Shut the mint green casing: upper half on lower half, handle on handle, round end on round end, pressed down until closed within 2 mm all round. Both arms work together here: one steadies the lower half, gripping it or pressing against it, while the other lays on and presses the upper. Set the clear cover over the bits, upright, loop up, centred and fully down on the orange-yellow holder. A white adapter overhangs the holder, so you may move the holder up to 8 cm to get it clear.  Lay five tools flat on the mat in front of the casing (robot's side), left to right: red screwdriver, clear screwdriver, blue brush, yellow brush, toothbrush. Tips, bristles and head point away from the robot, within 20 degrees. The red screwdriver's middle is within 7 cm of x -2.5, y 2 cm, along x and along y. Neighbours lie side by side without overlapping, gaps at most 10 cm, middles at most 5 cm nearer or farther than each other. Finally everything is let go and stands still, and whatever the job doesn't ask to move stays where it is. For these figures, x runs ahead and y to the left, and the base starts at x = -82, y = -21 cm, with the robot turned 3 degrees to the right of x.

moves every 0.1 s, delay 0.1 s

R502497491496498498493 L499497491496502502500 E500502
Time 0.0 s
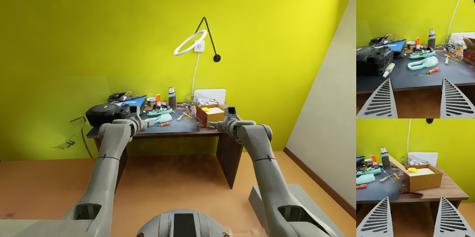C527 R564608447498541591600497503119e558591290 L448607446497541591600501502119e441590289 E500527

R504494482492495495493 L497494483492505504500
R506487475489492493483 L494488475489508507489
R509484471487491492487 L492486471487509509489
R511484470490490491481 L490486470491510509488
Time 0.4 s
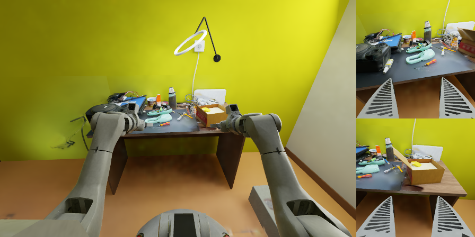C527 R565607439494553585599492512101e565590292 L448606438502552585600507493110e434587291 E500527

R511487480492495494489 L492487482492505505494
R507494493495500497495e563477515 L494495493495500503500e447461507
R509492486490499494500e579456525 L500496483489503504500e427432515
R515486474484495490488e591435531 L487489470484505509493e415404519
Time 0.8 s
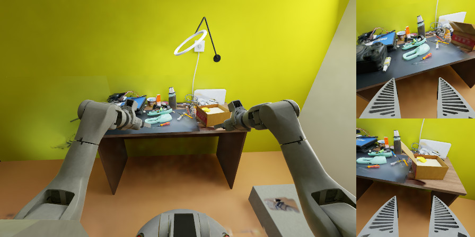C527 R564605432489560579597488522085e581586296 L449603433507558581598511484100e422579294 E500527

R525481462480493487488e601413532 L477484457479508512493e412377520
R534478451477491485481e600396530 L469482445475509515489e419360519
R545474444475491483489e594382526 L457480436473510517494e430347516
R552475454480496486482e576398516 L449481444477505515490e444366507
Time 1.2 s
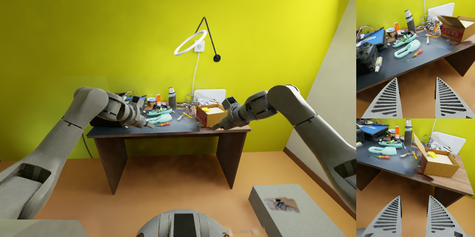C527 R558604425485571569592484537064e599571304 L457602428512567574594515471088e408561299 E500527

R557475469487502490488e557419506 L440481457482499511494e457391498
R553470474488502491494e540425505 L439477458483499511500e471399497
R536466479490497490500 L449472462484502511500e485401498
R518465479490492491488 L465461475488505510493
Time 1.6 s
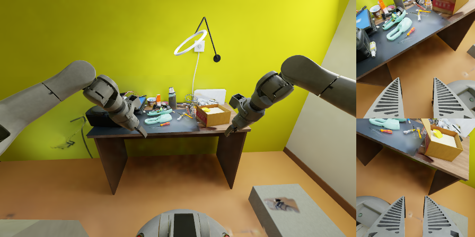C527 R571603409493586550587481546047e617544308 L448603409507585553589518458079e397528303 E500527

R513464479489492492488 L483459480490507508493
R508461480490492493481e500418505 L491461479491508507489
R504461478491491493488e494422503 L495464478491508507493e522427498
R499465490496494496494 L497468491496506505500
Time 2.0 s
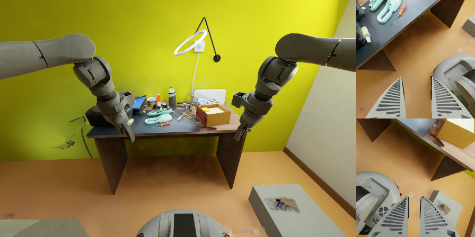C527 R575600394498596529578483560025e619518311 L441599394501595532582517445066e400499304 E500527

R491472492498495498489 L501473493498506504494
R489492475493495497488 L500491476494506504494
R487496467492494497494 L500493470492507504500
R489493482496496499500 L500492484496504503500
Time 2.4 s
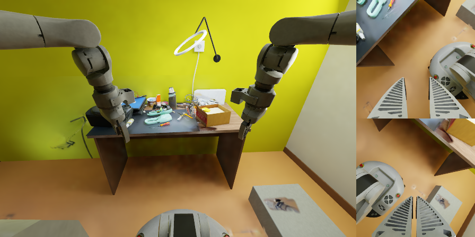C527 R573594386500598520573486567008e617504312 L440594385499597523576516437058e406485303 E500527

R486498483497497501500 L502496483497503502495
R481505476496498501500e497482496 L503504471495504502495e503486493
R478508472496498501500e497479495 L503506464494505502500e502486491
R482498489 L505500479497504501500
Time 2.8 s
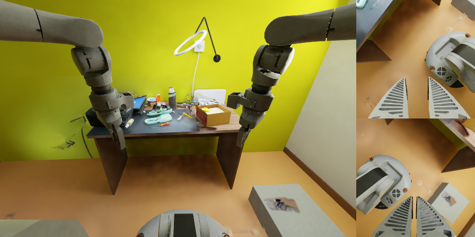C527 R567596375499599513571492570009e615499311 L440595375496599515572513432053e408479302 E500527

R481502489500499502491 L506504478498502500500
R477509482499500504491 L506510470497502499500
R473511479499500505500e501487493 L505512467496502499500e497492489
R482507486500500503500e499484493 L504508478e503487491
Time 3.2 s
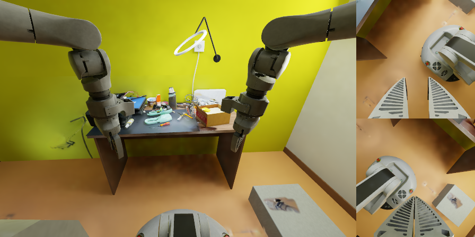C527 R558599368495599511570496571000e615495310 L441598363496599510570510429053e407478299 E500527

R478503490502500503500 L507505482500502499500
R474508486501501505500 L508510476500502498500
R471512482501501506500 L507516469499501497500
R480509487501501504500 L505510479e499492491
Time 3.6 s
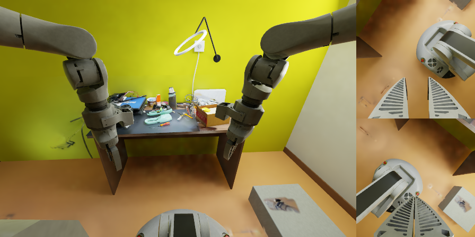C527 R549602362489599511571500570000e616492308 L443603353497600508569508428053e405476296 E500527

R480510486500501504500 L506511479499500498500e501490491
R475513483500501505500 L509509480501500498500
R471516479500501505500 L508515471500500497500
R480512485500501504500 L506511479
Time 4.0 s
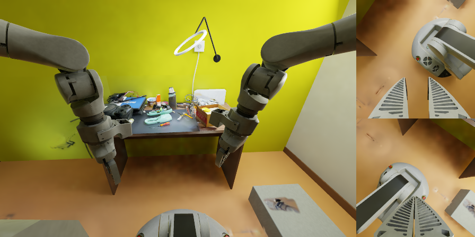C527 R540606356483598513572503569000e617494307 L445609343500600507569505428053e403475292 E500527

R480512485500502504500 L507511480e496500493
R476514483500502505500 L507514475500500498500e495501492
R471516478500502506500 L509514472500500497500
R480512484500501504500 L507509482
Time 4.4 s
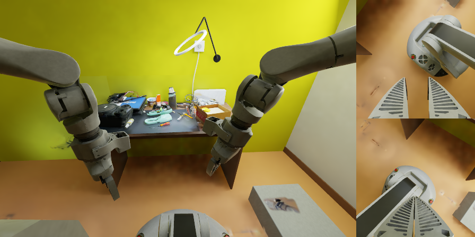C527 R531611350477596514573508568000e618497308 L446615333502600506569503428053e400477289 E500527

R480512484499501504500 L506507487
R476513482500502505500 L505508487500500498500
R471516478500502505500 L505509484
R480512483499501504500 L503506491
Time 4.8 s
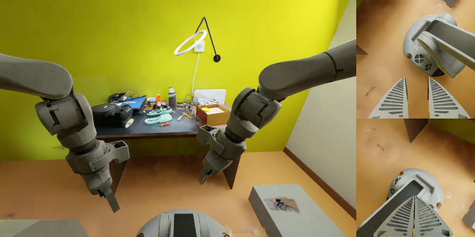C527 R522615344472595515574512566000e618501309 L448619326504600505569500428053e396480286 E500527

R480511484499501504500e500517505 L502502498
R477511485500501504500
R478513482500501504500 L501499502
R482510486500501504500 L500499502
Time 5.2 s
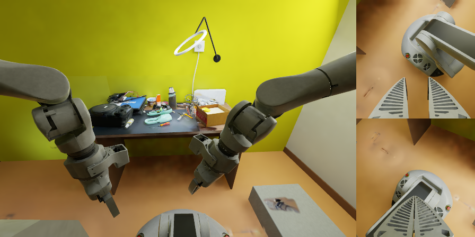C527 R513620337467593515574516565000e618507311 L449620324505600505569500428053e395482286 E500527

R487507490
R490506492500500502500
R490505493
R492505494500500501500
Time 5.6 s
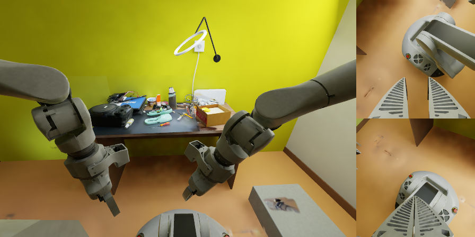C527 R508622334463592515574519564000e617510313 L449620325505600506569500428053e395482285 E500527

R493504495500500501500
R494503495501500501500
R494502496501500501500
R494503496
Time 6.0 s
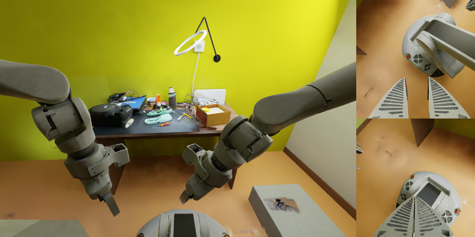C527 R506624332462591515574520564000e616512314 L449620325505600506569501428053e395482285 E500527

R494503496500501501500
R496502497e501507499
R498500499
hold
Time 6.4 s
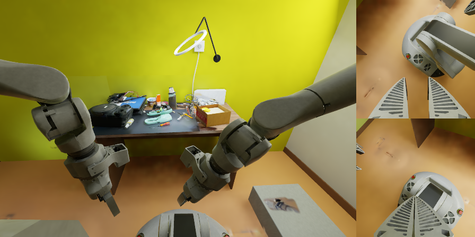C527 R504624331461591516574521564000e615513314 L449620325505600506569501428053e395482286 E500527

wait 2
B505501497
B510502495
B515503494
B519505494
B521505493
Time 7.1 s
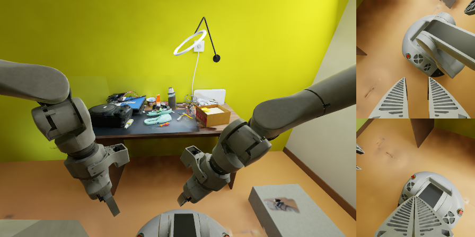C528 R501625327462591516575521563000e612515310 L445621322505600506569501427053e391483283 E500527

B521506493
B521506493
B521506493
B521506493
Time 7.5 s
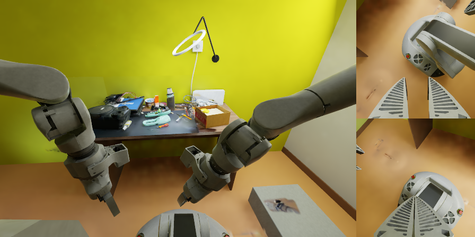C528 R501626326462591517576520562000e612516307 L446622322505600505567501426053e391484284 E500527

B521506493
B521506494
B521506494
B521506493
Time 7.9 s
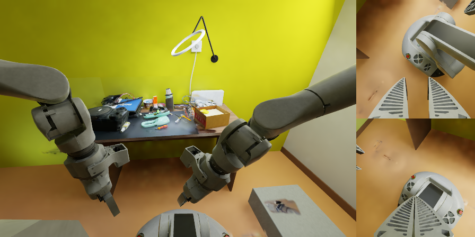C528 R499627327462591517576520562000e610516308 L444622322505600505568501427053e389484284 E500527

B521506493
B521506493
B521506493
B521506493
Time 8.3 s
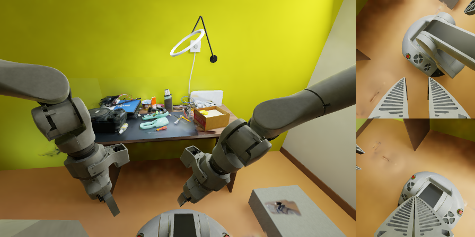C528 R500625327462591517577520561000e611514305 L445620323505600505566501425053e389482286 E500527

B521506493
B521506493
B521506494
B521506494
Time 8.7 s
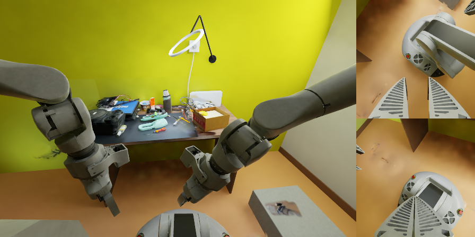C528 R501623329462591517576520562000e612513310 L446619324505600505568501426053e391481286 E500527

B521506494
B521506493
B521506493
B521506493
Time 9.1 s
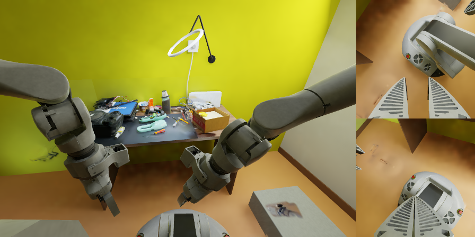C528 R500626326462591517576520562000e611515307 L444621322505600505567501426053e390484284 E500527

B521507493
B521507493
B521507493
B521506493
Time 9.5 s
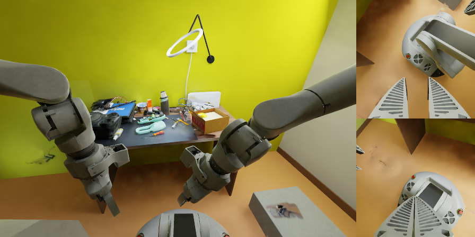C528 R504623327462591516575520562000e615513308 L449619321505600505568501427053e394481283 E500527

B521506493
B521506493
B521506493
B521506494
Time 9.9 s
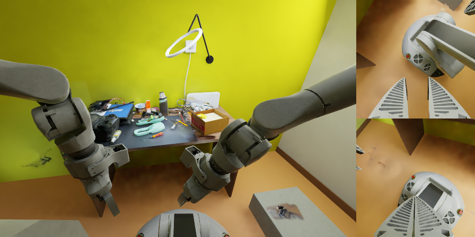C528 R498630326462591516575520563000e609519308 L442625321505600505568501427053e388487282 E500527

B521506493
B521506493
B521506493
B521506493
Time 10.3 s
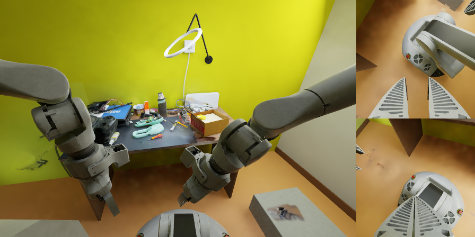C528 R504623328462591517576520562000e615513309 L448619323505600505568501427053e394481285 E500527

B521506494
B521506494
B521506493
B521506493
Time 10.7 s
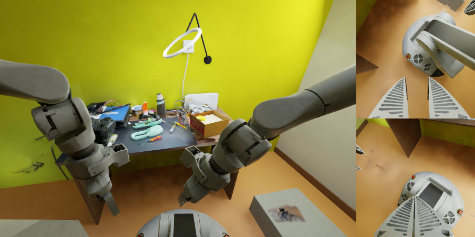C528 R503623328462591516575520563000e614512310 L447619322505600506569501427053e393481283 E500527

B521506493
B521507493
B521507493
B521507493
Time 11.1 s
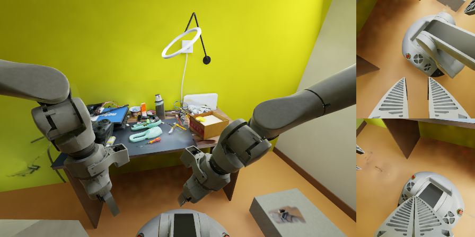C527 R501625327462591516575520563000e612514309 L445620322505600506569501427053e391482283 E500527

B521506493
B521506494
B521506493
B521506493
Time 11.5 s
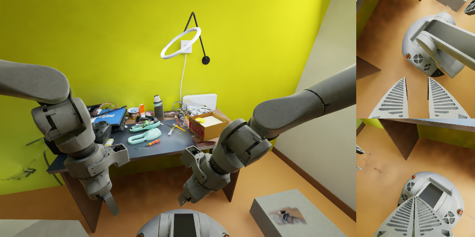C527 R498624327462591516575520563000e609513309 L443619322505600505568501427053e389481283 E500527

B521506493
B521506493
B521506494
B521506493
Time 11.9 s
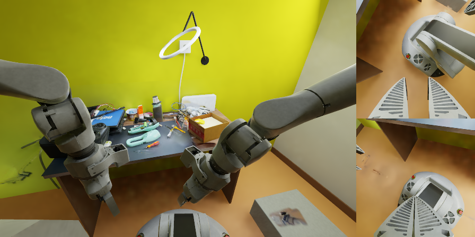C528 R501628328462591516575520563000e612517310 L445624322505600506569501427053e391486284 E500527

B521506493
B521506493
B521507493
B521507494
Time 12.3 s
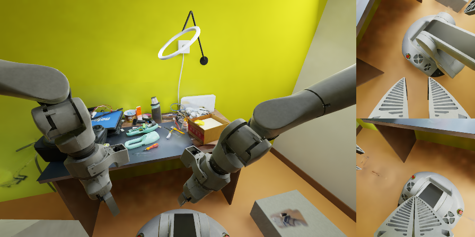C528 R496627326461591516575520563000e607517309 L441623320505600506569501428053e387485281 E500527

B521507494
B521506493
B521506493
B521506493
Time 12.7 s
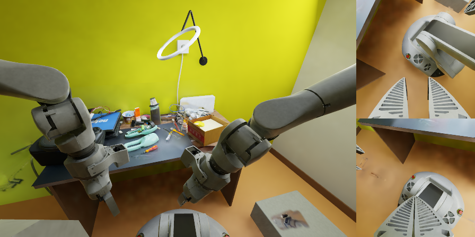C528 R503624324462591517576520562000e614513305 L447619319505600505568501427053e393481280 E500527

B521506493
B521506494
B521506493
B521506493
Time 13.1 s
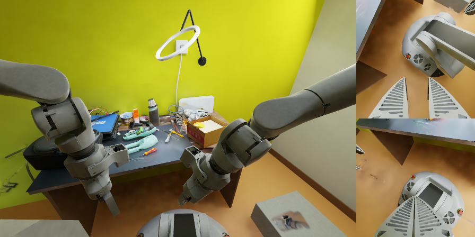C528 R500626329461591516575520563000e611515312 L444621323505600506569501428053e390484284 E500527

B521506493
B521506493
B521506494
B521506493
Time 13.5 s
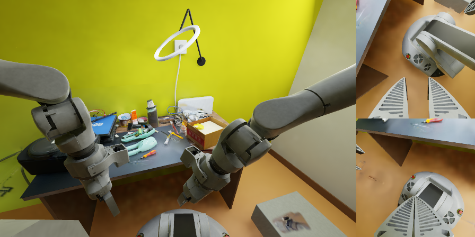C528 R500626328462591516575520563000e611516310 L444622322505600506569501427053e390484283 E500527

B521506493
B521506493
B521506493
B520506494
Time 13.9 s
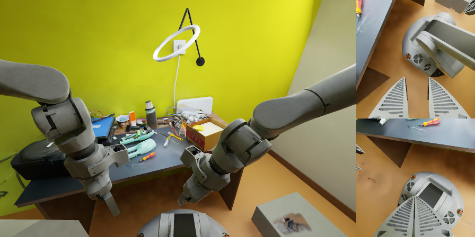C528 R500625324462591516575520563000e611514306 L444620318505600505568501427053e390482280 E500527

B520506494
B520506493
B521506493
B521506493
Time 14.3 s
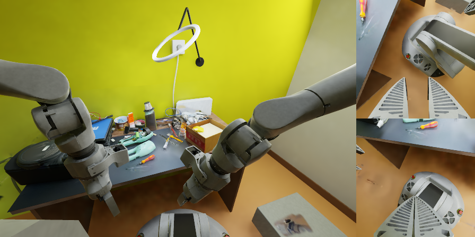C528 R501624326462591516575520563000e612513308 L446619321505600505568501427053e391481282 E500527

B521506493
B521506493
B521506493
B521505494
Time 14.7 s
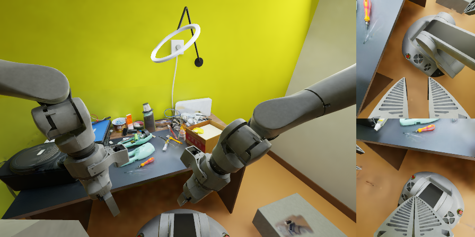C528 R502625329462591517576520562000e613515310 L446621324505600505568501426053e391483286 E500527

B521505493
B521505493
B521505493
B521505493
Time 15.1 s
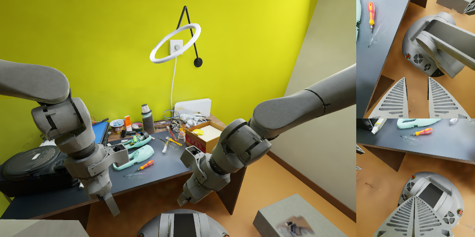C528 R500628328462591516575520563000e612517310 L445623323505600505568501427053e391485284 E500527

B521504493
B522504493
B522504493
B522504494
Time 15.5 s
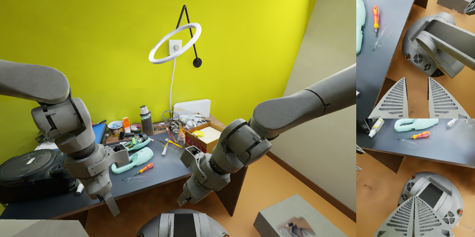C528 R500626328462591517576520562000e611515309 L444622323505600505568501426053e390484285 E500527

B522503494
B522503493
B521503493
B521503493
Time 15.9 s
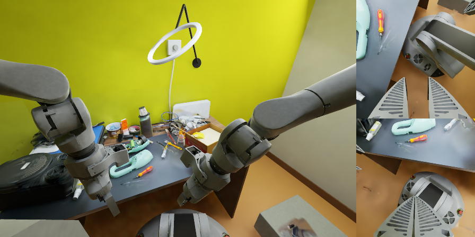C527 R501622327462591517576520562000e611511308 L445617322505600505568501426053e390479284 E500527

B521503493
B521503493
B522503493
B522504494
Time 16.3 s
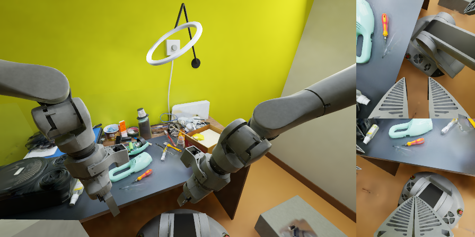C528 R500624326462591516575520563000e611514308 L444620321505600506568501427053e390482282 E500527

B522504494
B522504493
B522503493
B522503493
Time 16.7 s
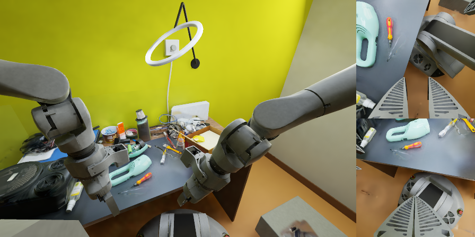C528 R498627328462591517576520562000e609517308 L443623323505600505568501426053e388485285 E500527

B522503493
B522503493
B521503493
B521503493
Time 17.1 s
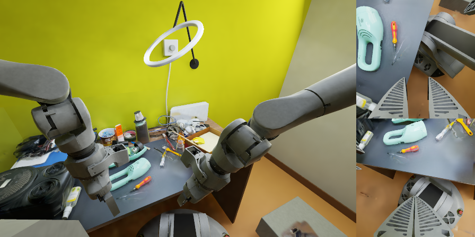C528 R502627325461591516574520564000e613516309 L446623319505600506569501428053e392485280 E500527

B521503494
B521504493
B522504493
B522504493
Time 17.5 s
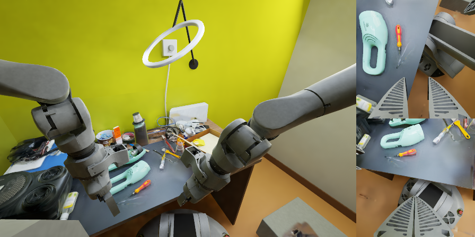C527 R505624328462591516575520563000e617513309 L450619322505600505568501427053e396482284 E500527

B522503493
B522503493
B522503494
B522503493
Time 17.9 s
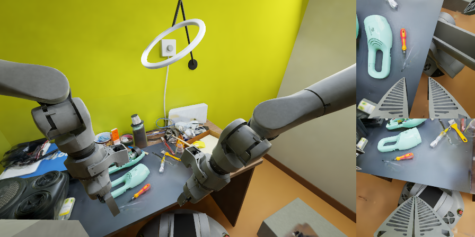C528 R499623323462591516575520563000e610512306 L443618318505600506569501427053e389480279 E500527

B522504493
B522504493
B522504493
B522503493
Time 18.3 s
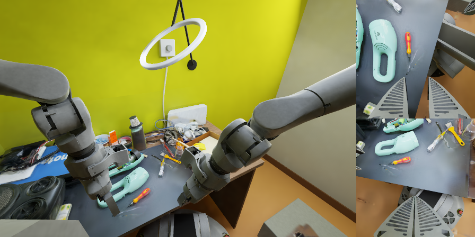C528 R499626329462591516575520563000e610515311 L444622324505600505568501427053e389484285 E500527

B522503494
B521503494
B521503493
B521504493
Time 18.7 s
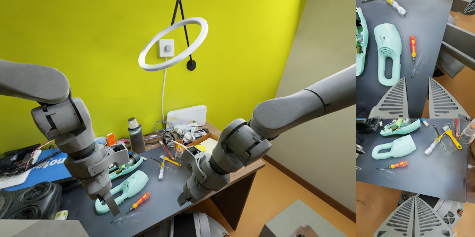C528 R500625328462591516575520563000e611514310 L444620323505600505568501427053e390482284 E500527

B522504493
B522504493
B522503493
B522503493
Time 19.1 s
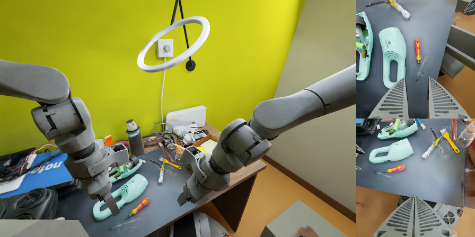C527 R499625328462591517576520562000e610515308 L443621323505600505568501426053e389483285 E500527

B522503493
B522503494
B522504494
B517503495
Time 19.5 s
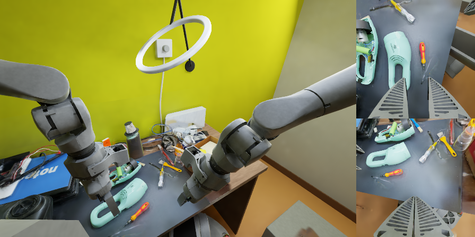C528 R504626328462591516575520563000e615515310 L448621323505600505568501427053e394483284 E500527

B512502497
B507500498
hold
hold
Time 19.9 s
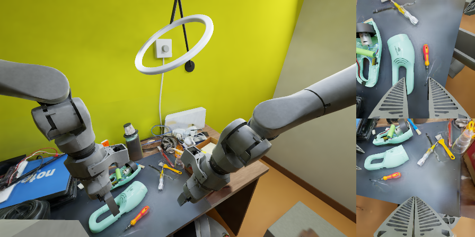C528 R496627326461591516575520563000e607516309 L440622320505600506569501428053e387484281 E500527

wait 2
L495508502497501500500
L490513503496502500500
L487516502495502500500
L491512500496501500500
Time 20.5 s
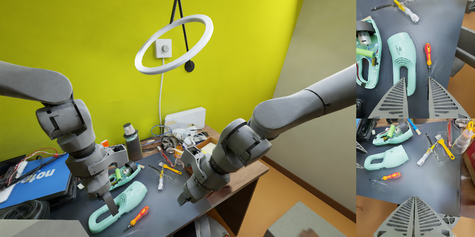C528 R496627326461591516575520563000e607516309 L438625322506600502568498426053e387485283 E500527

L493510500497500500500
L493508500498501500500
L494507501498501500500
L495506500498501500500
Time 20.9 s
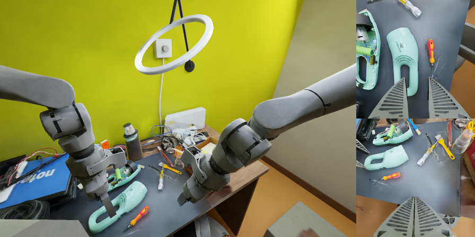C528 R496627326461591516575520563000e607516309 L436628322506600499567495426053e387487285 E500527

L495506501
L495506501498501501500
L495506501
L496505501
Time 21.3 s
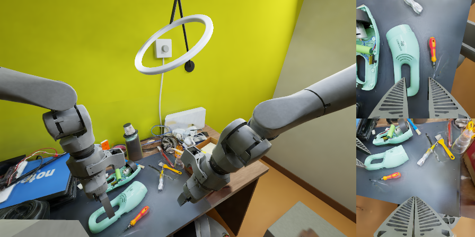C528 R496627326461591516575520563000e607516309 L434630322506600496566493425053e388488287 E500527

L499502500
hold
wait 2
L500512500
L500523500499500500500
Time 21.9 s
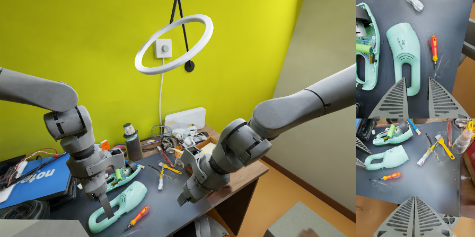C528 R496627326461591516575520563000e607516309 L433632323506600496566493425053e388489288 E500527

L500527498
L501526498
L501521498e498515507
L500517499e497514504
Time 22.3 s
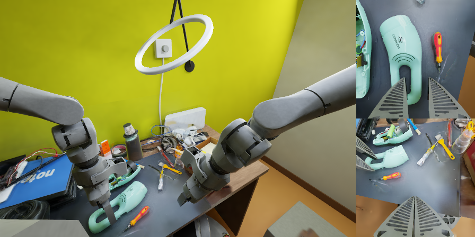C528 R496627326461591516575520563000e607516309 L434641323506600495566493425053e389493293 E500527

L498510496
L499504498
L500500501501500500461
L500500501500500500461
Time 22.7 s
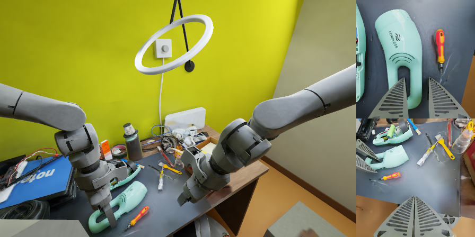C528 R496627326461591516575520563000e607516309 L434644322506600495566492425043e389496294 E500527

L500500501500500500481
L500500501500500500488
L500500500500500500488
L500500500500500500488
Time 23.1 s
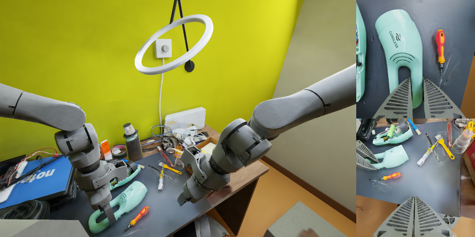C528 R496627326461591516575520563000e607516309 L434644322506600495566492425027e389496294 E500527

L500494500
L500487500
L500476500
L501470499
L501471500
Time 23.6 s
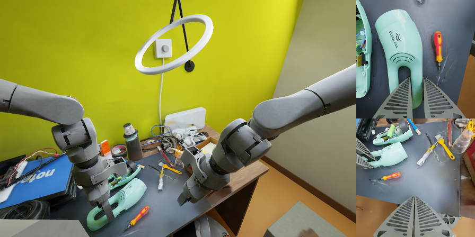C528 R496627326461591516575520563000e607516309 L433638322505600495566493425027e388493291 E500527

L502474500
L502484500
L501493500
L501498498
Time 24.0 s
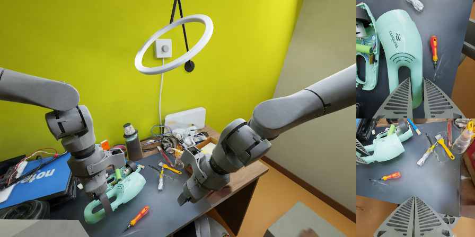C528 R496627326461591516575520563000e607516309 L433631323505600495566493425027e387490288 E500527

L501499498
L501499498
L501499498
L501499498
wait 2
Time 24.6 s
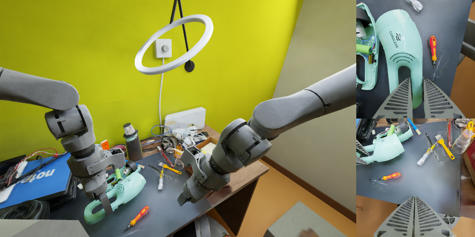C528 R496627326461591516575520563000e606516310 L434630322506600495566492425027e387490287 E500527

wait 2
R489503507502499501500 L497490504502502500490
R478505515503499501500 L494479507505504499490
R470506520505498501500 L488480517506505498490
R469507520507498502500 L486484525506506497490e492495478
R470507519508498502500e479516515 L484488526505506497490e495493482
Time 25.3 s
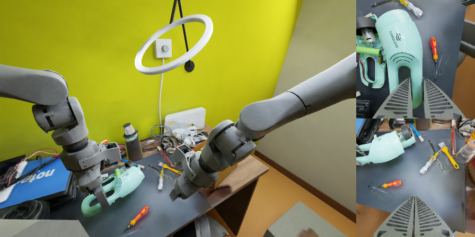C528 R487628332460589520573518566000e600518315 L430625325507600499561495421027e384489280 E500527

R470507518508497502500 L485488533505505496490
R469508518509496503500 L484493534503505495490
R469507519510496503500 L483497532502505494490
R469506519510497503500 L483500530501505495490e499505503
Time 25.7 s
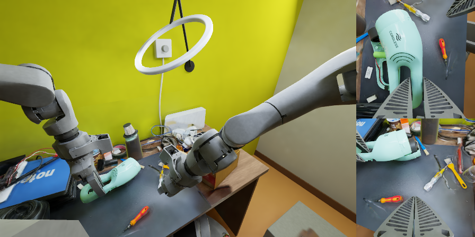C528 R475630340455584529569512572000e592524320 L424622336513599502555494417027e383488276 E500527

R468506519510497504500 L483502529500504495490e500508509
R468507518509496504500 L484508522498503495490
R470509519508496504500 L486508517498502497490
R470509518508496503500 L488506514499502499490
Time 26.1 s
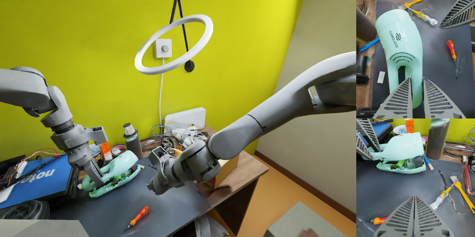C528 R463632349449577538565505576000e584530323 L418623346520598501550490414027e383490279 E500527

R473509516507497503500 L490505510e500508507
R482506510504498502500 L492503507e498508503
R486507508 L495505499
R486506509501499501500 L497503498
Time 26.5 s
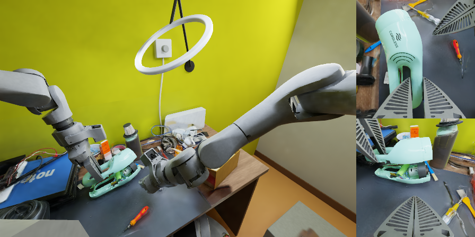C528 R454635355445572542562501579000e578535324 L415624350521598501549490413027e384492282 E500527

R486505508e491511500 L498501500
R489504507501499501500 L498501500
R492505505 L498501500
R495504503 L498501500
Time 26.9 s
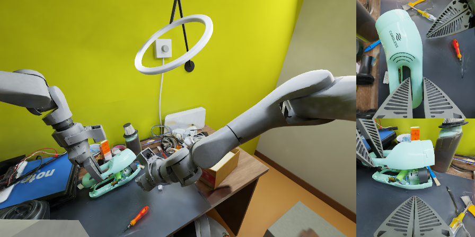C528 R449636358444571543561501579000e575538325 L415624350521598500549490413027e384492282 E500527

R495501502 L498501500
R494501503
R494501504
R495501503
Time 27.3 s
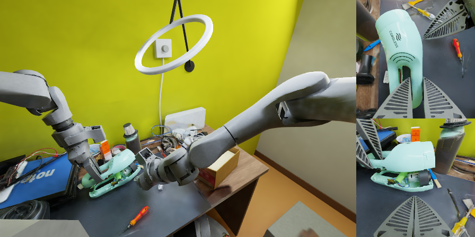C528 R447637359444570543561500579000e573539325 L414624350521598500549490413027e384492282 E500527

R495501503 Le497504498
R496501501 Le497504498
L500502497
hold
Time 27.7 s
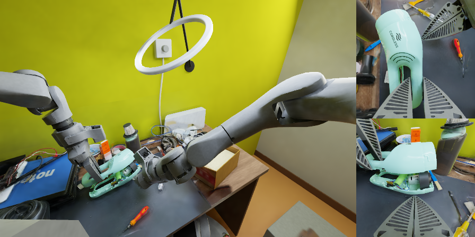C528 R446637360444571543561500579000e572539325 L414624350521598500549490413027e383493282 E500527

hold
hold
hold
hold
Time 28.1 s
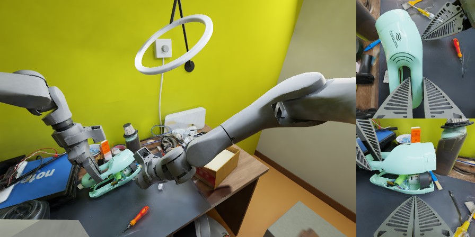C528 R446637360444571543561500579000e571539325 L414624350521598500549490413027e383493282 E500527

hold
hold
R498500502 L502511498
R497501503501500499500 L504520497
R497501502 L504516496
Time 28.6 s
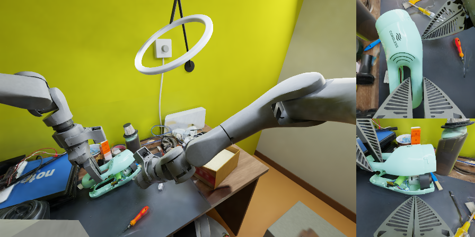C528 R445637361444571543561500579000e571539325 L414626350520598501549490413027e383494283 E500527

R498500502 L505514497
R498500503 L506514500
R499500502 L505512499
R499500501 L504510500
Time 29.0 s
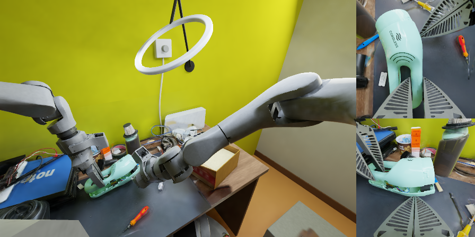C528 R444637361444571543561499579000e569540325 L415632349520598500549490413027e383496285 E500527

L504509501
L503507500
L502506499
L503506500
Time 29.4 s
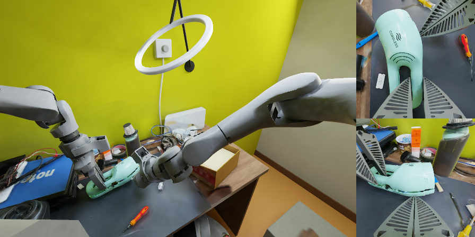C528 R444637361444571543561499579000e569540325 L416635349520598500549490413027e384497287 E500527

R499499501 L503506500
L503506499
R499499501 L503504500
R499500501 L504504500
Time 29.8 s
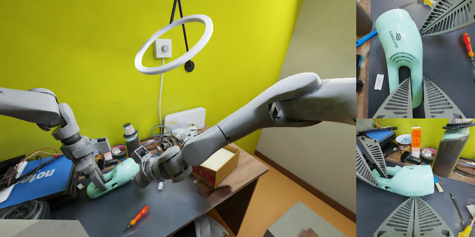C528 R444637362444571543561499579000e569540325 L416637349520598500549490413027e384498287 E500527

L504503500
R499500501 L503502500
L503502500
L503502500
L503502500
L503502500
L503502500
L503502500
L503502500
L503502500
L503502500
L503502500
L503502500500500498520
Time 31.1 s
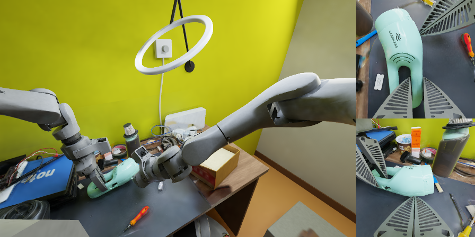C528 R448641361444571543561499579000e573543324 L420641348520598500549490413027e388502286 E500527

L503502500500500498520
L502502499500500499515
hold
hold
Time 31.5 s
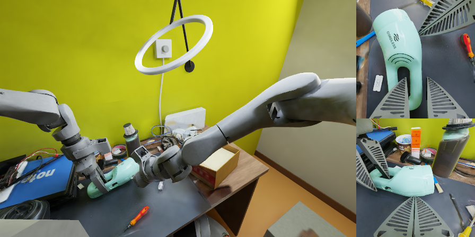C528 R447641361444571544561499579000e573543324 L421642348521598500549490413045e388502286 E500527

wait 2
R511495491 L499488501
R522491483 L496476501
R519492489 L495479503
R520492491499497499500 L498482502501499500500
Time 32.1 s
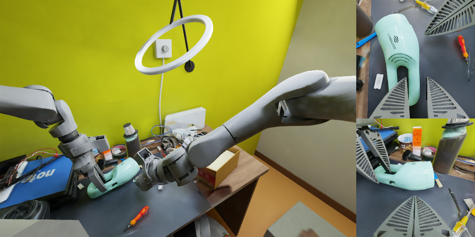C528 R452639356444571543561500580000e578541323 L420637347522598500549489413045e387501284 E500527

R527491487499494497500 L502482497500498500500
R533490485499493496500 L503478497500497500500
R523492491499496498500e523489494 L502484498
R524493492499495497500e524489492 L513495493500496498496
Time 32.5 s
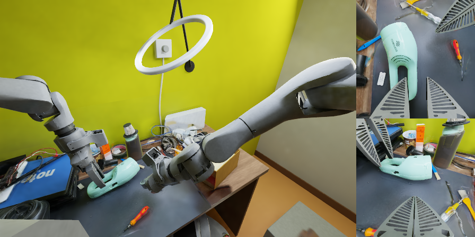C528 R461637350444574537555500583000e586535322 L421630347522597501551489415045e386499280 E500527

R530494486498492496500 L524503487500494498500
R536494485498491495500 L528504485500493498500
R526493493499494496500 L519504488500495499500
R525493493500494496500 L518506487500496498500
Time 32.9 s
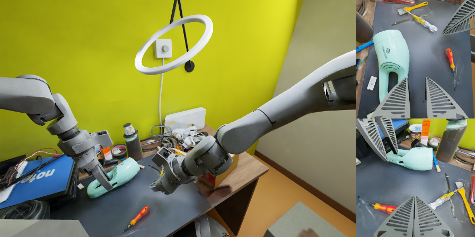C528 R472635344444578529546501589000e596529318 L430630343525597503557488419041e384500277 E500527

R530494488499492495500 L524506486500495498500
R535494486499491495500 L528507484499494498500e500501501
R525494493500494496500e519491488 L518507487499496499500e502497504
R525494493500495497500e519494486 L518505490500497500495
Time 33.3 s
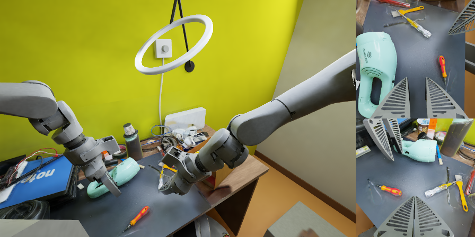C528 R483633339446581521537500593000e603522314 L439633337528596505563485423041e383503276 E500527

R530495487499494496500 L526502491501496499495
R535494485499494496500 L529506484500495498500
R523494493500496497500 L517506487500497499500
R516495496 L517505489500498499500
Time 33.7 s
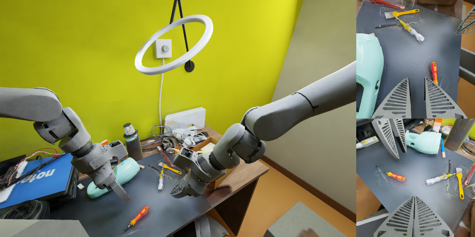C528 R490628335448584516529500596000e607516310 L445631335529595507567485427036e379499278 E500527

R515496494500498499500 L521505490500497499500e505495509
R515496494e514502486 L521505489500497499500e506494510
R512496497e512503488 L516502494
R509498497 L512501496501499500500
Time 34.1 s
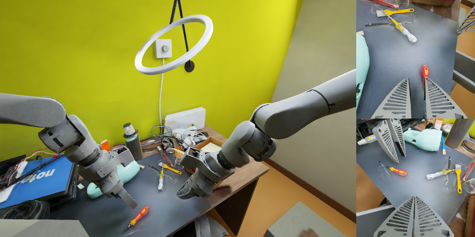C528 R495627333449585514527500596000e611515305 L452633330530595509570484430036e380499280 E500527

R505500497 L510502495
R502499500 L509501495
L508501496
L507501496
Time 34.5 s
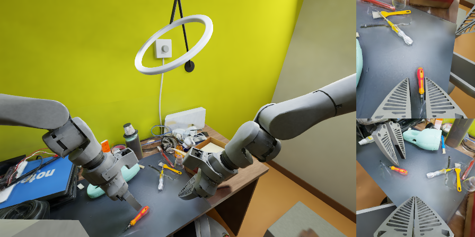C528 R496627333449585514528500596000e613515303 L456634329530595509571484431036e381499282 E500527

L506501497
L506501497
L506501497
L504501497
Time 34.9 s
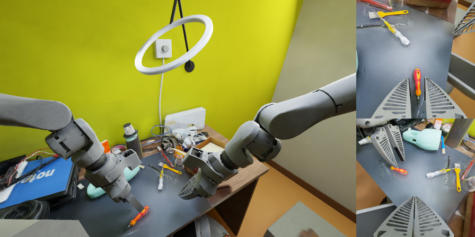C528 R496627333449585515527500596000e613515303 L459634328530595509571484431036e382498283 E500527

L502501499
hold
hold
hold
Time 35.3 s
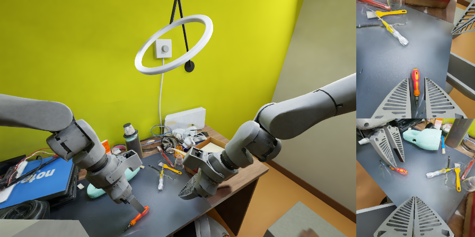C528 R497627333449585515527500596000e613515303 L459634327530595509571484431036e382499284 E500527

hold
L503509501500498499500
L505519502500496499500
L504521501499497500500
L504519500
L503514500
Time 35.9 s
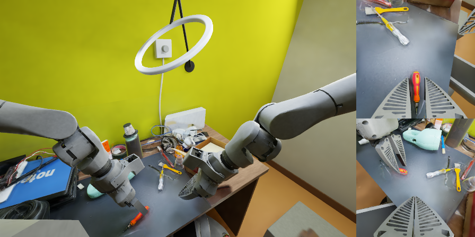C528 R497627333449585515527500596000e613515303 L461640328531595510573484434036e384500288 E500527

L502511499
L501506500
L500503501
L499501501501500500464
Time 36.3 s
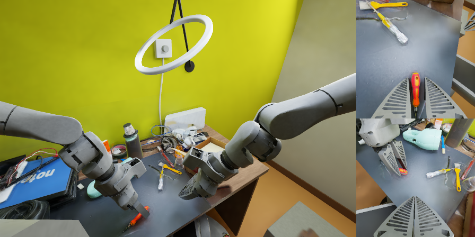C528 R497627333449585515527500596000e613515303 L462643328531595510573483434036e385502291 E500527

L499500501501500500464
L499500501500500500480
L499500501500500501480
L499500501500500501480
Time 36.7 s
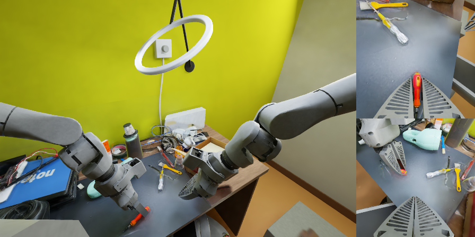C528 R497627333449585515527500596000e613515303 L462643328530595510573484434021e385502291 E500527

L500494500
L500488499
L500482500
L500480501
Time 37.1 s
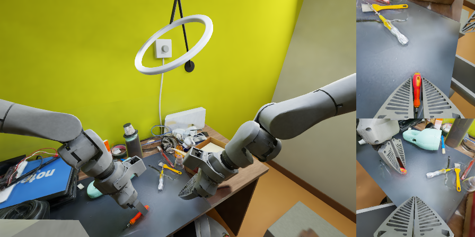C528 R497627333449585515527500596000e613515303 L462641328530595510573484434021e385500290 E500527

L500487501
L499495502
hold
hold
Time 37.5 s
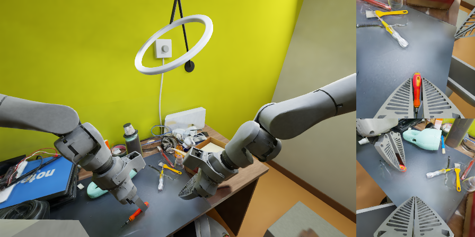C528 R497627333449585515527500596000e613515303 L462637328530595510573484434021e384499288 E500527

hold
L494500497500505500490
L489500494500509500490
L486500494500513500490
L487500495500517500490
L487500495500518500490
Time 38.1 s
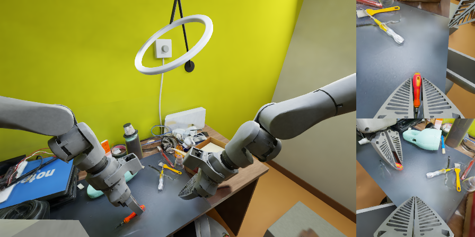C528 R497627333449585515527500596000e613515303 L459637325532595505562483423021e383499285 E500527

L487500495501518500490
L487500496501518500490
L490499497501518500490
L490499498501519500490
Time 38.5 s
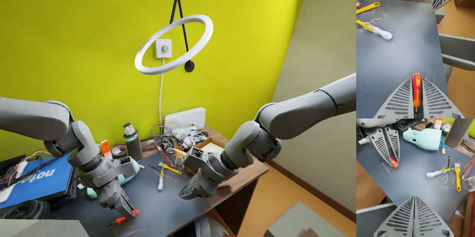C528 R497627333449585515527500596000e613515303 L453637322532595497540483410021e382498284 E500527

L490499497501519500490
L490498498501519500490e500500501
L490498497500519500490e499503500
L491501495500518499490
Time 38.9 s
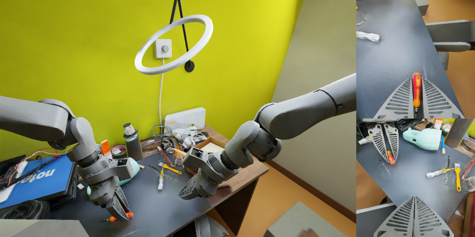C528 R497627333449585515527500596000e613515303 L449637320529595489514484402021e384496285 E500527

L491502493500518499490
L490500495500519500490
L489500497500520500490
L489501495500520500490e499506502
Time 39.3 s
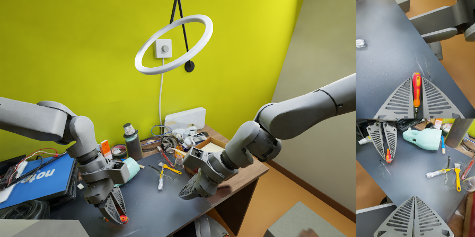C528 R497627333449585515527500596000e613515303 L445637318526595482489484402021e384496286 E500527

L489502492500519500490e496510500
L491503491500518500490
L490502492500519500490
L489502492499520500490
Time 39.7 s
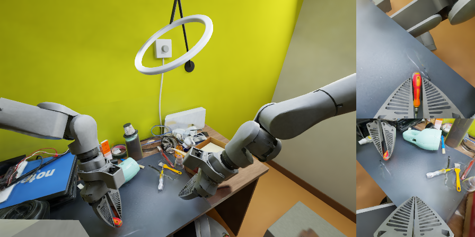C528 R497627333449585515527500596000e613515303 L441637316520595476463485408021e385497288 E500527

L489502493499520500490e502504506
L489502494500519500490e501505505
L490503491499519500490
L490502492499519500490
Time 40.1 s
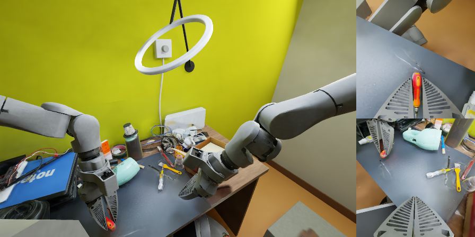C528 R497627333449585515527500596000e613515303 L436637313513595471440485421021e386497290 E500527

L489502493500520500490
L489503494500519500490
L490503494500519501490
L493506495499513501490
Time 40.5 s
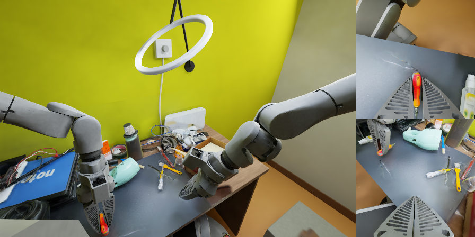C528 R497627333449585515527500596000e613515303 L433638311506595469422485439021e388496293 E500527

L496508496499508500490
L497508498500505500490e500506504
L499507499
L499508498
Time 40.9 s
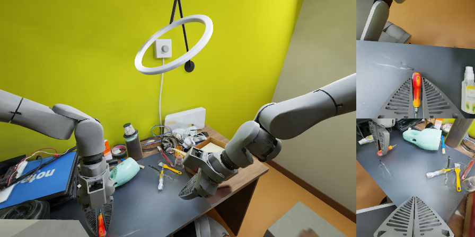C528 R497627333449585515527500596000e613515303 L431640310502595469416484448021e390497296 E500527

L499508498
L499507500
L500505501500501500514
L500503501500501500513
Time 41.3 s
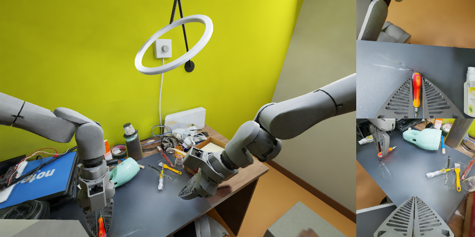C528 R497627333449585515527500596000e613515303 L431642310502595468416484448021e390499297 E500527

L499501500500501500512
hold
hold
hold
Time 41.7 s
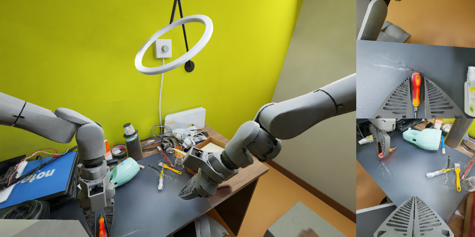C528 R497627333449585515527500596000e613515303 L431643310502595468416484449032e390498297 E500527

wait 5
L501487506
L503474512
L513477522501505498500
L520488528502509497500
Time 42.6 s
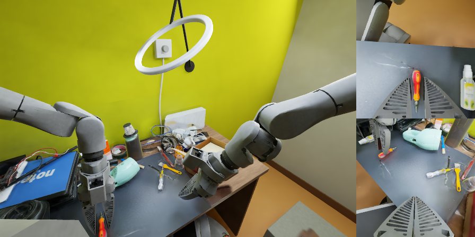C528 R497627333449585515527500596000e613515303 L432637313502595469415485450032e391496297 E500527

L523495526501510497500
L516498514499507499500e525493521
L517500514499507499500e527494522
L521500522500508498500
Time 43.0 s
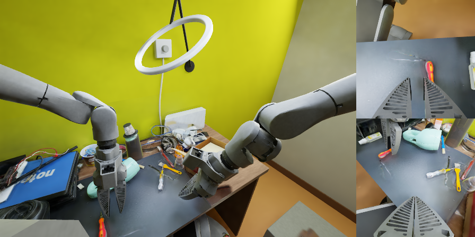C528 R497627333449585515527500596000e613515303 L439635323501596471409489460032e399494305 E500527

L526500526500509497500
L519501515499506498500
L519502515499506498500
L523502521500508497500
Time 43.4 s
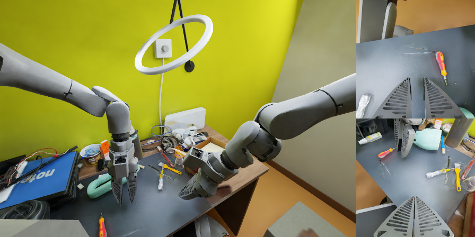C528 R497627333449585515527500596000e613515303 L446634333501596472405492470032e409495312 E500527

L527502524500509497500e533508520
L519502516499506498500e527505515
L521501517499506498500
L525501522500507498500
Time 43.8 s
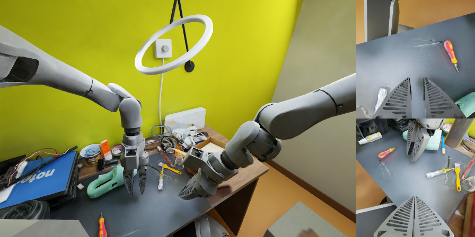C528 R497627333449585515527500596000e613515303 L454635342501596472402495480032e419498318 E500527

L527502524500508498500
L519502515499506498500
L519502515499505498500
L521502519499505498500
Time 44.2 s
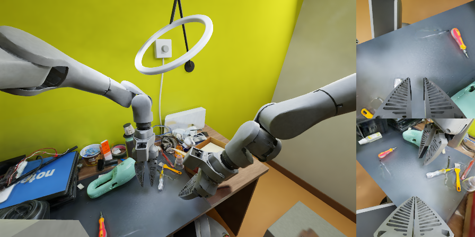C528 R497627333449585515527500596000e613515303 L462635352501596473401498489032e429503323 E500527

L522502518499505499500e536519509
L518503513499504499500e533517506
L514501509499503499500
L512501507
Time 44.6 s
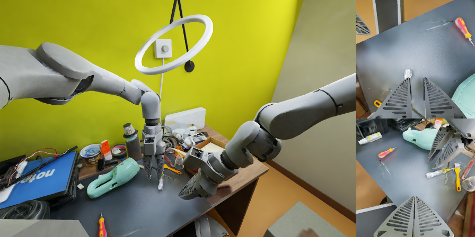C528 R497627333449585515527500596000e613515303 L468635359501596473400499494032e440509326 E500527

L510501506
L510501505
L509501504
L508501503500501499500
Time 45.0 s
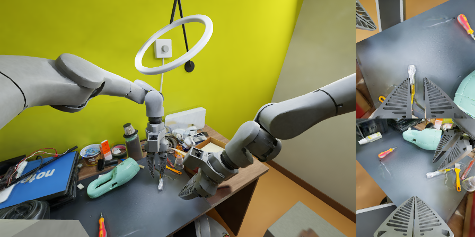C528 R497627333449585515527500596000e613515303 L471635362501596472400499495032e446514327 E500527

L508501503e516507500
L507500504e519510499
L510497506
L508499503
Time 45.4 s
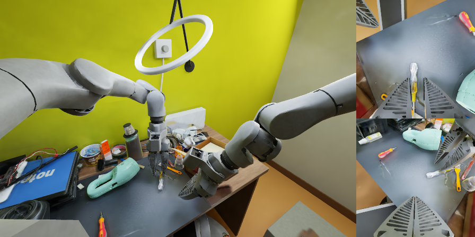C528 R497627333449585515527500596000e613515303 L473635364501596473400500496032e451517327 E500527

L504501498
L504500498
L503500499
hold
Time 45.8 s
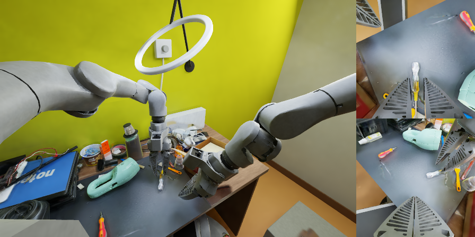C528 R497627333449585515527500596000e613515303 L474635364501596473400500496032e453518326 E500527

L502500499
hold
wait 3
L502509496
L502519492
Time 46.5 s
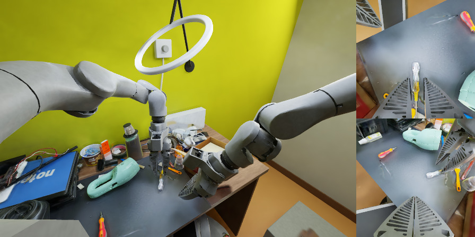C528 R497627333449585515527500596000e613515303 L474635364502596472400500496032e452518326 E500527

L497521492
L497519494
L496515495
L496513495
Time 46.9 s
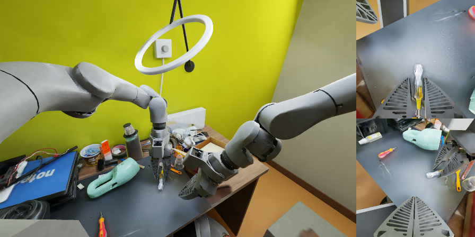C528 R497627333449585515527500596000e613515303 L475642362502596473400501496032e452518327 E500527

L496508497
L496505498
L496503499500501501468
L496503499500501501468
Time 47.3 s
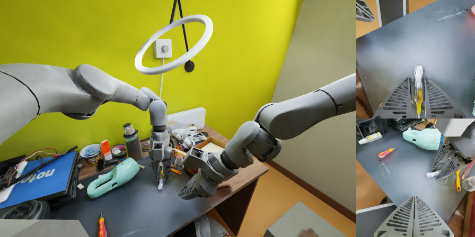C528 R497627333449585515527500596000e613515303 L475644361502596473400501496024e452519327 E500527

L497502499499500501484
L497502499499500501485
L499502498500501500485
L499496500
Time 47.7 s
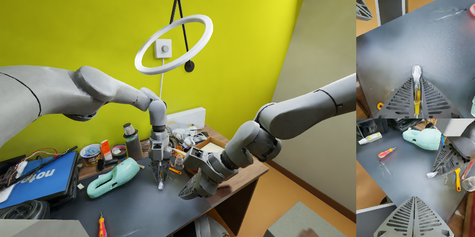C528 R497627333449585515527500596000e613515303 L474644361501596473400500496016e452520327 E500527

L498490501
L497483504
L497479506
L498486505
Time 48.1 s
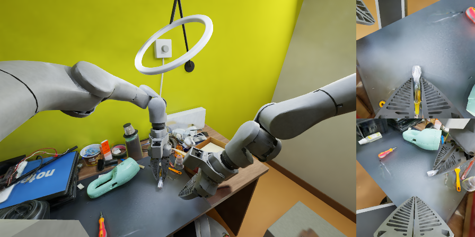C528 R497627333449585515527500596000e613515303 L474640361501596472400500497016e451518327 E500527

L499494503
L500498501
L500498501
hold
hold
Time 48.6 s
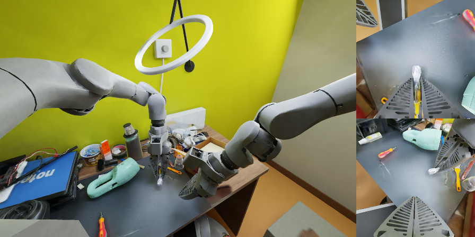C528 R497627333449585515527500596000e613515303 L474638362501596473400500497016e451516327 E500527

hold
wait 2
L492500488499498500490
L484500475499497500490
L477499472500494500490
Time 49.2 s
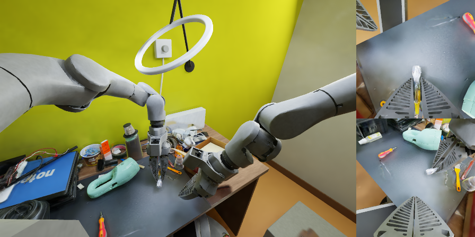C528 R497627333449585515527500596000e613515303 L472638358502596471400501495016e447513326 E500527

L478497473500492499490
L478497473500492499490
L486498484500495499490
L487498484500494499490e472488492
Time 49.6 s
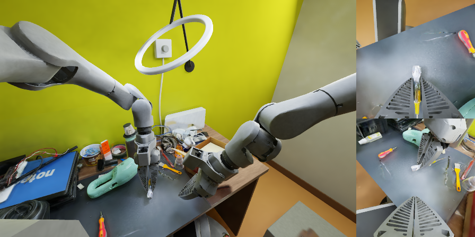C528 R497627333449585515527500596000e613515303 L464638347505595470401501486016e433501323 E500527

L483500477500492500490
L478500471500490500490
L487499484501493499490
L487499485501493500490
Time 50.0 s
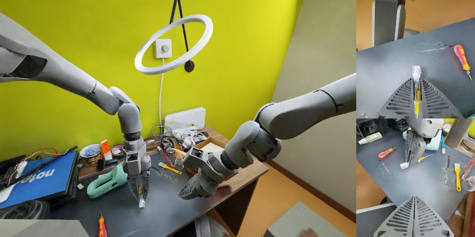C528 R497627333449585515527500596000e613515303 L458638337509595470403501476016e422495318 E500527

L483500477501492500490
L480500472501490500490
L489499485502493500490
L489499486502494500490e469499480
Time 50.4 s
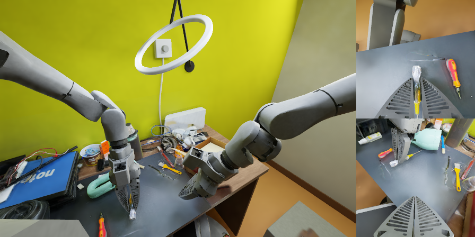C528 R497627333449585515527500596000e613515303 L451638327512595471406501465016e412491312 E500527

L485501481502493501490e463502476
L485502479501492501490
L489500485501493501490
L493500494502496500490e478506483
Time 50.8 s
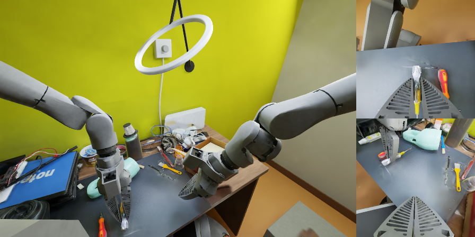C528 R497627333449585515527500596000e613515303 L446639319513595473410500456016e401491304 E500527

L495503497502498500490e478512485
L496507494501497500490
L495509492
L495508494500498501490
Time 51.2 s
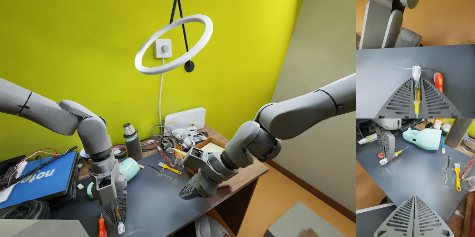C528 R497627333449585515527500596000e613515303 L444640316514596475412500452016e394494299 E500527

L497505497e486514490
L499506499e485516491
L500509497
L499510498
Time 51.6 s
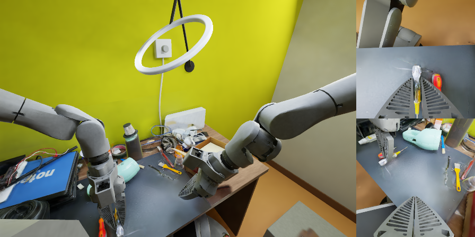C528 R497627333449585515527500596000e613515303 L443641315514596475413500451016e390498297 E500527

L499508501
L499506502501500500514e496507498
L499503502501500500513e496506497
L498503500500500501512
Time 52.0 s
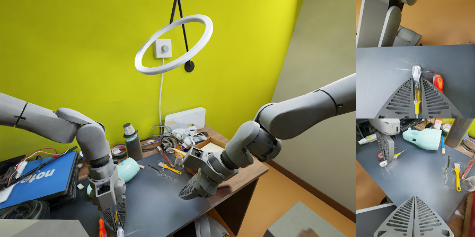C528 R497627333449585515527500596000e613515303 L443643315514596475413500451021e390500297 E500527

L499502500
hold
hold
hold
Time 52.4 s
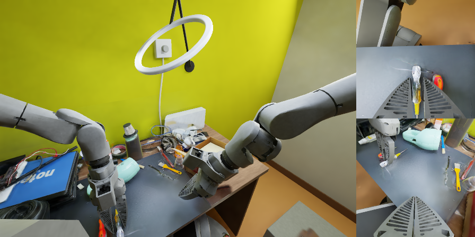C528 R497627333449585515527500596000e613515303 L443644315514596475413500451027e389500297 E500527

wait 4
L498487505
L497473510
L506475523503499499500
L512485534505499499500e506493505
L514491535505499500500
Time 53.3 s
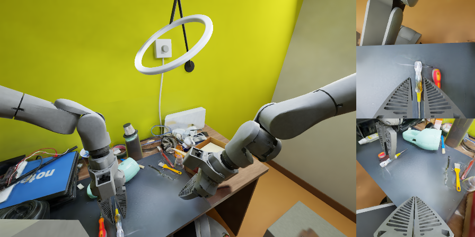C528 R497627333449585515527500596000e613515303 L443637321513597478413500452027e390497296 E500527

L509497519
L510500519502499500500
L514500528503499500500
L516500533503499500500
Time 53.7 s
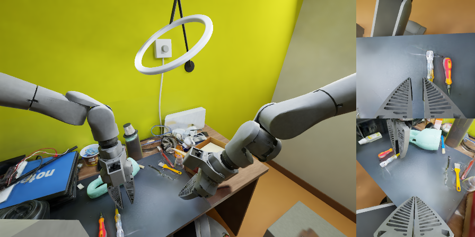C528 R497627333449585515527500596000e613515303 L447635332512598483413502451027e394495300 E500527

L511501521
L511501521502499500500
L515500527503499500500
L517501533504499500500
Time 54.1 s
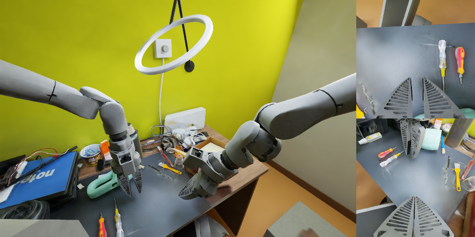C528 R497627333449585515527500596000e613515303 L452635343512599487413504451027e400495306 E500527

L512502522
L512502521502499500500
L515501528503499500500
L517501533503499500500e516509514
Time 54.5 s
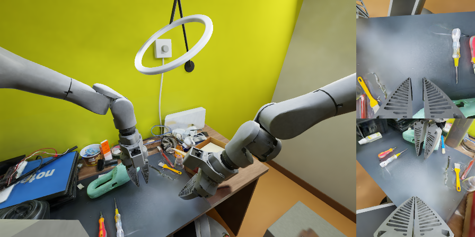C528 R497627333449585515527500596000e613515303 L457635354511599492413505451027e406496311 E500527

L512501522e510509510
L510504519501499500500
L514503526502499500500
L518501531503499500500
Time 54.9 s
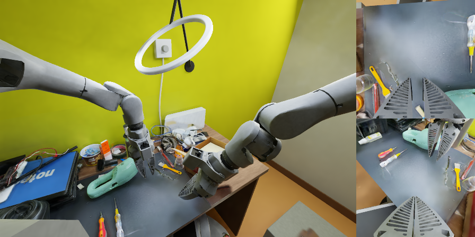C528 R497627333449585515527500596000e613515303 L461635365510599496414507450027e412499315 E500527

L513501520
L514501521501500499500
L516501527502500499500
L517502531502499500500
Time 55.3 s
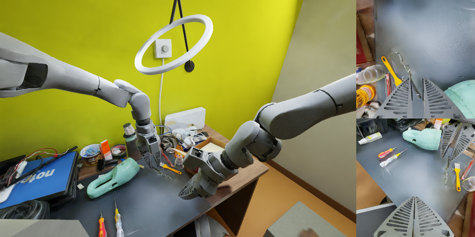C528 R497627333449585515527500596000e613515303 L466635377510600500414509450027e419501319 E500527

L513502520
L513502519501500500500
L513501522
L514501523501500499500
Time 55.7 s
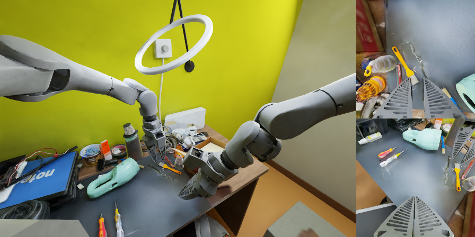C528 R497627333449585515527500596000e613515303 L471635387509600503414509449027e427505323 E500527

L512502518501500499500
L509501512
L508500509
L507500508
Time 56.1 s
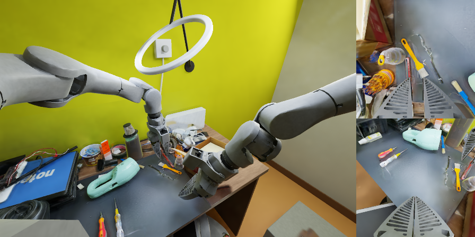C528 R497627333449585515527500596000e613515303 L474635395509599505414510450027e435509325 E500527

L507501507
L506501505
L506500504
L506500504
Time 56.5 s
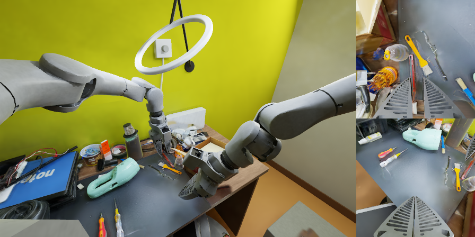C528 R497627333449585515527500596000e613515303 L475635398509599505414510450027e439512326 E500527

L506500504
L505500504
L504500502
L503500499
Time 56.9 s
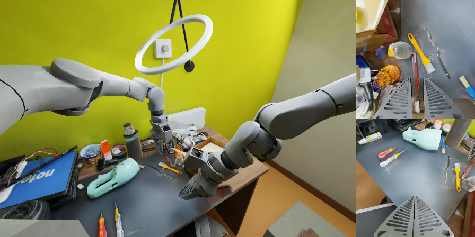C528 R497627333449585515527500596000e613515303 L476635400509599505414510450027e443514327 E500527

L503500498
L503499499
L502499500
hold
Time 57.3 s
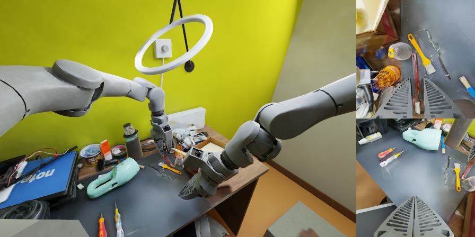C528 R497627333449585515527500596000e613515303 L477635400509599505414510450027e443515327 E500527

hold
hold
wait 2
L500510503501499500500
L500519505
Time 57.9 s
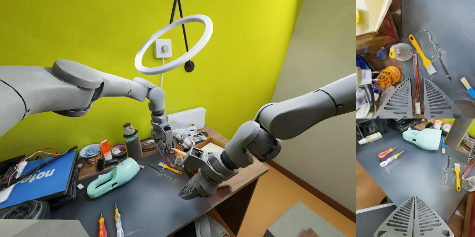C528 R497627333449585515527500596000e613515303 L477635400510599505414511449027e444515327 E500527

L499524503
L501523499
L502517498
L501513499
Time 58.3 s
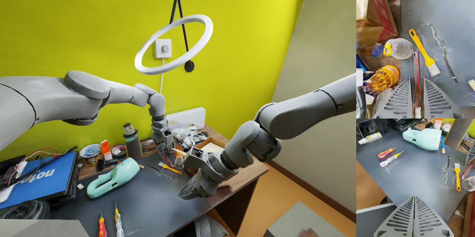C528 R497627333449585515527500596000e613515303 L477642401510599506415512448027e447521327 E500527

L500508500
L500505499
L500502499500500501473
L500502499500500501473
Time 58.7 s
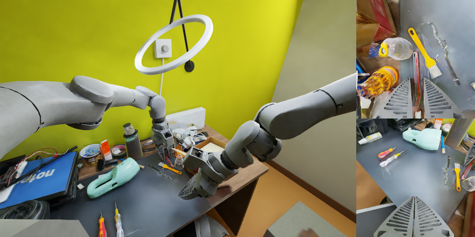C528 R497627333449585515527500596000e613515303 L478645401510599505415511448019e449523327 E500527

L498501501500500501490
L498500501500500501491
L500502499500501501491
L500502499
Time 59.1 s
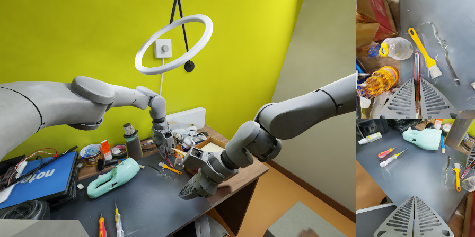C528 R497627333449585515527500596000e613515303 L478645401510599505415511448010e449523327 E500527

L498495501
L497488502
L494482503
L494478504
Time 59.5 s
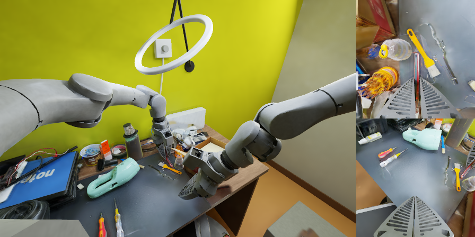C528 R497627333449585515527500596000e613515303 L477643401509599505414510449010e448521327 E500527

L496485503
L499493502
L501498500
L501498501
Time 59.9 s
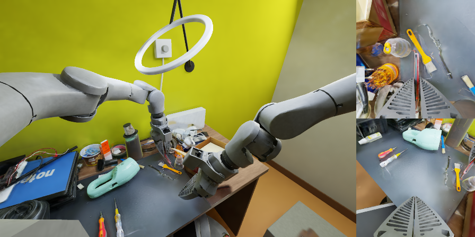C528 R497627333449585515527500596000e613515303 L475639401509599505414510449010e446518327 E500527

L501498501
hold
hold
hold
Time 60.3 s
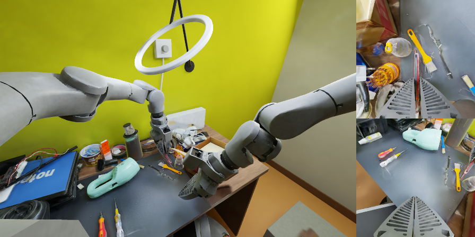C528 R497627333449585515527500596000e613515303 L476638402509599505415510449010e444517327 E500527

hold
L498500485499501499491
L496499471499502498491
L494497481
L492495482501501498491
L492498473501502498491
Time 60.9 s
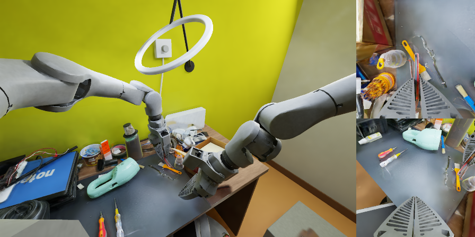C528 R497627333449585515527500596000e613515303 L476638393512599504414512451010e434511325 E500527

L490496467500503497491
L493496481
L495497480501502499491
L497498471501502499491
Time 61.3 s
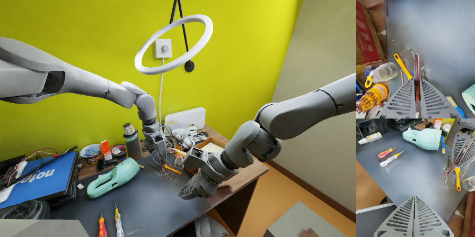C528 R497627333449585515527500596000e613515303 L473637381515599503413515453010e423505322 E500527

L497496465e469492486
L497496480500501499491e478497490
L498499478
L500500470
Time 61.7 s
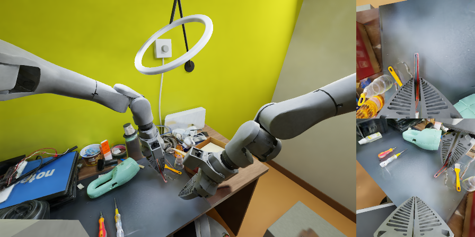C528 R497627333449585515527500596000e613515303 L473636370517599502412516454010e414502317 E500527

L501498465
L501497480
L501499480502499501491
L502501473502498502491
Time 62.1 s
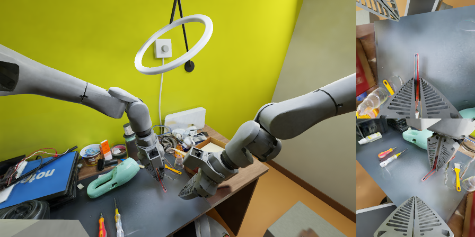C528 R497627333449585515527500596000e613515303 L474636358516599502412515454010e408499314 E500527

L503500466501497502491
L502499479e489501493
L501501479501498501491e491504495
L501505473501497502491
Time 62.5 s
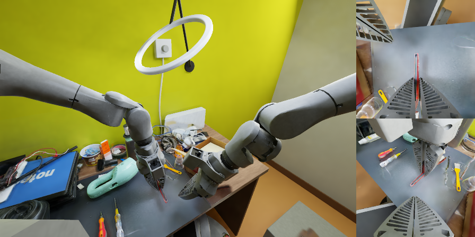C528 R497627333449585515527500596000e613515303 L475636347514599503414514451010e405498311 E500527

L501506471501497503491
L502504480502498503491
L501507488
L501510492501499501491
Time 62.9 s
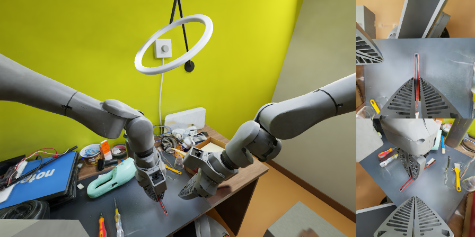C528 R497627333449585515527500596000e613515303 L475638337510599505415511448010e404499311 E500527

L501512494
L501511494
L501509496
L501508498
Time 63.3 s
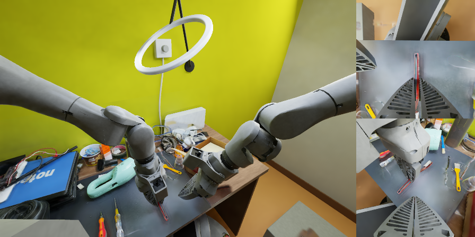C528 R497627333449585515527500596000e613515303 L475641335509599505416511447010e405501312 E500527

L501508500
L501508500
L500508501
L500506502
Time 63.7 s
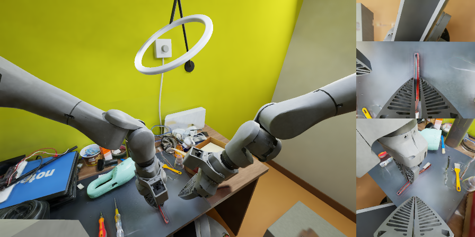C528 R497627333449585515527500596000e613515303 L476644334510599505416511447010e406502313 E500527

L500503502
L501502502501500500517
L501501502501500500517
L501501501500501500515
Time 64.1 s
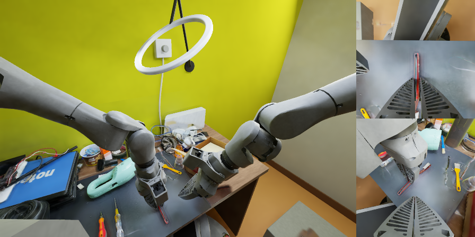C528 R497627333449585515527500596000e613515303 L475644334509599505416511446017e406502313 E500527

hold
hold
hold
hold
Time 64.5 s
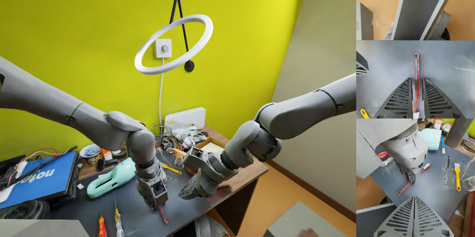C528 R497627333449585515527500596000e613515303 L476645334509599505416511447025e406502313 E500527

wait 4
L499486500
L498472500
L499472514499495498500
L501481529497490496500
L500487535496489495500
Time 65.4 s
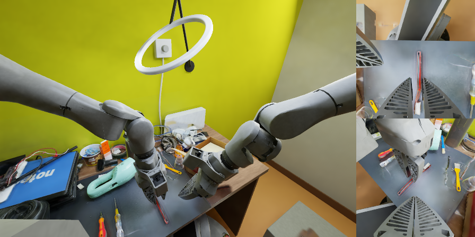C528 R497627333449585515527500596000e613515303 L476636338511599504418511444025e404499311 E500527

L501494534495489495500
L502499534495489496500
L502502534494490497500
L502502521496494498500
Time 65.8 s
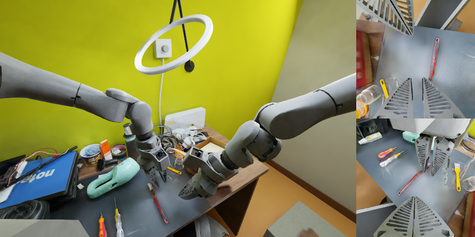C528 R497627333449585515527500596000e613515303 L476633353517599501428513432025e405500311 E500527

L503503521495493498500e508513509
L505503527493491498500e514516513
L504507532493490498500
L504506519495494499500
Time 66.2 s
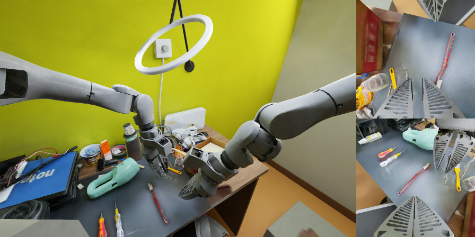C528 R497627333449585515527500596000e613515303 L477633365520598497436510424025e409505316 E500527

L505504519494494499500
L506503523493493498500
L505504524494493498500
L504505518495494499500
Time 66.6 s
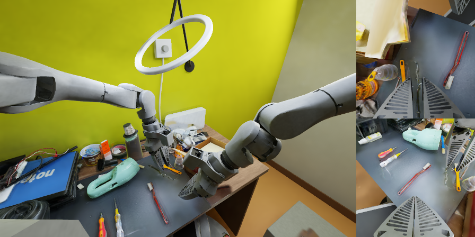C528 R497627333449585515527500596000e613515303 L478634375522597492444506418025e417509321 E500527

L504503513496496499500
L505502510497497499500e521503507
L504501508498498499500e520501506
L504497511499499500500
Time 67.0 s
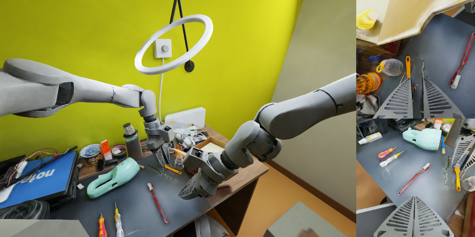C528 R497627333449585515527500596000e613515303 L479636380523596488448501414025e425513324 E500527

L504497510
L504500506499498499500
L504500504
L503500505498498499500e515503503
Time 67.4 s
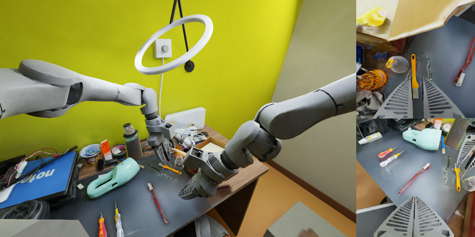C528 R497627333449585515527500596000e613515303 L479636384523596488450501414025e430514325 E500527

L504500504e518503503
L503498504
L503496502
L501498501
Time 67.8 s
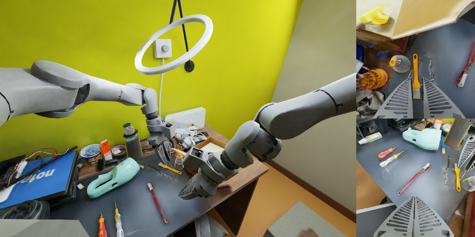C528 R497627333449585515527500596000e613515303 L480636385524596487451500413025e434515326 E500527

L501498501
L502498500
hold
hold
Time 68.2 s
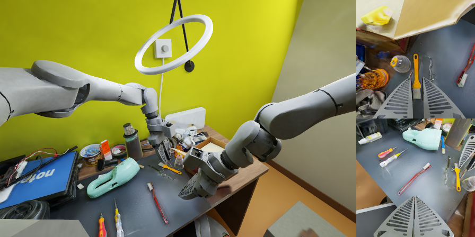C528 R497627333449585515527500596000e613515303 L480636385524596487451500413025e434515326 E500527

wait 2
L502508498
L503514497
L504518497499499500500
L501512499
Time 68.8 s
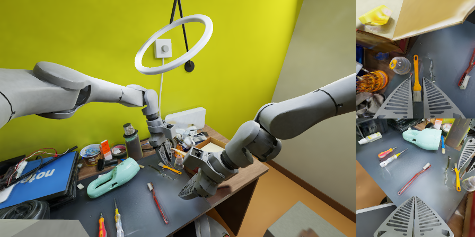C528 R497627333449585515527500596000e613515303 L481638385525596486451500413025e435516326 E500527

L501510499
L502509499
L503510499
L502509499e508501501
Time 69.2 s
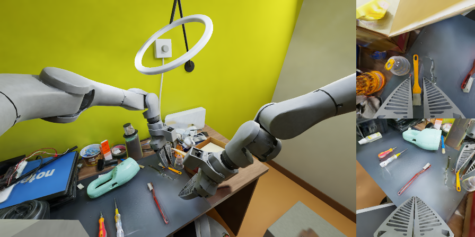C528 R497627333449585515527500596000e613515303 L482642384524596486452499412025e436518327 E500527

L501507500e508499501
L503502503
L503504502
L502505501
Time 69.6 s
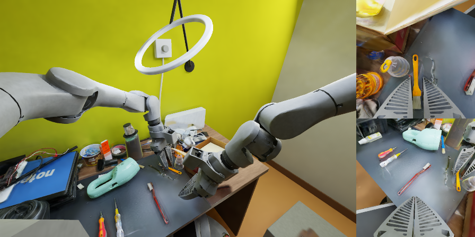C528 R497627333449585515527500596000e613515303 L482644384524596486452499413025e439519327 E500527

L501505500
L501503500
L500502500
hold
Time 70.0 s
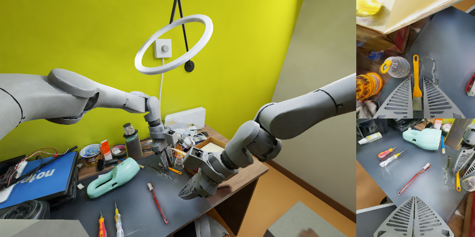C528 R497627333449585515527500596000e613515303 L483645384525596486452500413025e439520327 E500527

hold
hold
hold
hold
hold
L499501500
L500502500
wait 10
L499502500500500500474
L499502500500500500474
L499500501501500501489
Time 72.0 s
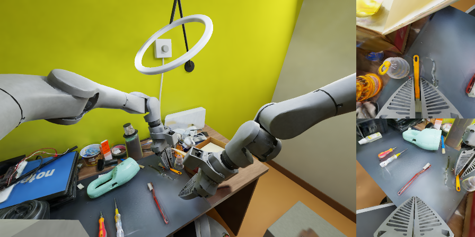C528 R497627333449585515527500596000e613515303 L483645383525596486451500413012e439520327 E500527

L499499501501500501489
L499499501500500500489
hold
hold
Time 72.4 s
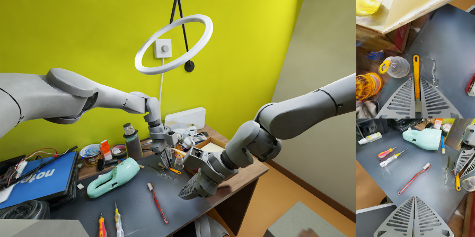C528 R497627333449585515527500596000e613515303 L482645384524596486451500413012e438519327 E500527

hold
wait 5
L500494500
L500488500
L500481502
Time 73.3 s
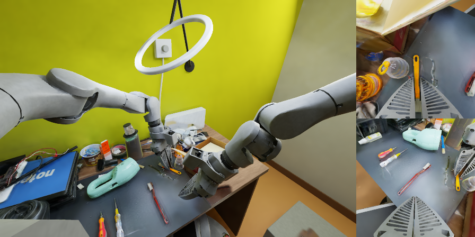C528 R497627333449585515527500596000e613515303 L483644383524596486451499413012e438519327 E500527

L499477503
L499484503
L499492503
L499497501
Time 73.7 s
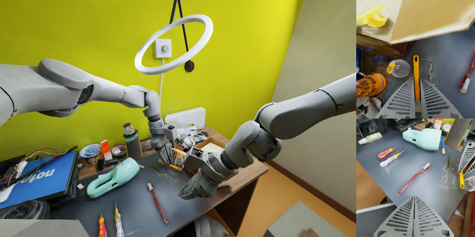C528 R497627333449585515527500596000e613515303 L483638383524596486451500413012e437515326 E500527

L499498501
hold
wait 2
L493500488500502500490
L487500475500504500490
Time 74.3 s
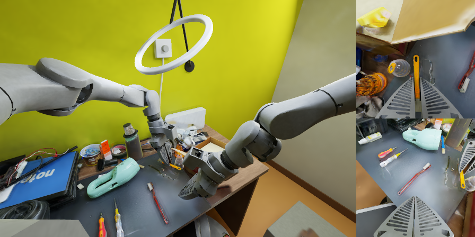C528 R497627333449585515527500596000e613515303 L482638383525596486451500413012e435513326 E500527

L481498470501507501490
L480496470501509501490
L482495470501510500490
L483496470501511500490
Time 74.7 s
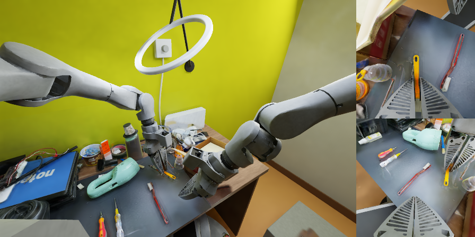C528 R497627333449585515527500596000e613515303 L476638370522596483443499418012e425507323 E500527

L483496469501511500490
L484495468501511499490
L490496482500507499490
L490497482500508500490
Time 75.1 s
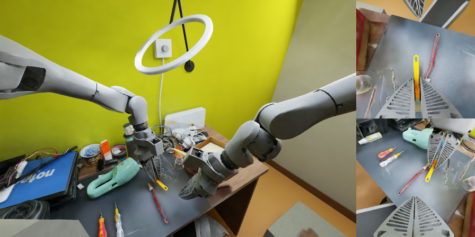C528 R497627333449585515527500596000e613515303 L470637358520596481432499427012e417502319 E500527

L486499473501510500490
L484498467501512500490
L491497481500507499490
L492500482500507499490
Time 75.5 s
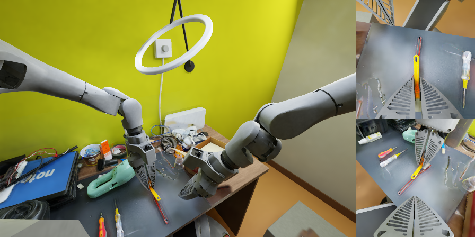C528 R497627333449585515527500596000e613515303 L465636347518596478424499436012e411499315 E500527

L488504478501509500490
L489504476501509500490
L492502482500508500490
L495507488500505500490
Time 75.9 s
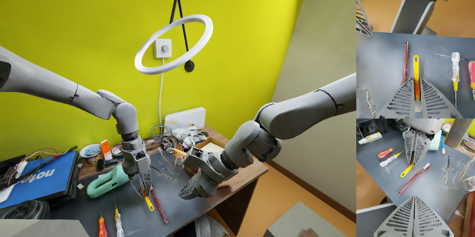C528 R497627333449585515527500596000e613515303 L461637339515596477417500444012e408498313 E500527

L496511493500503500490
L497512495
L497510495500502500490
L497509496
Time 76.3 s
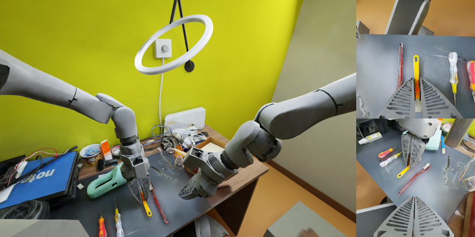C528 R497627333449585515527500596000e613515303 L460640337515596476416500446012e407499313 E500527

L499508497
L499509497
L499509499
L499508499
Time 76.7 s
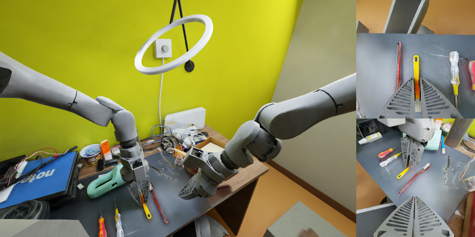C528 R497627333449585515527500596000e613515303 L460643336515596476415500447012e407500313 E500527

L499506499500502500515
L499503499500502500515
L499502499500501500513
L500502499
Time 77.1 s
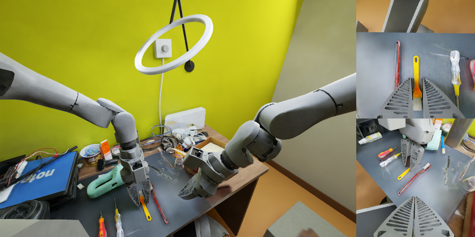C528 R497627333449585515527500596000e613515303 L459644336515596476415500447024e408501314 E500527

L500502499
hold
hold
hold
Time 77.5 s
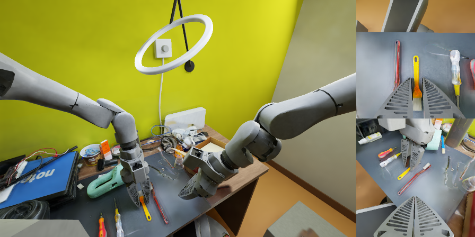C528 R497627333449585515527500596000e613515303 L459644336515596476415500448025e407501314 E500527

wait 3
L498488503
L496476507
L498473520502495502500
L501478533504490505500
L500486528503491504500
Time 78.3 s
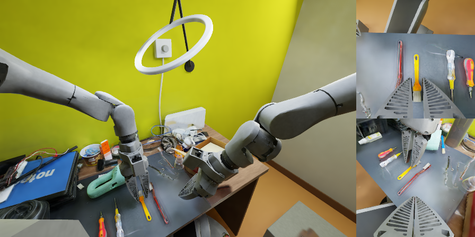C528 R497627333449585515527500596000e613515303 L458638340513597478417499445025e408498312 E500527

L500491529503491504500
L501493534503489505500
L502494535503489505500
L500497533502489505500
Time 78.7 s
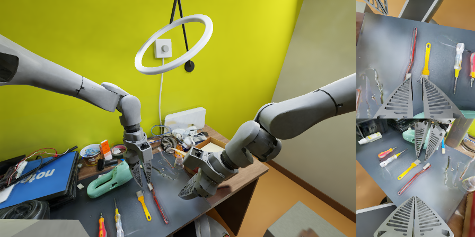C528 R497627333449585515527500596000e613515303 L459634353509598484425496434025e412495314 E500527

L499498535502489505500
L499498535502489505500
L497499534502489505500
L495501535502488505500
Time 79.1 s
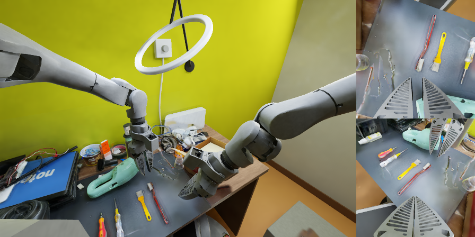C528 R497627333449585515527500596000e613515303 L458633367505599488436494424025e419497318 E500527

L495501532502489504500
L492503527502490503500
L489503521502490502500
L489503517501491502500
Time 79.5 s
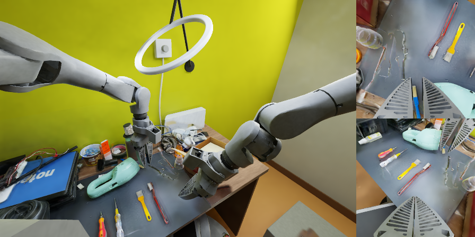C528 R497627333449585515527500596000e613515303 L454634379500600492447494415025e425500321 E500527

L492502514501493502500e512503504
L495502510501495501500e512501503
L495499509501496500500
L495498507501497500500
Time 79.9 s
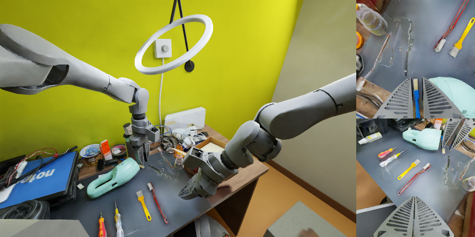C528 R497627333449585515527500596000e613515303 L451635384499600494455494411025e429501323 E500527

L494500504501497500500
L494501503
L494500503500497500500
L494501503500497500500
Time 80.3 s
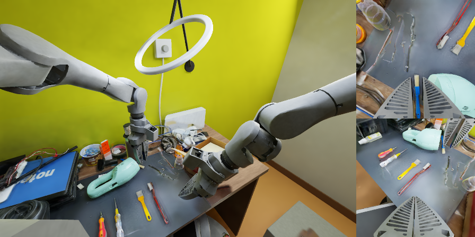C528 R497627333449585515527500596000e613515303 L448635386498600495457495410025e428502323 E500527

L494502501500497500500
L496501500e504498500
Le504497500
L503496503
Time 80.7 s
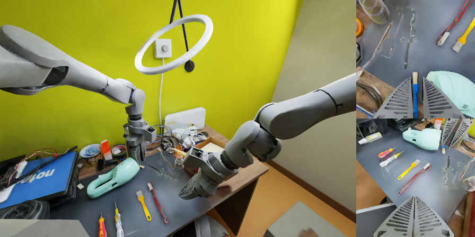C528 R497627333449585515527500596000e613515303 L446637385497600495459494409025e429502323 E500527

L503496503
L503497502
L503497502
L502498501
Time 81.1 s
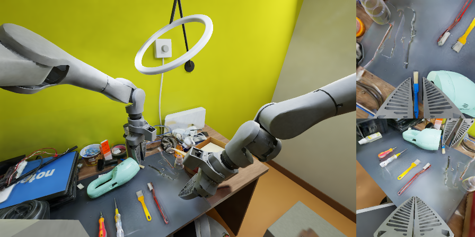C528 R497627333449585515527500596000e613515303 L446636386498600495459494409025e429502323 E500527

L501499501
hold
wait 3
L501508499
L501515498
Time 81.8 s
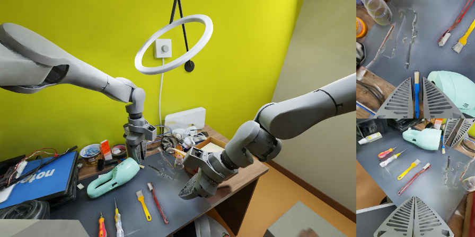C528 R497627333449585515527500596000e613515303 L447636386498600495460495409025e429502323 E500527

L500518497500501500500
L499512498
L497510499
L496510500
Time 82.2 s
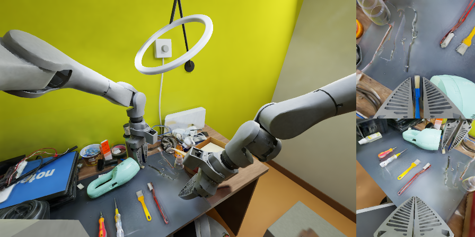C528 R497627333449585515527500596000e613515303 L448640386499600495459495409025e430504324 E500527

L496510499
L496510499
L497508499
L497508499
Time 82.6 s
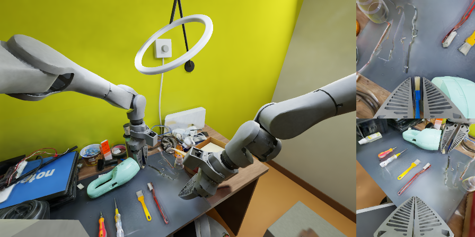C528 R497627333449585515527500596000e613515303 L448643386499600495459495409025e430506324 E500527

L496508500
L496508500
L496506500
L497503500
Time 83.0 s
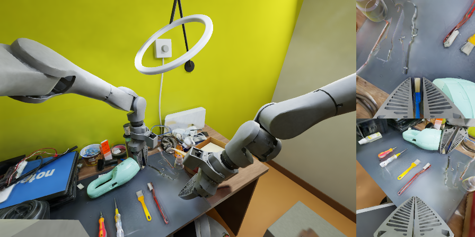C528 R497627333449585515527500596000e613515303 L448645385499600495459495409025e431507324 E500527

L497502500
L497502500
L497502500
L497502500
L498502499
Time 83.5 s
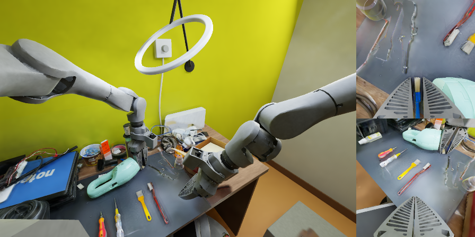C528 R497627333449585515527500596000e613515303 L447645386499600495459495409025e431507324 E500527

L499501500
hold
hold
L500500500500500500475
L500500500500500500475
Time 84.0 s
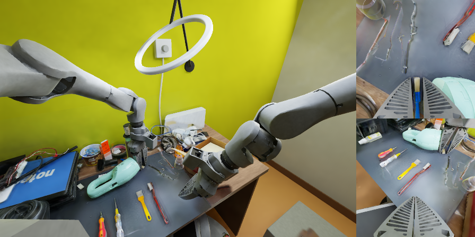C528 R497627333449585515527500596000e613515303 L447646386498600495459495409019e431507324 E500527

L500500500500500500488
L500500500500500500488
L500500500500500500488
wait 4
L500494498
L501489497
L501481497
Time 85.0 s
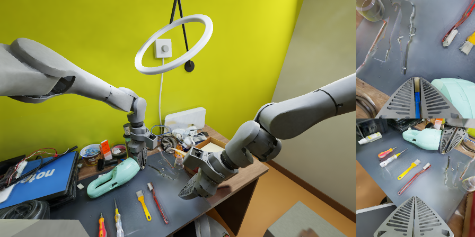C528 R497627333449585515527500596000e613515303 L447645385498600495458495409013e430506324 E500527

L501478497
L501484498
L500493500
hold
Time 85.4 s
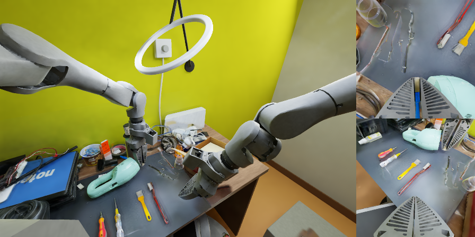C528 R497627333449585515527500596000e613515303 L448639384498600496458495409013e429501323 E500527

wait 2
L501484499499497499490
L502468500499495499490
L505460502499489497490
L507459501499484495490
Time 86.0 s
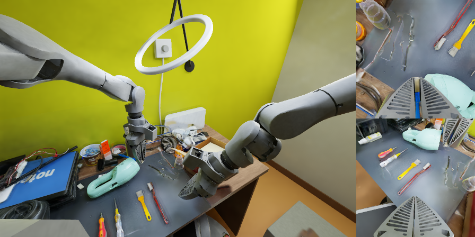C528 R497627333449585515527500596000e613515303 L448632383500600494463494407013e427498321 E500527

L505466499499482494490
L505472498500482495490
L503479496500481496490
L503483496500481496490
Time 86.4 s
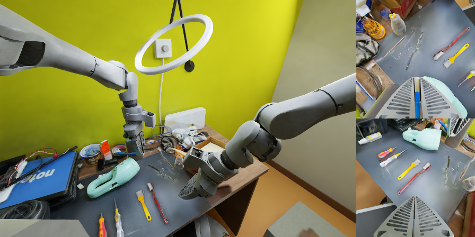C528 R497627333449585515527500596000e613515303 L450620382508599493487495401013e423491317 E500527

L502488495500481496490
L501490494500480497490
L500492493500480497490
L499494492500481498490
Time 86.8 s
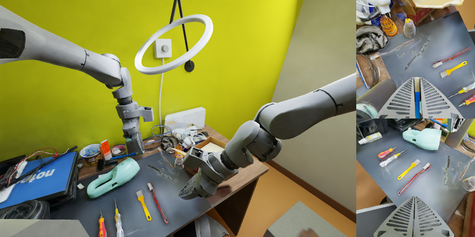C528 R497627333449585515527500596000e613515303 L451615379515599496514494401013e417487313 E500527

L498497491500481498490
L498498491499481499490
L497500490499481499490
L496501490499481499490
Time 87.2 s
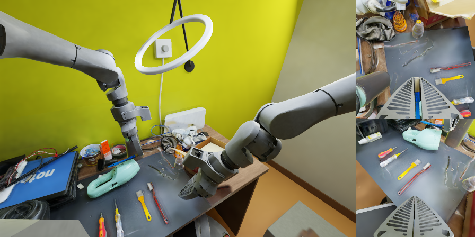C528 R497627333449585515527500596000e613515303 L451614376518598500540493409013e412485310 E500527

L495503489499480499490
L495504488499480500490
L494507486498481500490
L493507486498481500490e483509493
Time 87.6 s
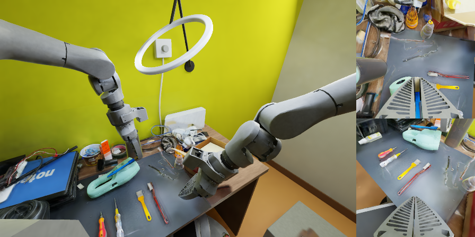C528 R497627333449585515527500596000e613515303 L450615372519598504564491424013e406487306 E500527

L493508487498481500490
L493509486498481499490
L493509487498481499490
L494509488498481499490
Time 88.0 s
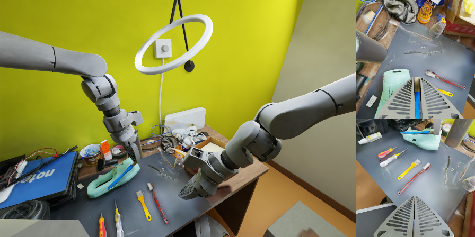C528 R497627333449585515527500596000e613515303 L448618366518598507582489444013e400489303 E500527

L495507491498481499490
L495506492498481499490e492500492
L495506492499481500490
L495506493499481499490
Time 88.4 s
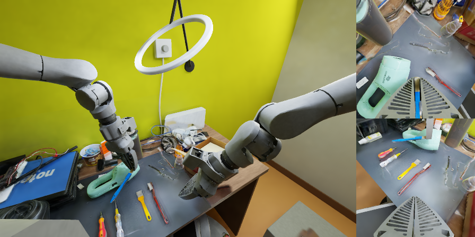C528 R497627333449585515527500596000e613515303 L446622360517598507594486469013e396491300 E500527

L495507492499481498490
L495508491498481498490
L496508491498481498490
L495509491498481498490
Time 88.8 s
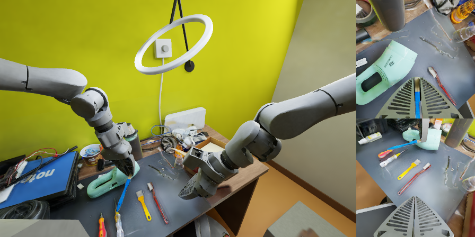C528 R497627333449585515527500596000e613515303 L444626356517598508599483495013e391493296 E500527

L495510491498480498490
L495511491498480498490
L495511491498481497490
L495512490498481496490
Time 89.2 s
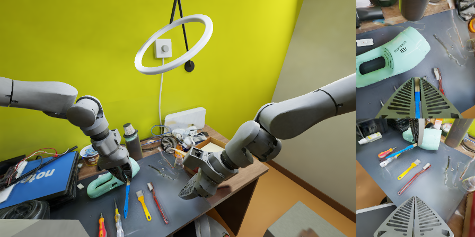C528 R497627333449585515527500596000e613515303 L442630352517598510596481522013e386497290 E500527

L496513491498481496490
L496515492497481497490e493507490
L497516494498488498490e499502499
L499511500500495499490
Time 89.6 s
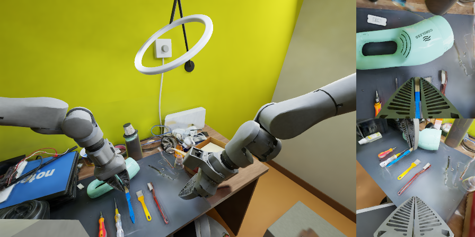C528 R497627333449585515527500596000e613515303 L440637347519598510586478546013e382502286 E500527

L500509502
L499510500
L497509499500499501490
L498508500
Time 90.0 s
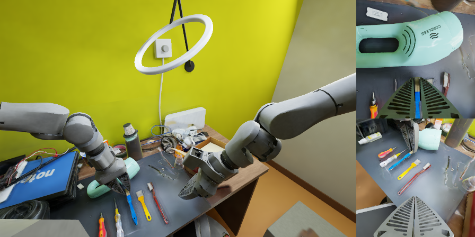C528 R497627333449585515527500596000e613515303 L440640347520597511584477549013e383502287 E500527

L499508500
L499508500
L498508502
L498505502501500500514
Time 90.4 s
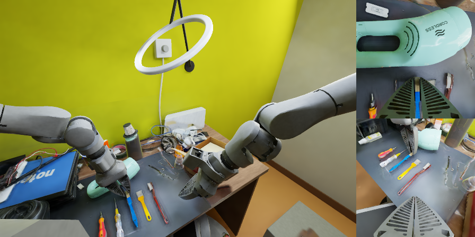C528 R497627333449585515527500596000e613515303 L440643347520597511584478549013e383503288 E500527

L498502502501500500514
L499501501500500500513
hold
hold
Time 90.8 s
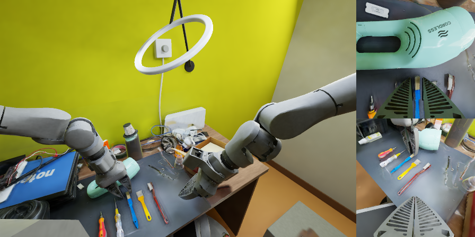C528 R497627333449585515527500596000e613515303 L440644347520597511584477549025e383504288 E500527

hold
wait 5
L497485499
L495471497
L501464505503506502500
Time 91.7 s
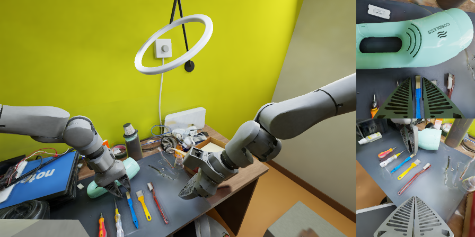C528 R497627333449585515527500596000e613515303 L439641346519598510584478549025e383502287 E500527

L507464513506513504500
L511472518507518505500
L513480520507519506500e518475518
L515488521507518506506e521477522
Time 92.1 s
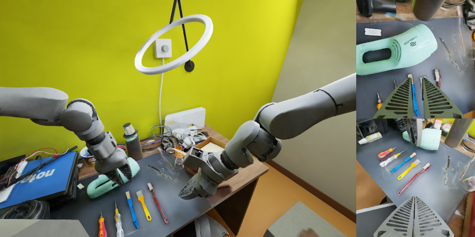C528 R497627333449585515527500596000e613515303 L442629351517598514593479532025e384497286 E500527

L515490523508519505506
L516494522508519504508
L517497520507518504505
L518499520507518503507
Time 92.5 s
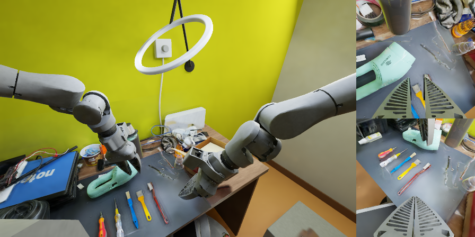C528 R497627333449585515527500596000e613515303 L449625360516597521598483505033e391491293 E500527

L517501521508518503505
L517502521508518503506
L518502522507518502500
L518503522507518501506
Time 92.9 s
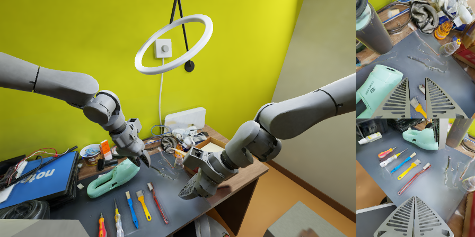C528 R497627333449585515527500596000e613515303 L457624369519594527597487478040e396489299 E500527

L518504522508518500505e507508511
L518504521508518500506e505510510
L518506520507518499505
L518506521507518499505
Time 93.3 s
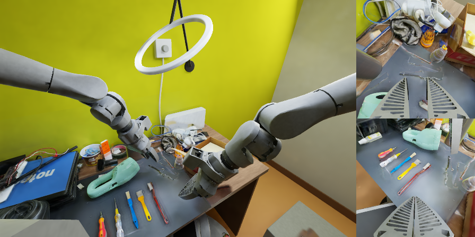C528 R497627333449585515527500596000e613515303 L465624379527591532587491452047e400491304 E500527

L518505523507518498500
L520503525507518497500
L520504525507517497500
L521504525507517497500
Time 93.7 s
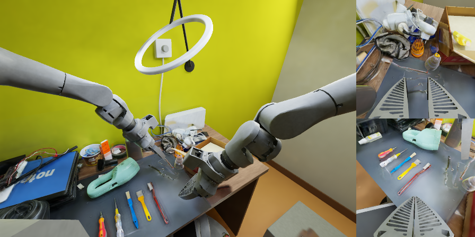C528 R497627333449585515527500596000e613515303 L472626388538587532572494431050e404495309 E500527

L521503524507518496500
L513502516504511497500e505514508
L511502513503508498500e505513507
L509504513503509498500
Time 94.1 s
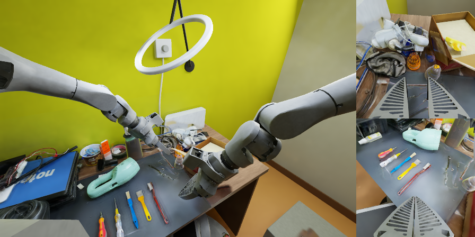C528 R497627333449585515527500596000e613515303 L479626396548582530557497418050e408499313 E500527

L511503514504510498500
L509502511503507498500
L508501508502505499500
L506500508501503499500
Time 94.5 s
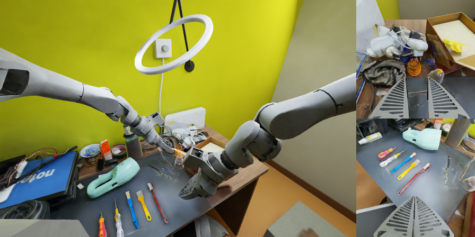C528 R497627333449585515527500596000e613515303 L483627400553580528548498412050e411503316 E500527

L506499507501503499500
L505500506
L505500506502502500500
L505500506
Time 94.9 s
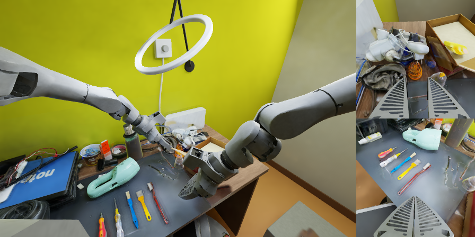C528 R497627333449585515527500596000e613515303 L485626403555579527545499411050e413505318 E500527

L504500506501502500500
L503500504
L501500502
hold
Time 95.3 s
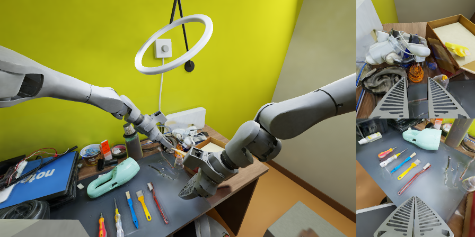C528 R497627333449585515527500596000e613515303 L486627404556579526544499410050e415506319 E500527

hold
hold
L507508503
L513517506
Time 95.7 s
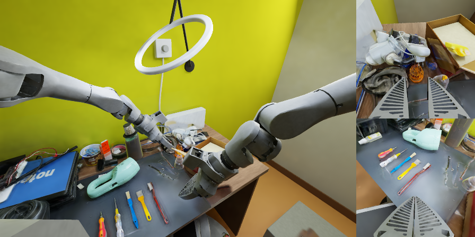C528 R497627333449585515527500596000e613515303 L487627405556579526543500410050e416506319 E500527

L515521506
L513520505
L509512503
L508510502
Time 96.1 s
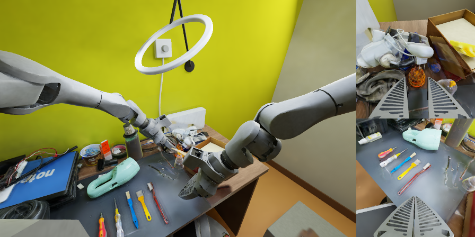C528 R497627333449585515527500596000e613515303 L491633407555579526543500410050e421511322 E500527

L508509504
L508510503
L507509502
L506507502
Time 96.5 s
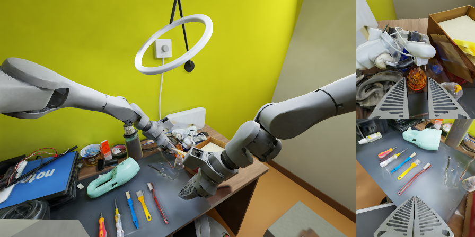C528 R497627333449585515527500596000e613515303 L493637408555579526543500410050e424514324 E500527

L505505502
L503503501
L502501501
L501500501500500499483
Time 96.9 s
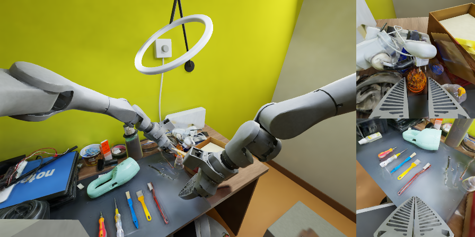C528 R497627333449585515527500596000e613515303 L495639409555579526543500410050e425516324 E500527

L501499501500500499483
L501500500500500500490
L500500500500499500490
L500500500500499500490
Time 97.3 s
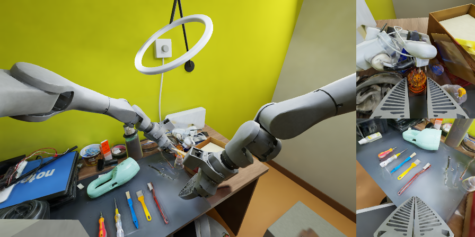C528 R497627333449585515527500596000e613515303 L495639409556579526543500410044e425516324 E500527

L498498499
L497497497
L496496497
L495496498
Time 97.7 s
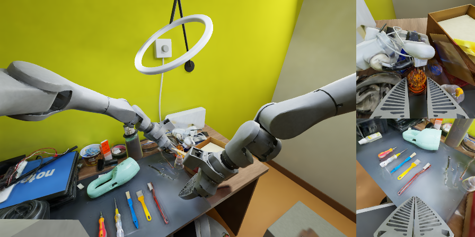C528 R497627333449585515527500596000e613515303 L495638408556579526543500410044e424516324 E500527

L496497500
L497498501
L498499502
L498500502
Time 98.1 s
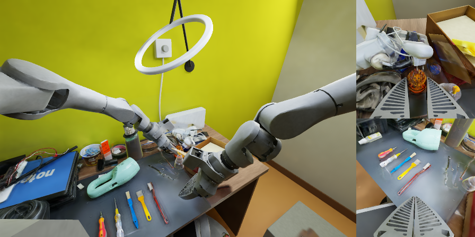C528 R497627333449585515527500596000e613515303 L495638407556579526543500410044e423515323 E500527

L498500502
hold
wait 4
L493499496
L486499492
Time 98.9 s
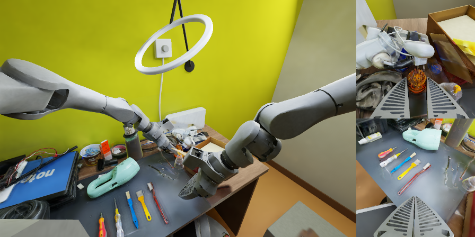C528 R497627333449585515527500596000e613515303 L494638407556579526543500410044e422514323 E500527

L482498490
L483497492
L489497495
L492498497
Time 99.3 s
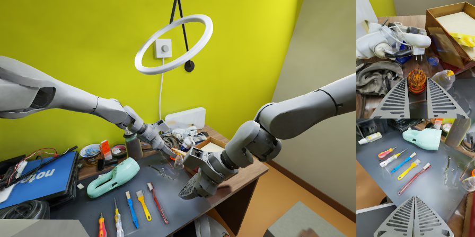C528 R497627333449585515527500596000e613515303 L487638403555579526544499410044e417513321 E500527

L492499496
L491499496
L493498497
L494498497
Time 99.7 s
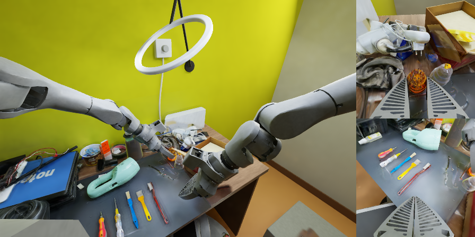C528 R497627333449585515527500596000e613515303 L484637402555579526544499410044e414512320 E500527

L496499497
L497501498
L497503498
L497503498
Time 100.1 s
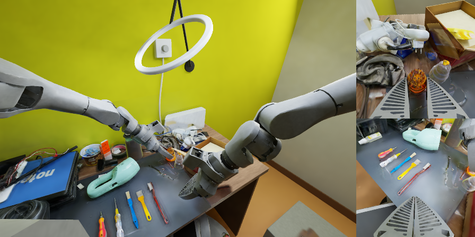C528 R497627333449585515527500596000e613515303 L482637401556579527544499410044e413511319 E500527

L498502498500501500514
L500502498500501500514
L500502498500501500511
L500502498
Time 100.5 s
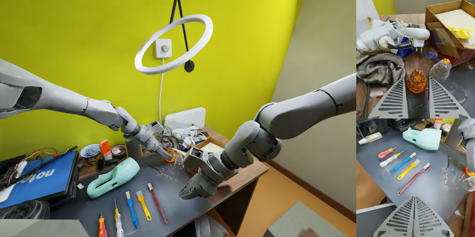C528 R497627333449585515527500596000e613515303 L482637401556579527544499410056e413512319 E500527

L500502498
hold
hold
hold
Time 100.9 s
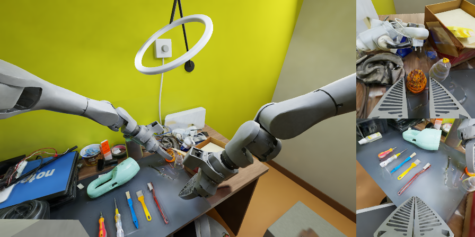C528 R497627333449585515527500596000e613515303 L482638400556579526543500410056e412511318 E500527

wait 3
L493490497
L485479494
L488467490501503498496
L495461486502505497500
L508468486502507496485
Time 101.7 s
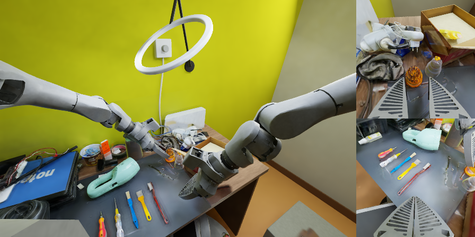C528 R497627333449585515527500596000e613515303 L478630396558578524540499408054e407507315 E500527

L517478488502507495487
L518488489502506496495e493503496
L515490491502505497500e494504497
L509497491500504498500
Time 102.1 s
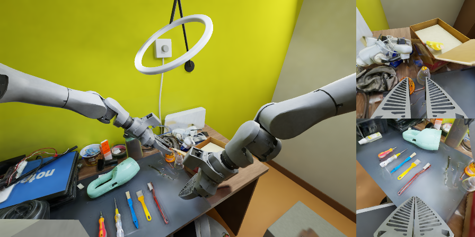C528 R497627333449585515527500596000e613515303 L484622391564574521532500405039e403505312 E500527

L508501493500503498500
L508502496
L508503496
L508502496500501499500
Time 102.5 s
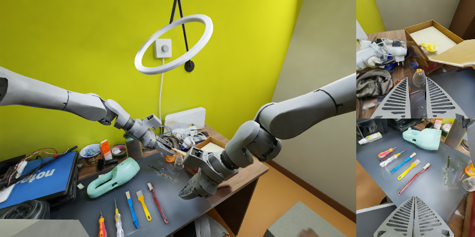C528 R497627333449585515527500596000e613515303 L486622389566573519529500404039e403506312 E500527

L508503496
L507503496500502499500
L507502497
L505501498
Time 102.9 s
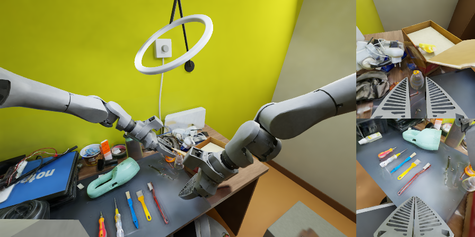C528 R497627333449585515527500596000e613515303 L488624387567572518527499404039e403507312 E500527

L504500499
L503500500
L503500500
L502500500
L502499501
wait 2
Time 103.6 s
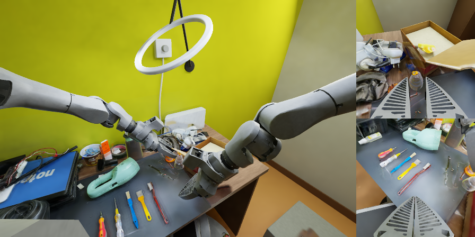C528 R497627333449585515527500596000e613515303 L489624387567572518527499404039e404507313 E500527

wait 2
L505507501
L510513503
L512516503
L513514502
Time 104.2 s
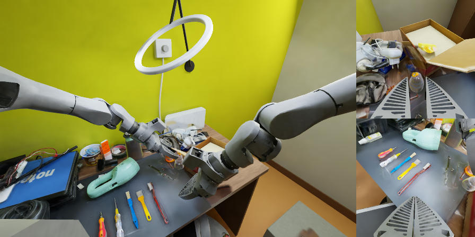C528 R497627333449585515527500596000e613515303 L492627388567572518526500404039e405509314 E500527

L511511502
L508509502
L504505501
L502502500
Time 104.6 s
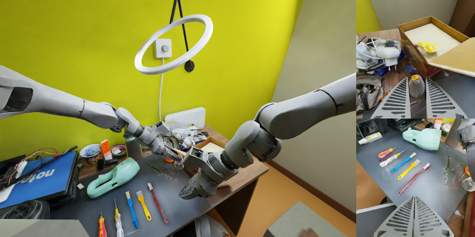C528 R497627333449585515527500596000e613515303 L495631388567572518526500404039e409512317 E500527

L501499501500500500479
L501499501500500500479
L500499501500500500488
L499499501500500500488
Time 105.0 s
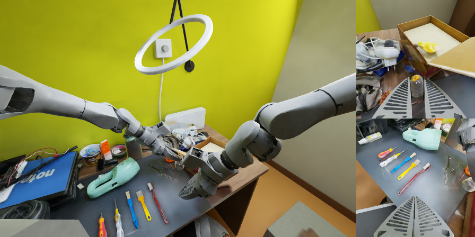C528 R497627333449585515527500596000e613515303 L496631388567572518526500403030e409512317 E500527

L500499501500500500488
L497491499
L494483497
L490476496
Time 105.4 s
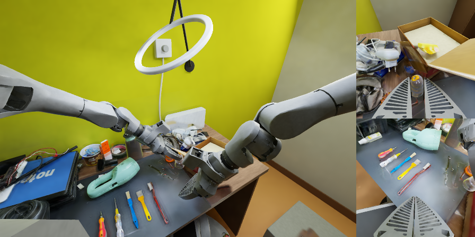C528 R497627333449585515527500596000e613515303 L496629388567572518526500403030e408510316 E500527

L489472496
L492481499e487492490
L496493500e492500494
L496504498
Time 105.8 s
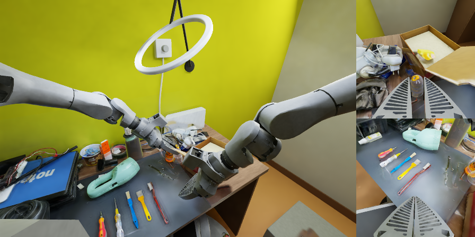C528 R497627333449585515527500596000e613515303 L493620388568571518526500404030e404506313 E500527

L497505497
L498503498
L497503498
L498502499
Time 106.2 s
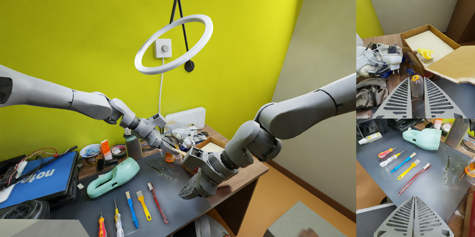C528 R497627333449585515527500596000e613515303 L493620387567572518526500404030e403506312 E500527

L499502499
hold
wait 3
L498485503
L495470507
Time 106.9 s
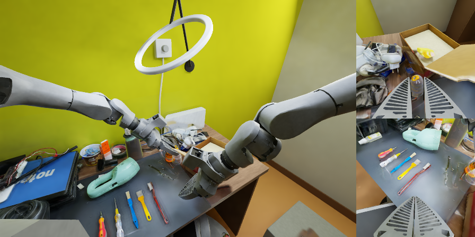C528 R497627333449585515527500596000e613515303 L492621387567572518526499403030e403506312 E500527

L487459521
L480459532
L482476529
L491491517e502504503
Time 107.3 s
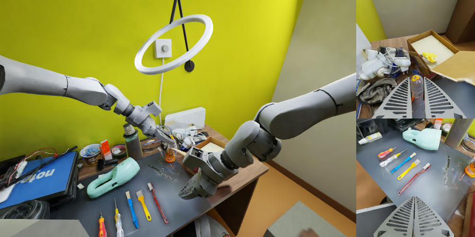C528 R497627333449585515527500596000e613515303 L486608394567572518526500403030e403501311 E500527

L497499509e500507503
L495505505
L495505505
L498501505
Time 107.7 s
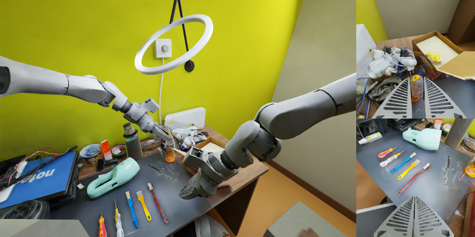C528 R497627333449585515527500596000e613515303 L483608398567572518527499404030e404503312 E500527

L498500506
L498500506
L500500503
L502500501
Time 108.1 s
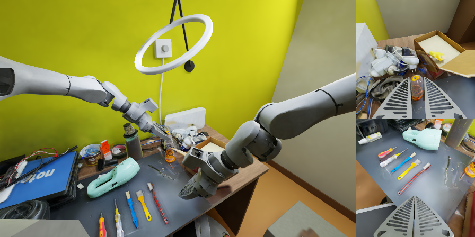C528 R497627333449585515527500596000e613515303 L482608400567572518527499404030e405504313 E500527

L502499501
L502499501
L502498501
L502498500
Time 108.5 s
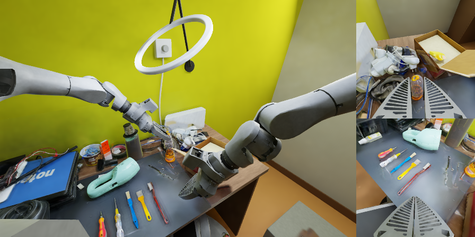C528 R497627333449585515527500596000e613515303 L482608400567572518527499404030e405504313 E500527

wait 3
L501506500
L502513501
L501519501
L500520500
L500520500
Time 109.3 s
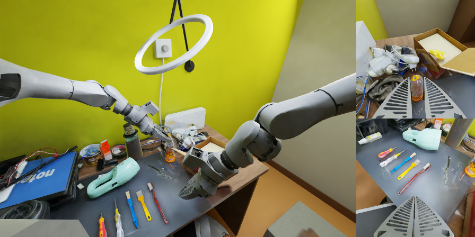C528 R497627333449585515527500596000e613515303 L483613400567572518526500403030e406507314 E500527

L499519500
L499513500
L499510500
L499509501
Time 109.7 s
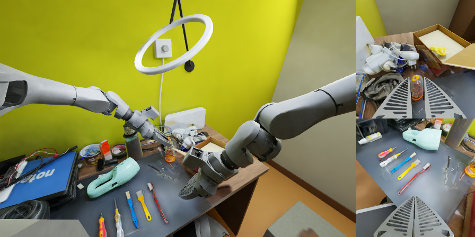C528 R497627333449585515527500596000e613515303 L483618400567572518526500403030e407510316 E500527

L499510501
L499509501
L499509500
L499509500
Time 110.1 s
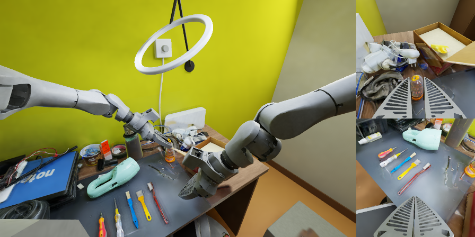C528 R497627333449585515527500596000e613515303 L483621400567572518526500403030e408511316 E500527

L499507500
L499507501
L499508501
L499506500e497506499
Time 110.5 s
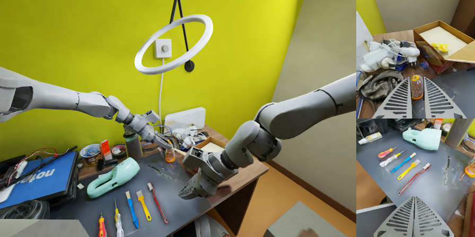C528 R497627333449585515527500596000e613515303 L483623400567572518526500403030e408513317 E500527

L499503500e497505499
L497505498
L498504498
L498503498
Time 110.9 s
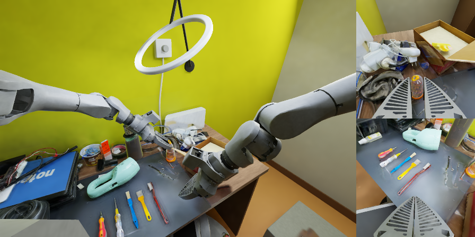C528 R497627333449585515527500596000e613515303 L483623401567572518526500403030e408514317 E500527

L498503498
L498502499
L498502500
hold
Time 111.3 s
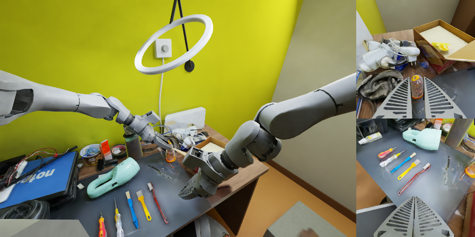C528 R497627333449585515527500596000e613515303 L483624400567572518526500403030e408514316 E500527

hold
hold
hold
L500500501500499500514
L500500500500500500512
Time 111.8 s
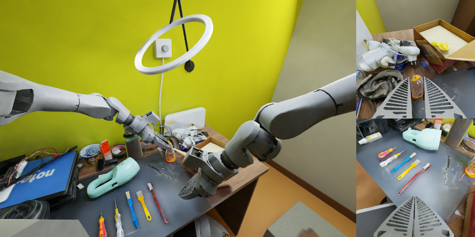C528 R497627333449585515527500596000e613515303 L483624400567572518526500404031e408514316 E500527

L501499500500500499510
hold
hold
hold
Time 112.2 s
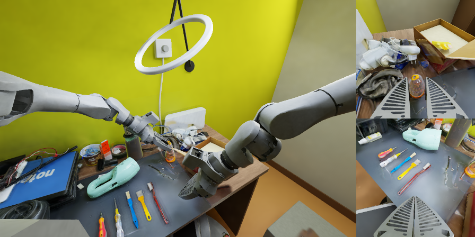C528 R497627333449585515527500596000e613515303 L482624400567572518526500404041e407514316 E500527

L496491499
L490484497
L484477497
L480474497
L482477498
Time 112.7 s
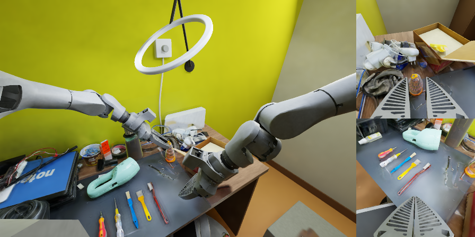C528 R497627333449585515527500596000e613515303 L479618399568571518526499404041e404511314 E500527

L485482499
L491491499
L495497500
L498501499
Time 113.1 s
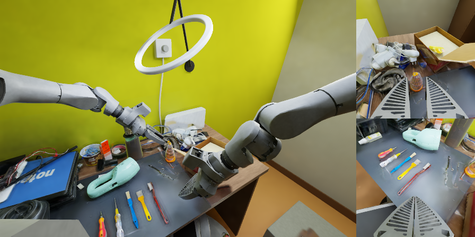C528 R497627333449585515527500596000e613515303 L475612398568571518527499404041e401508311 E500527

L498501499
L498501500
hold
hold
hold
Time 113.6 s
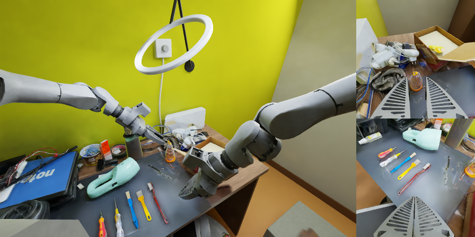C528 R497627333449585515527500596000e613515303 L474612398568571518527499404041e401508310 E500527

hold
hold
hold
hold
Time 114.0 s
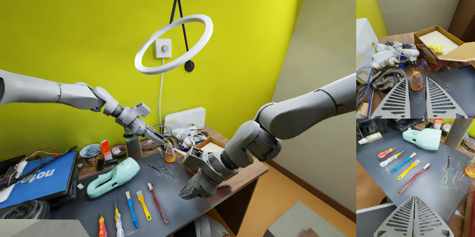C528 R497627333449585515527500596000e613515303 L474612398568571518527499404041e401508310 E500527

hold
hold
hold
hold
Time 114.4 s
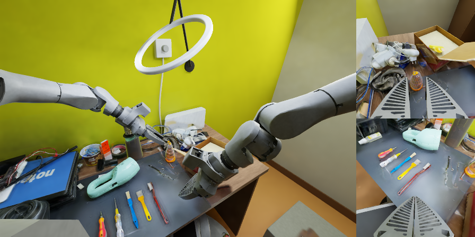C528 R497627333449585515527500596000e613515303 L474612398568571518527499404041e401508311 E500527

hold
hold
hold
hold
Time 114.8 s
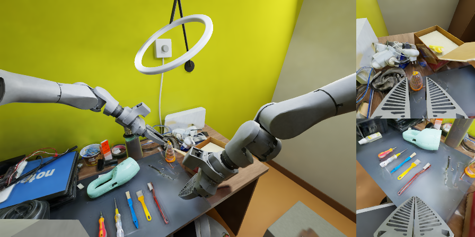C528 R497627333449585515527500596000e613515303 L474612398568571518527499404041e401508311 E500527

done
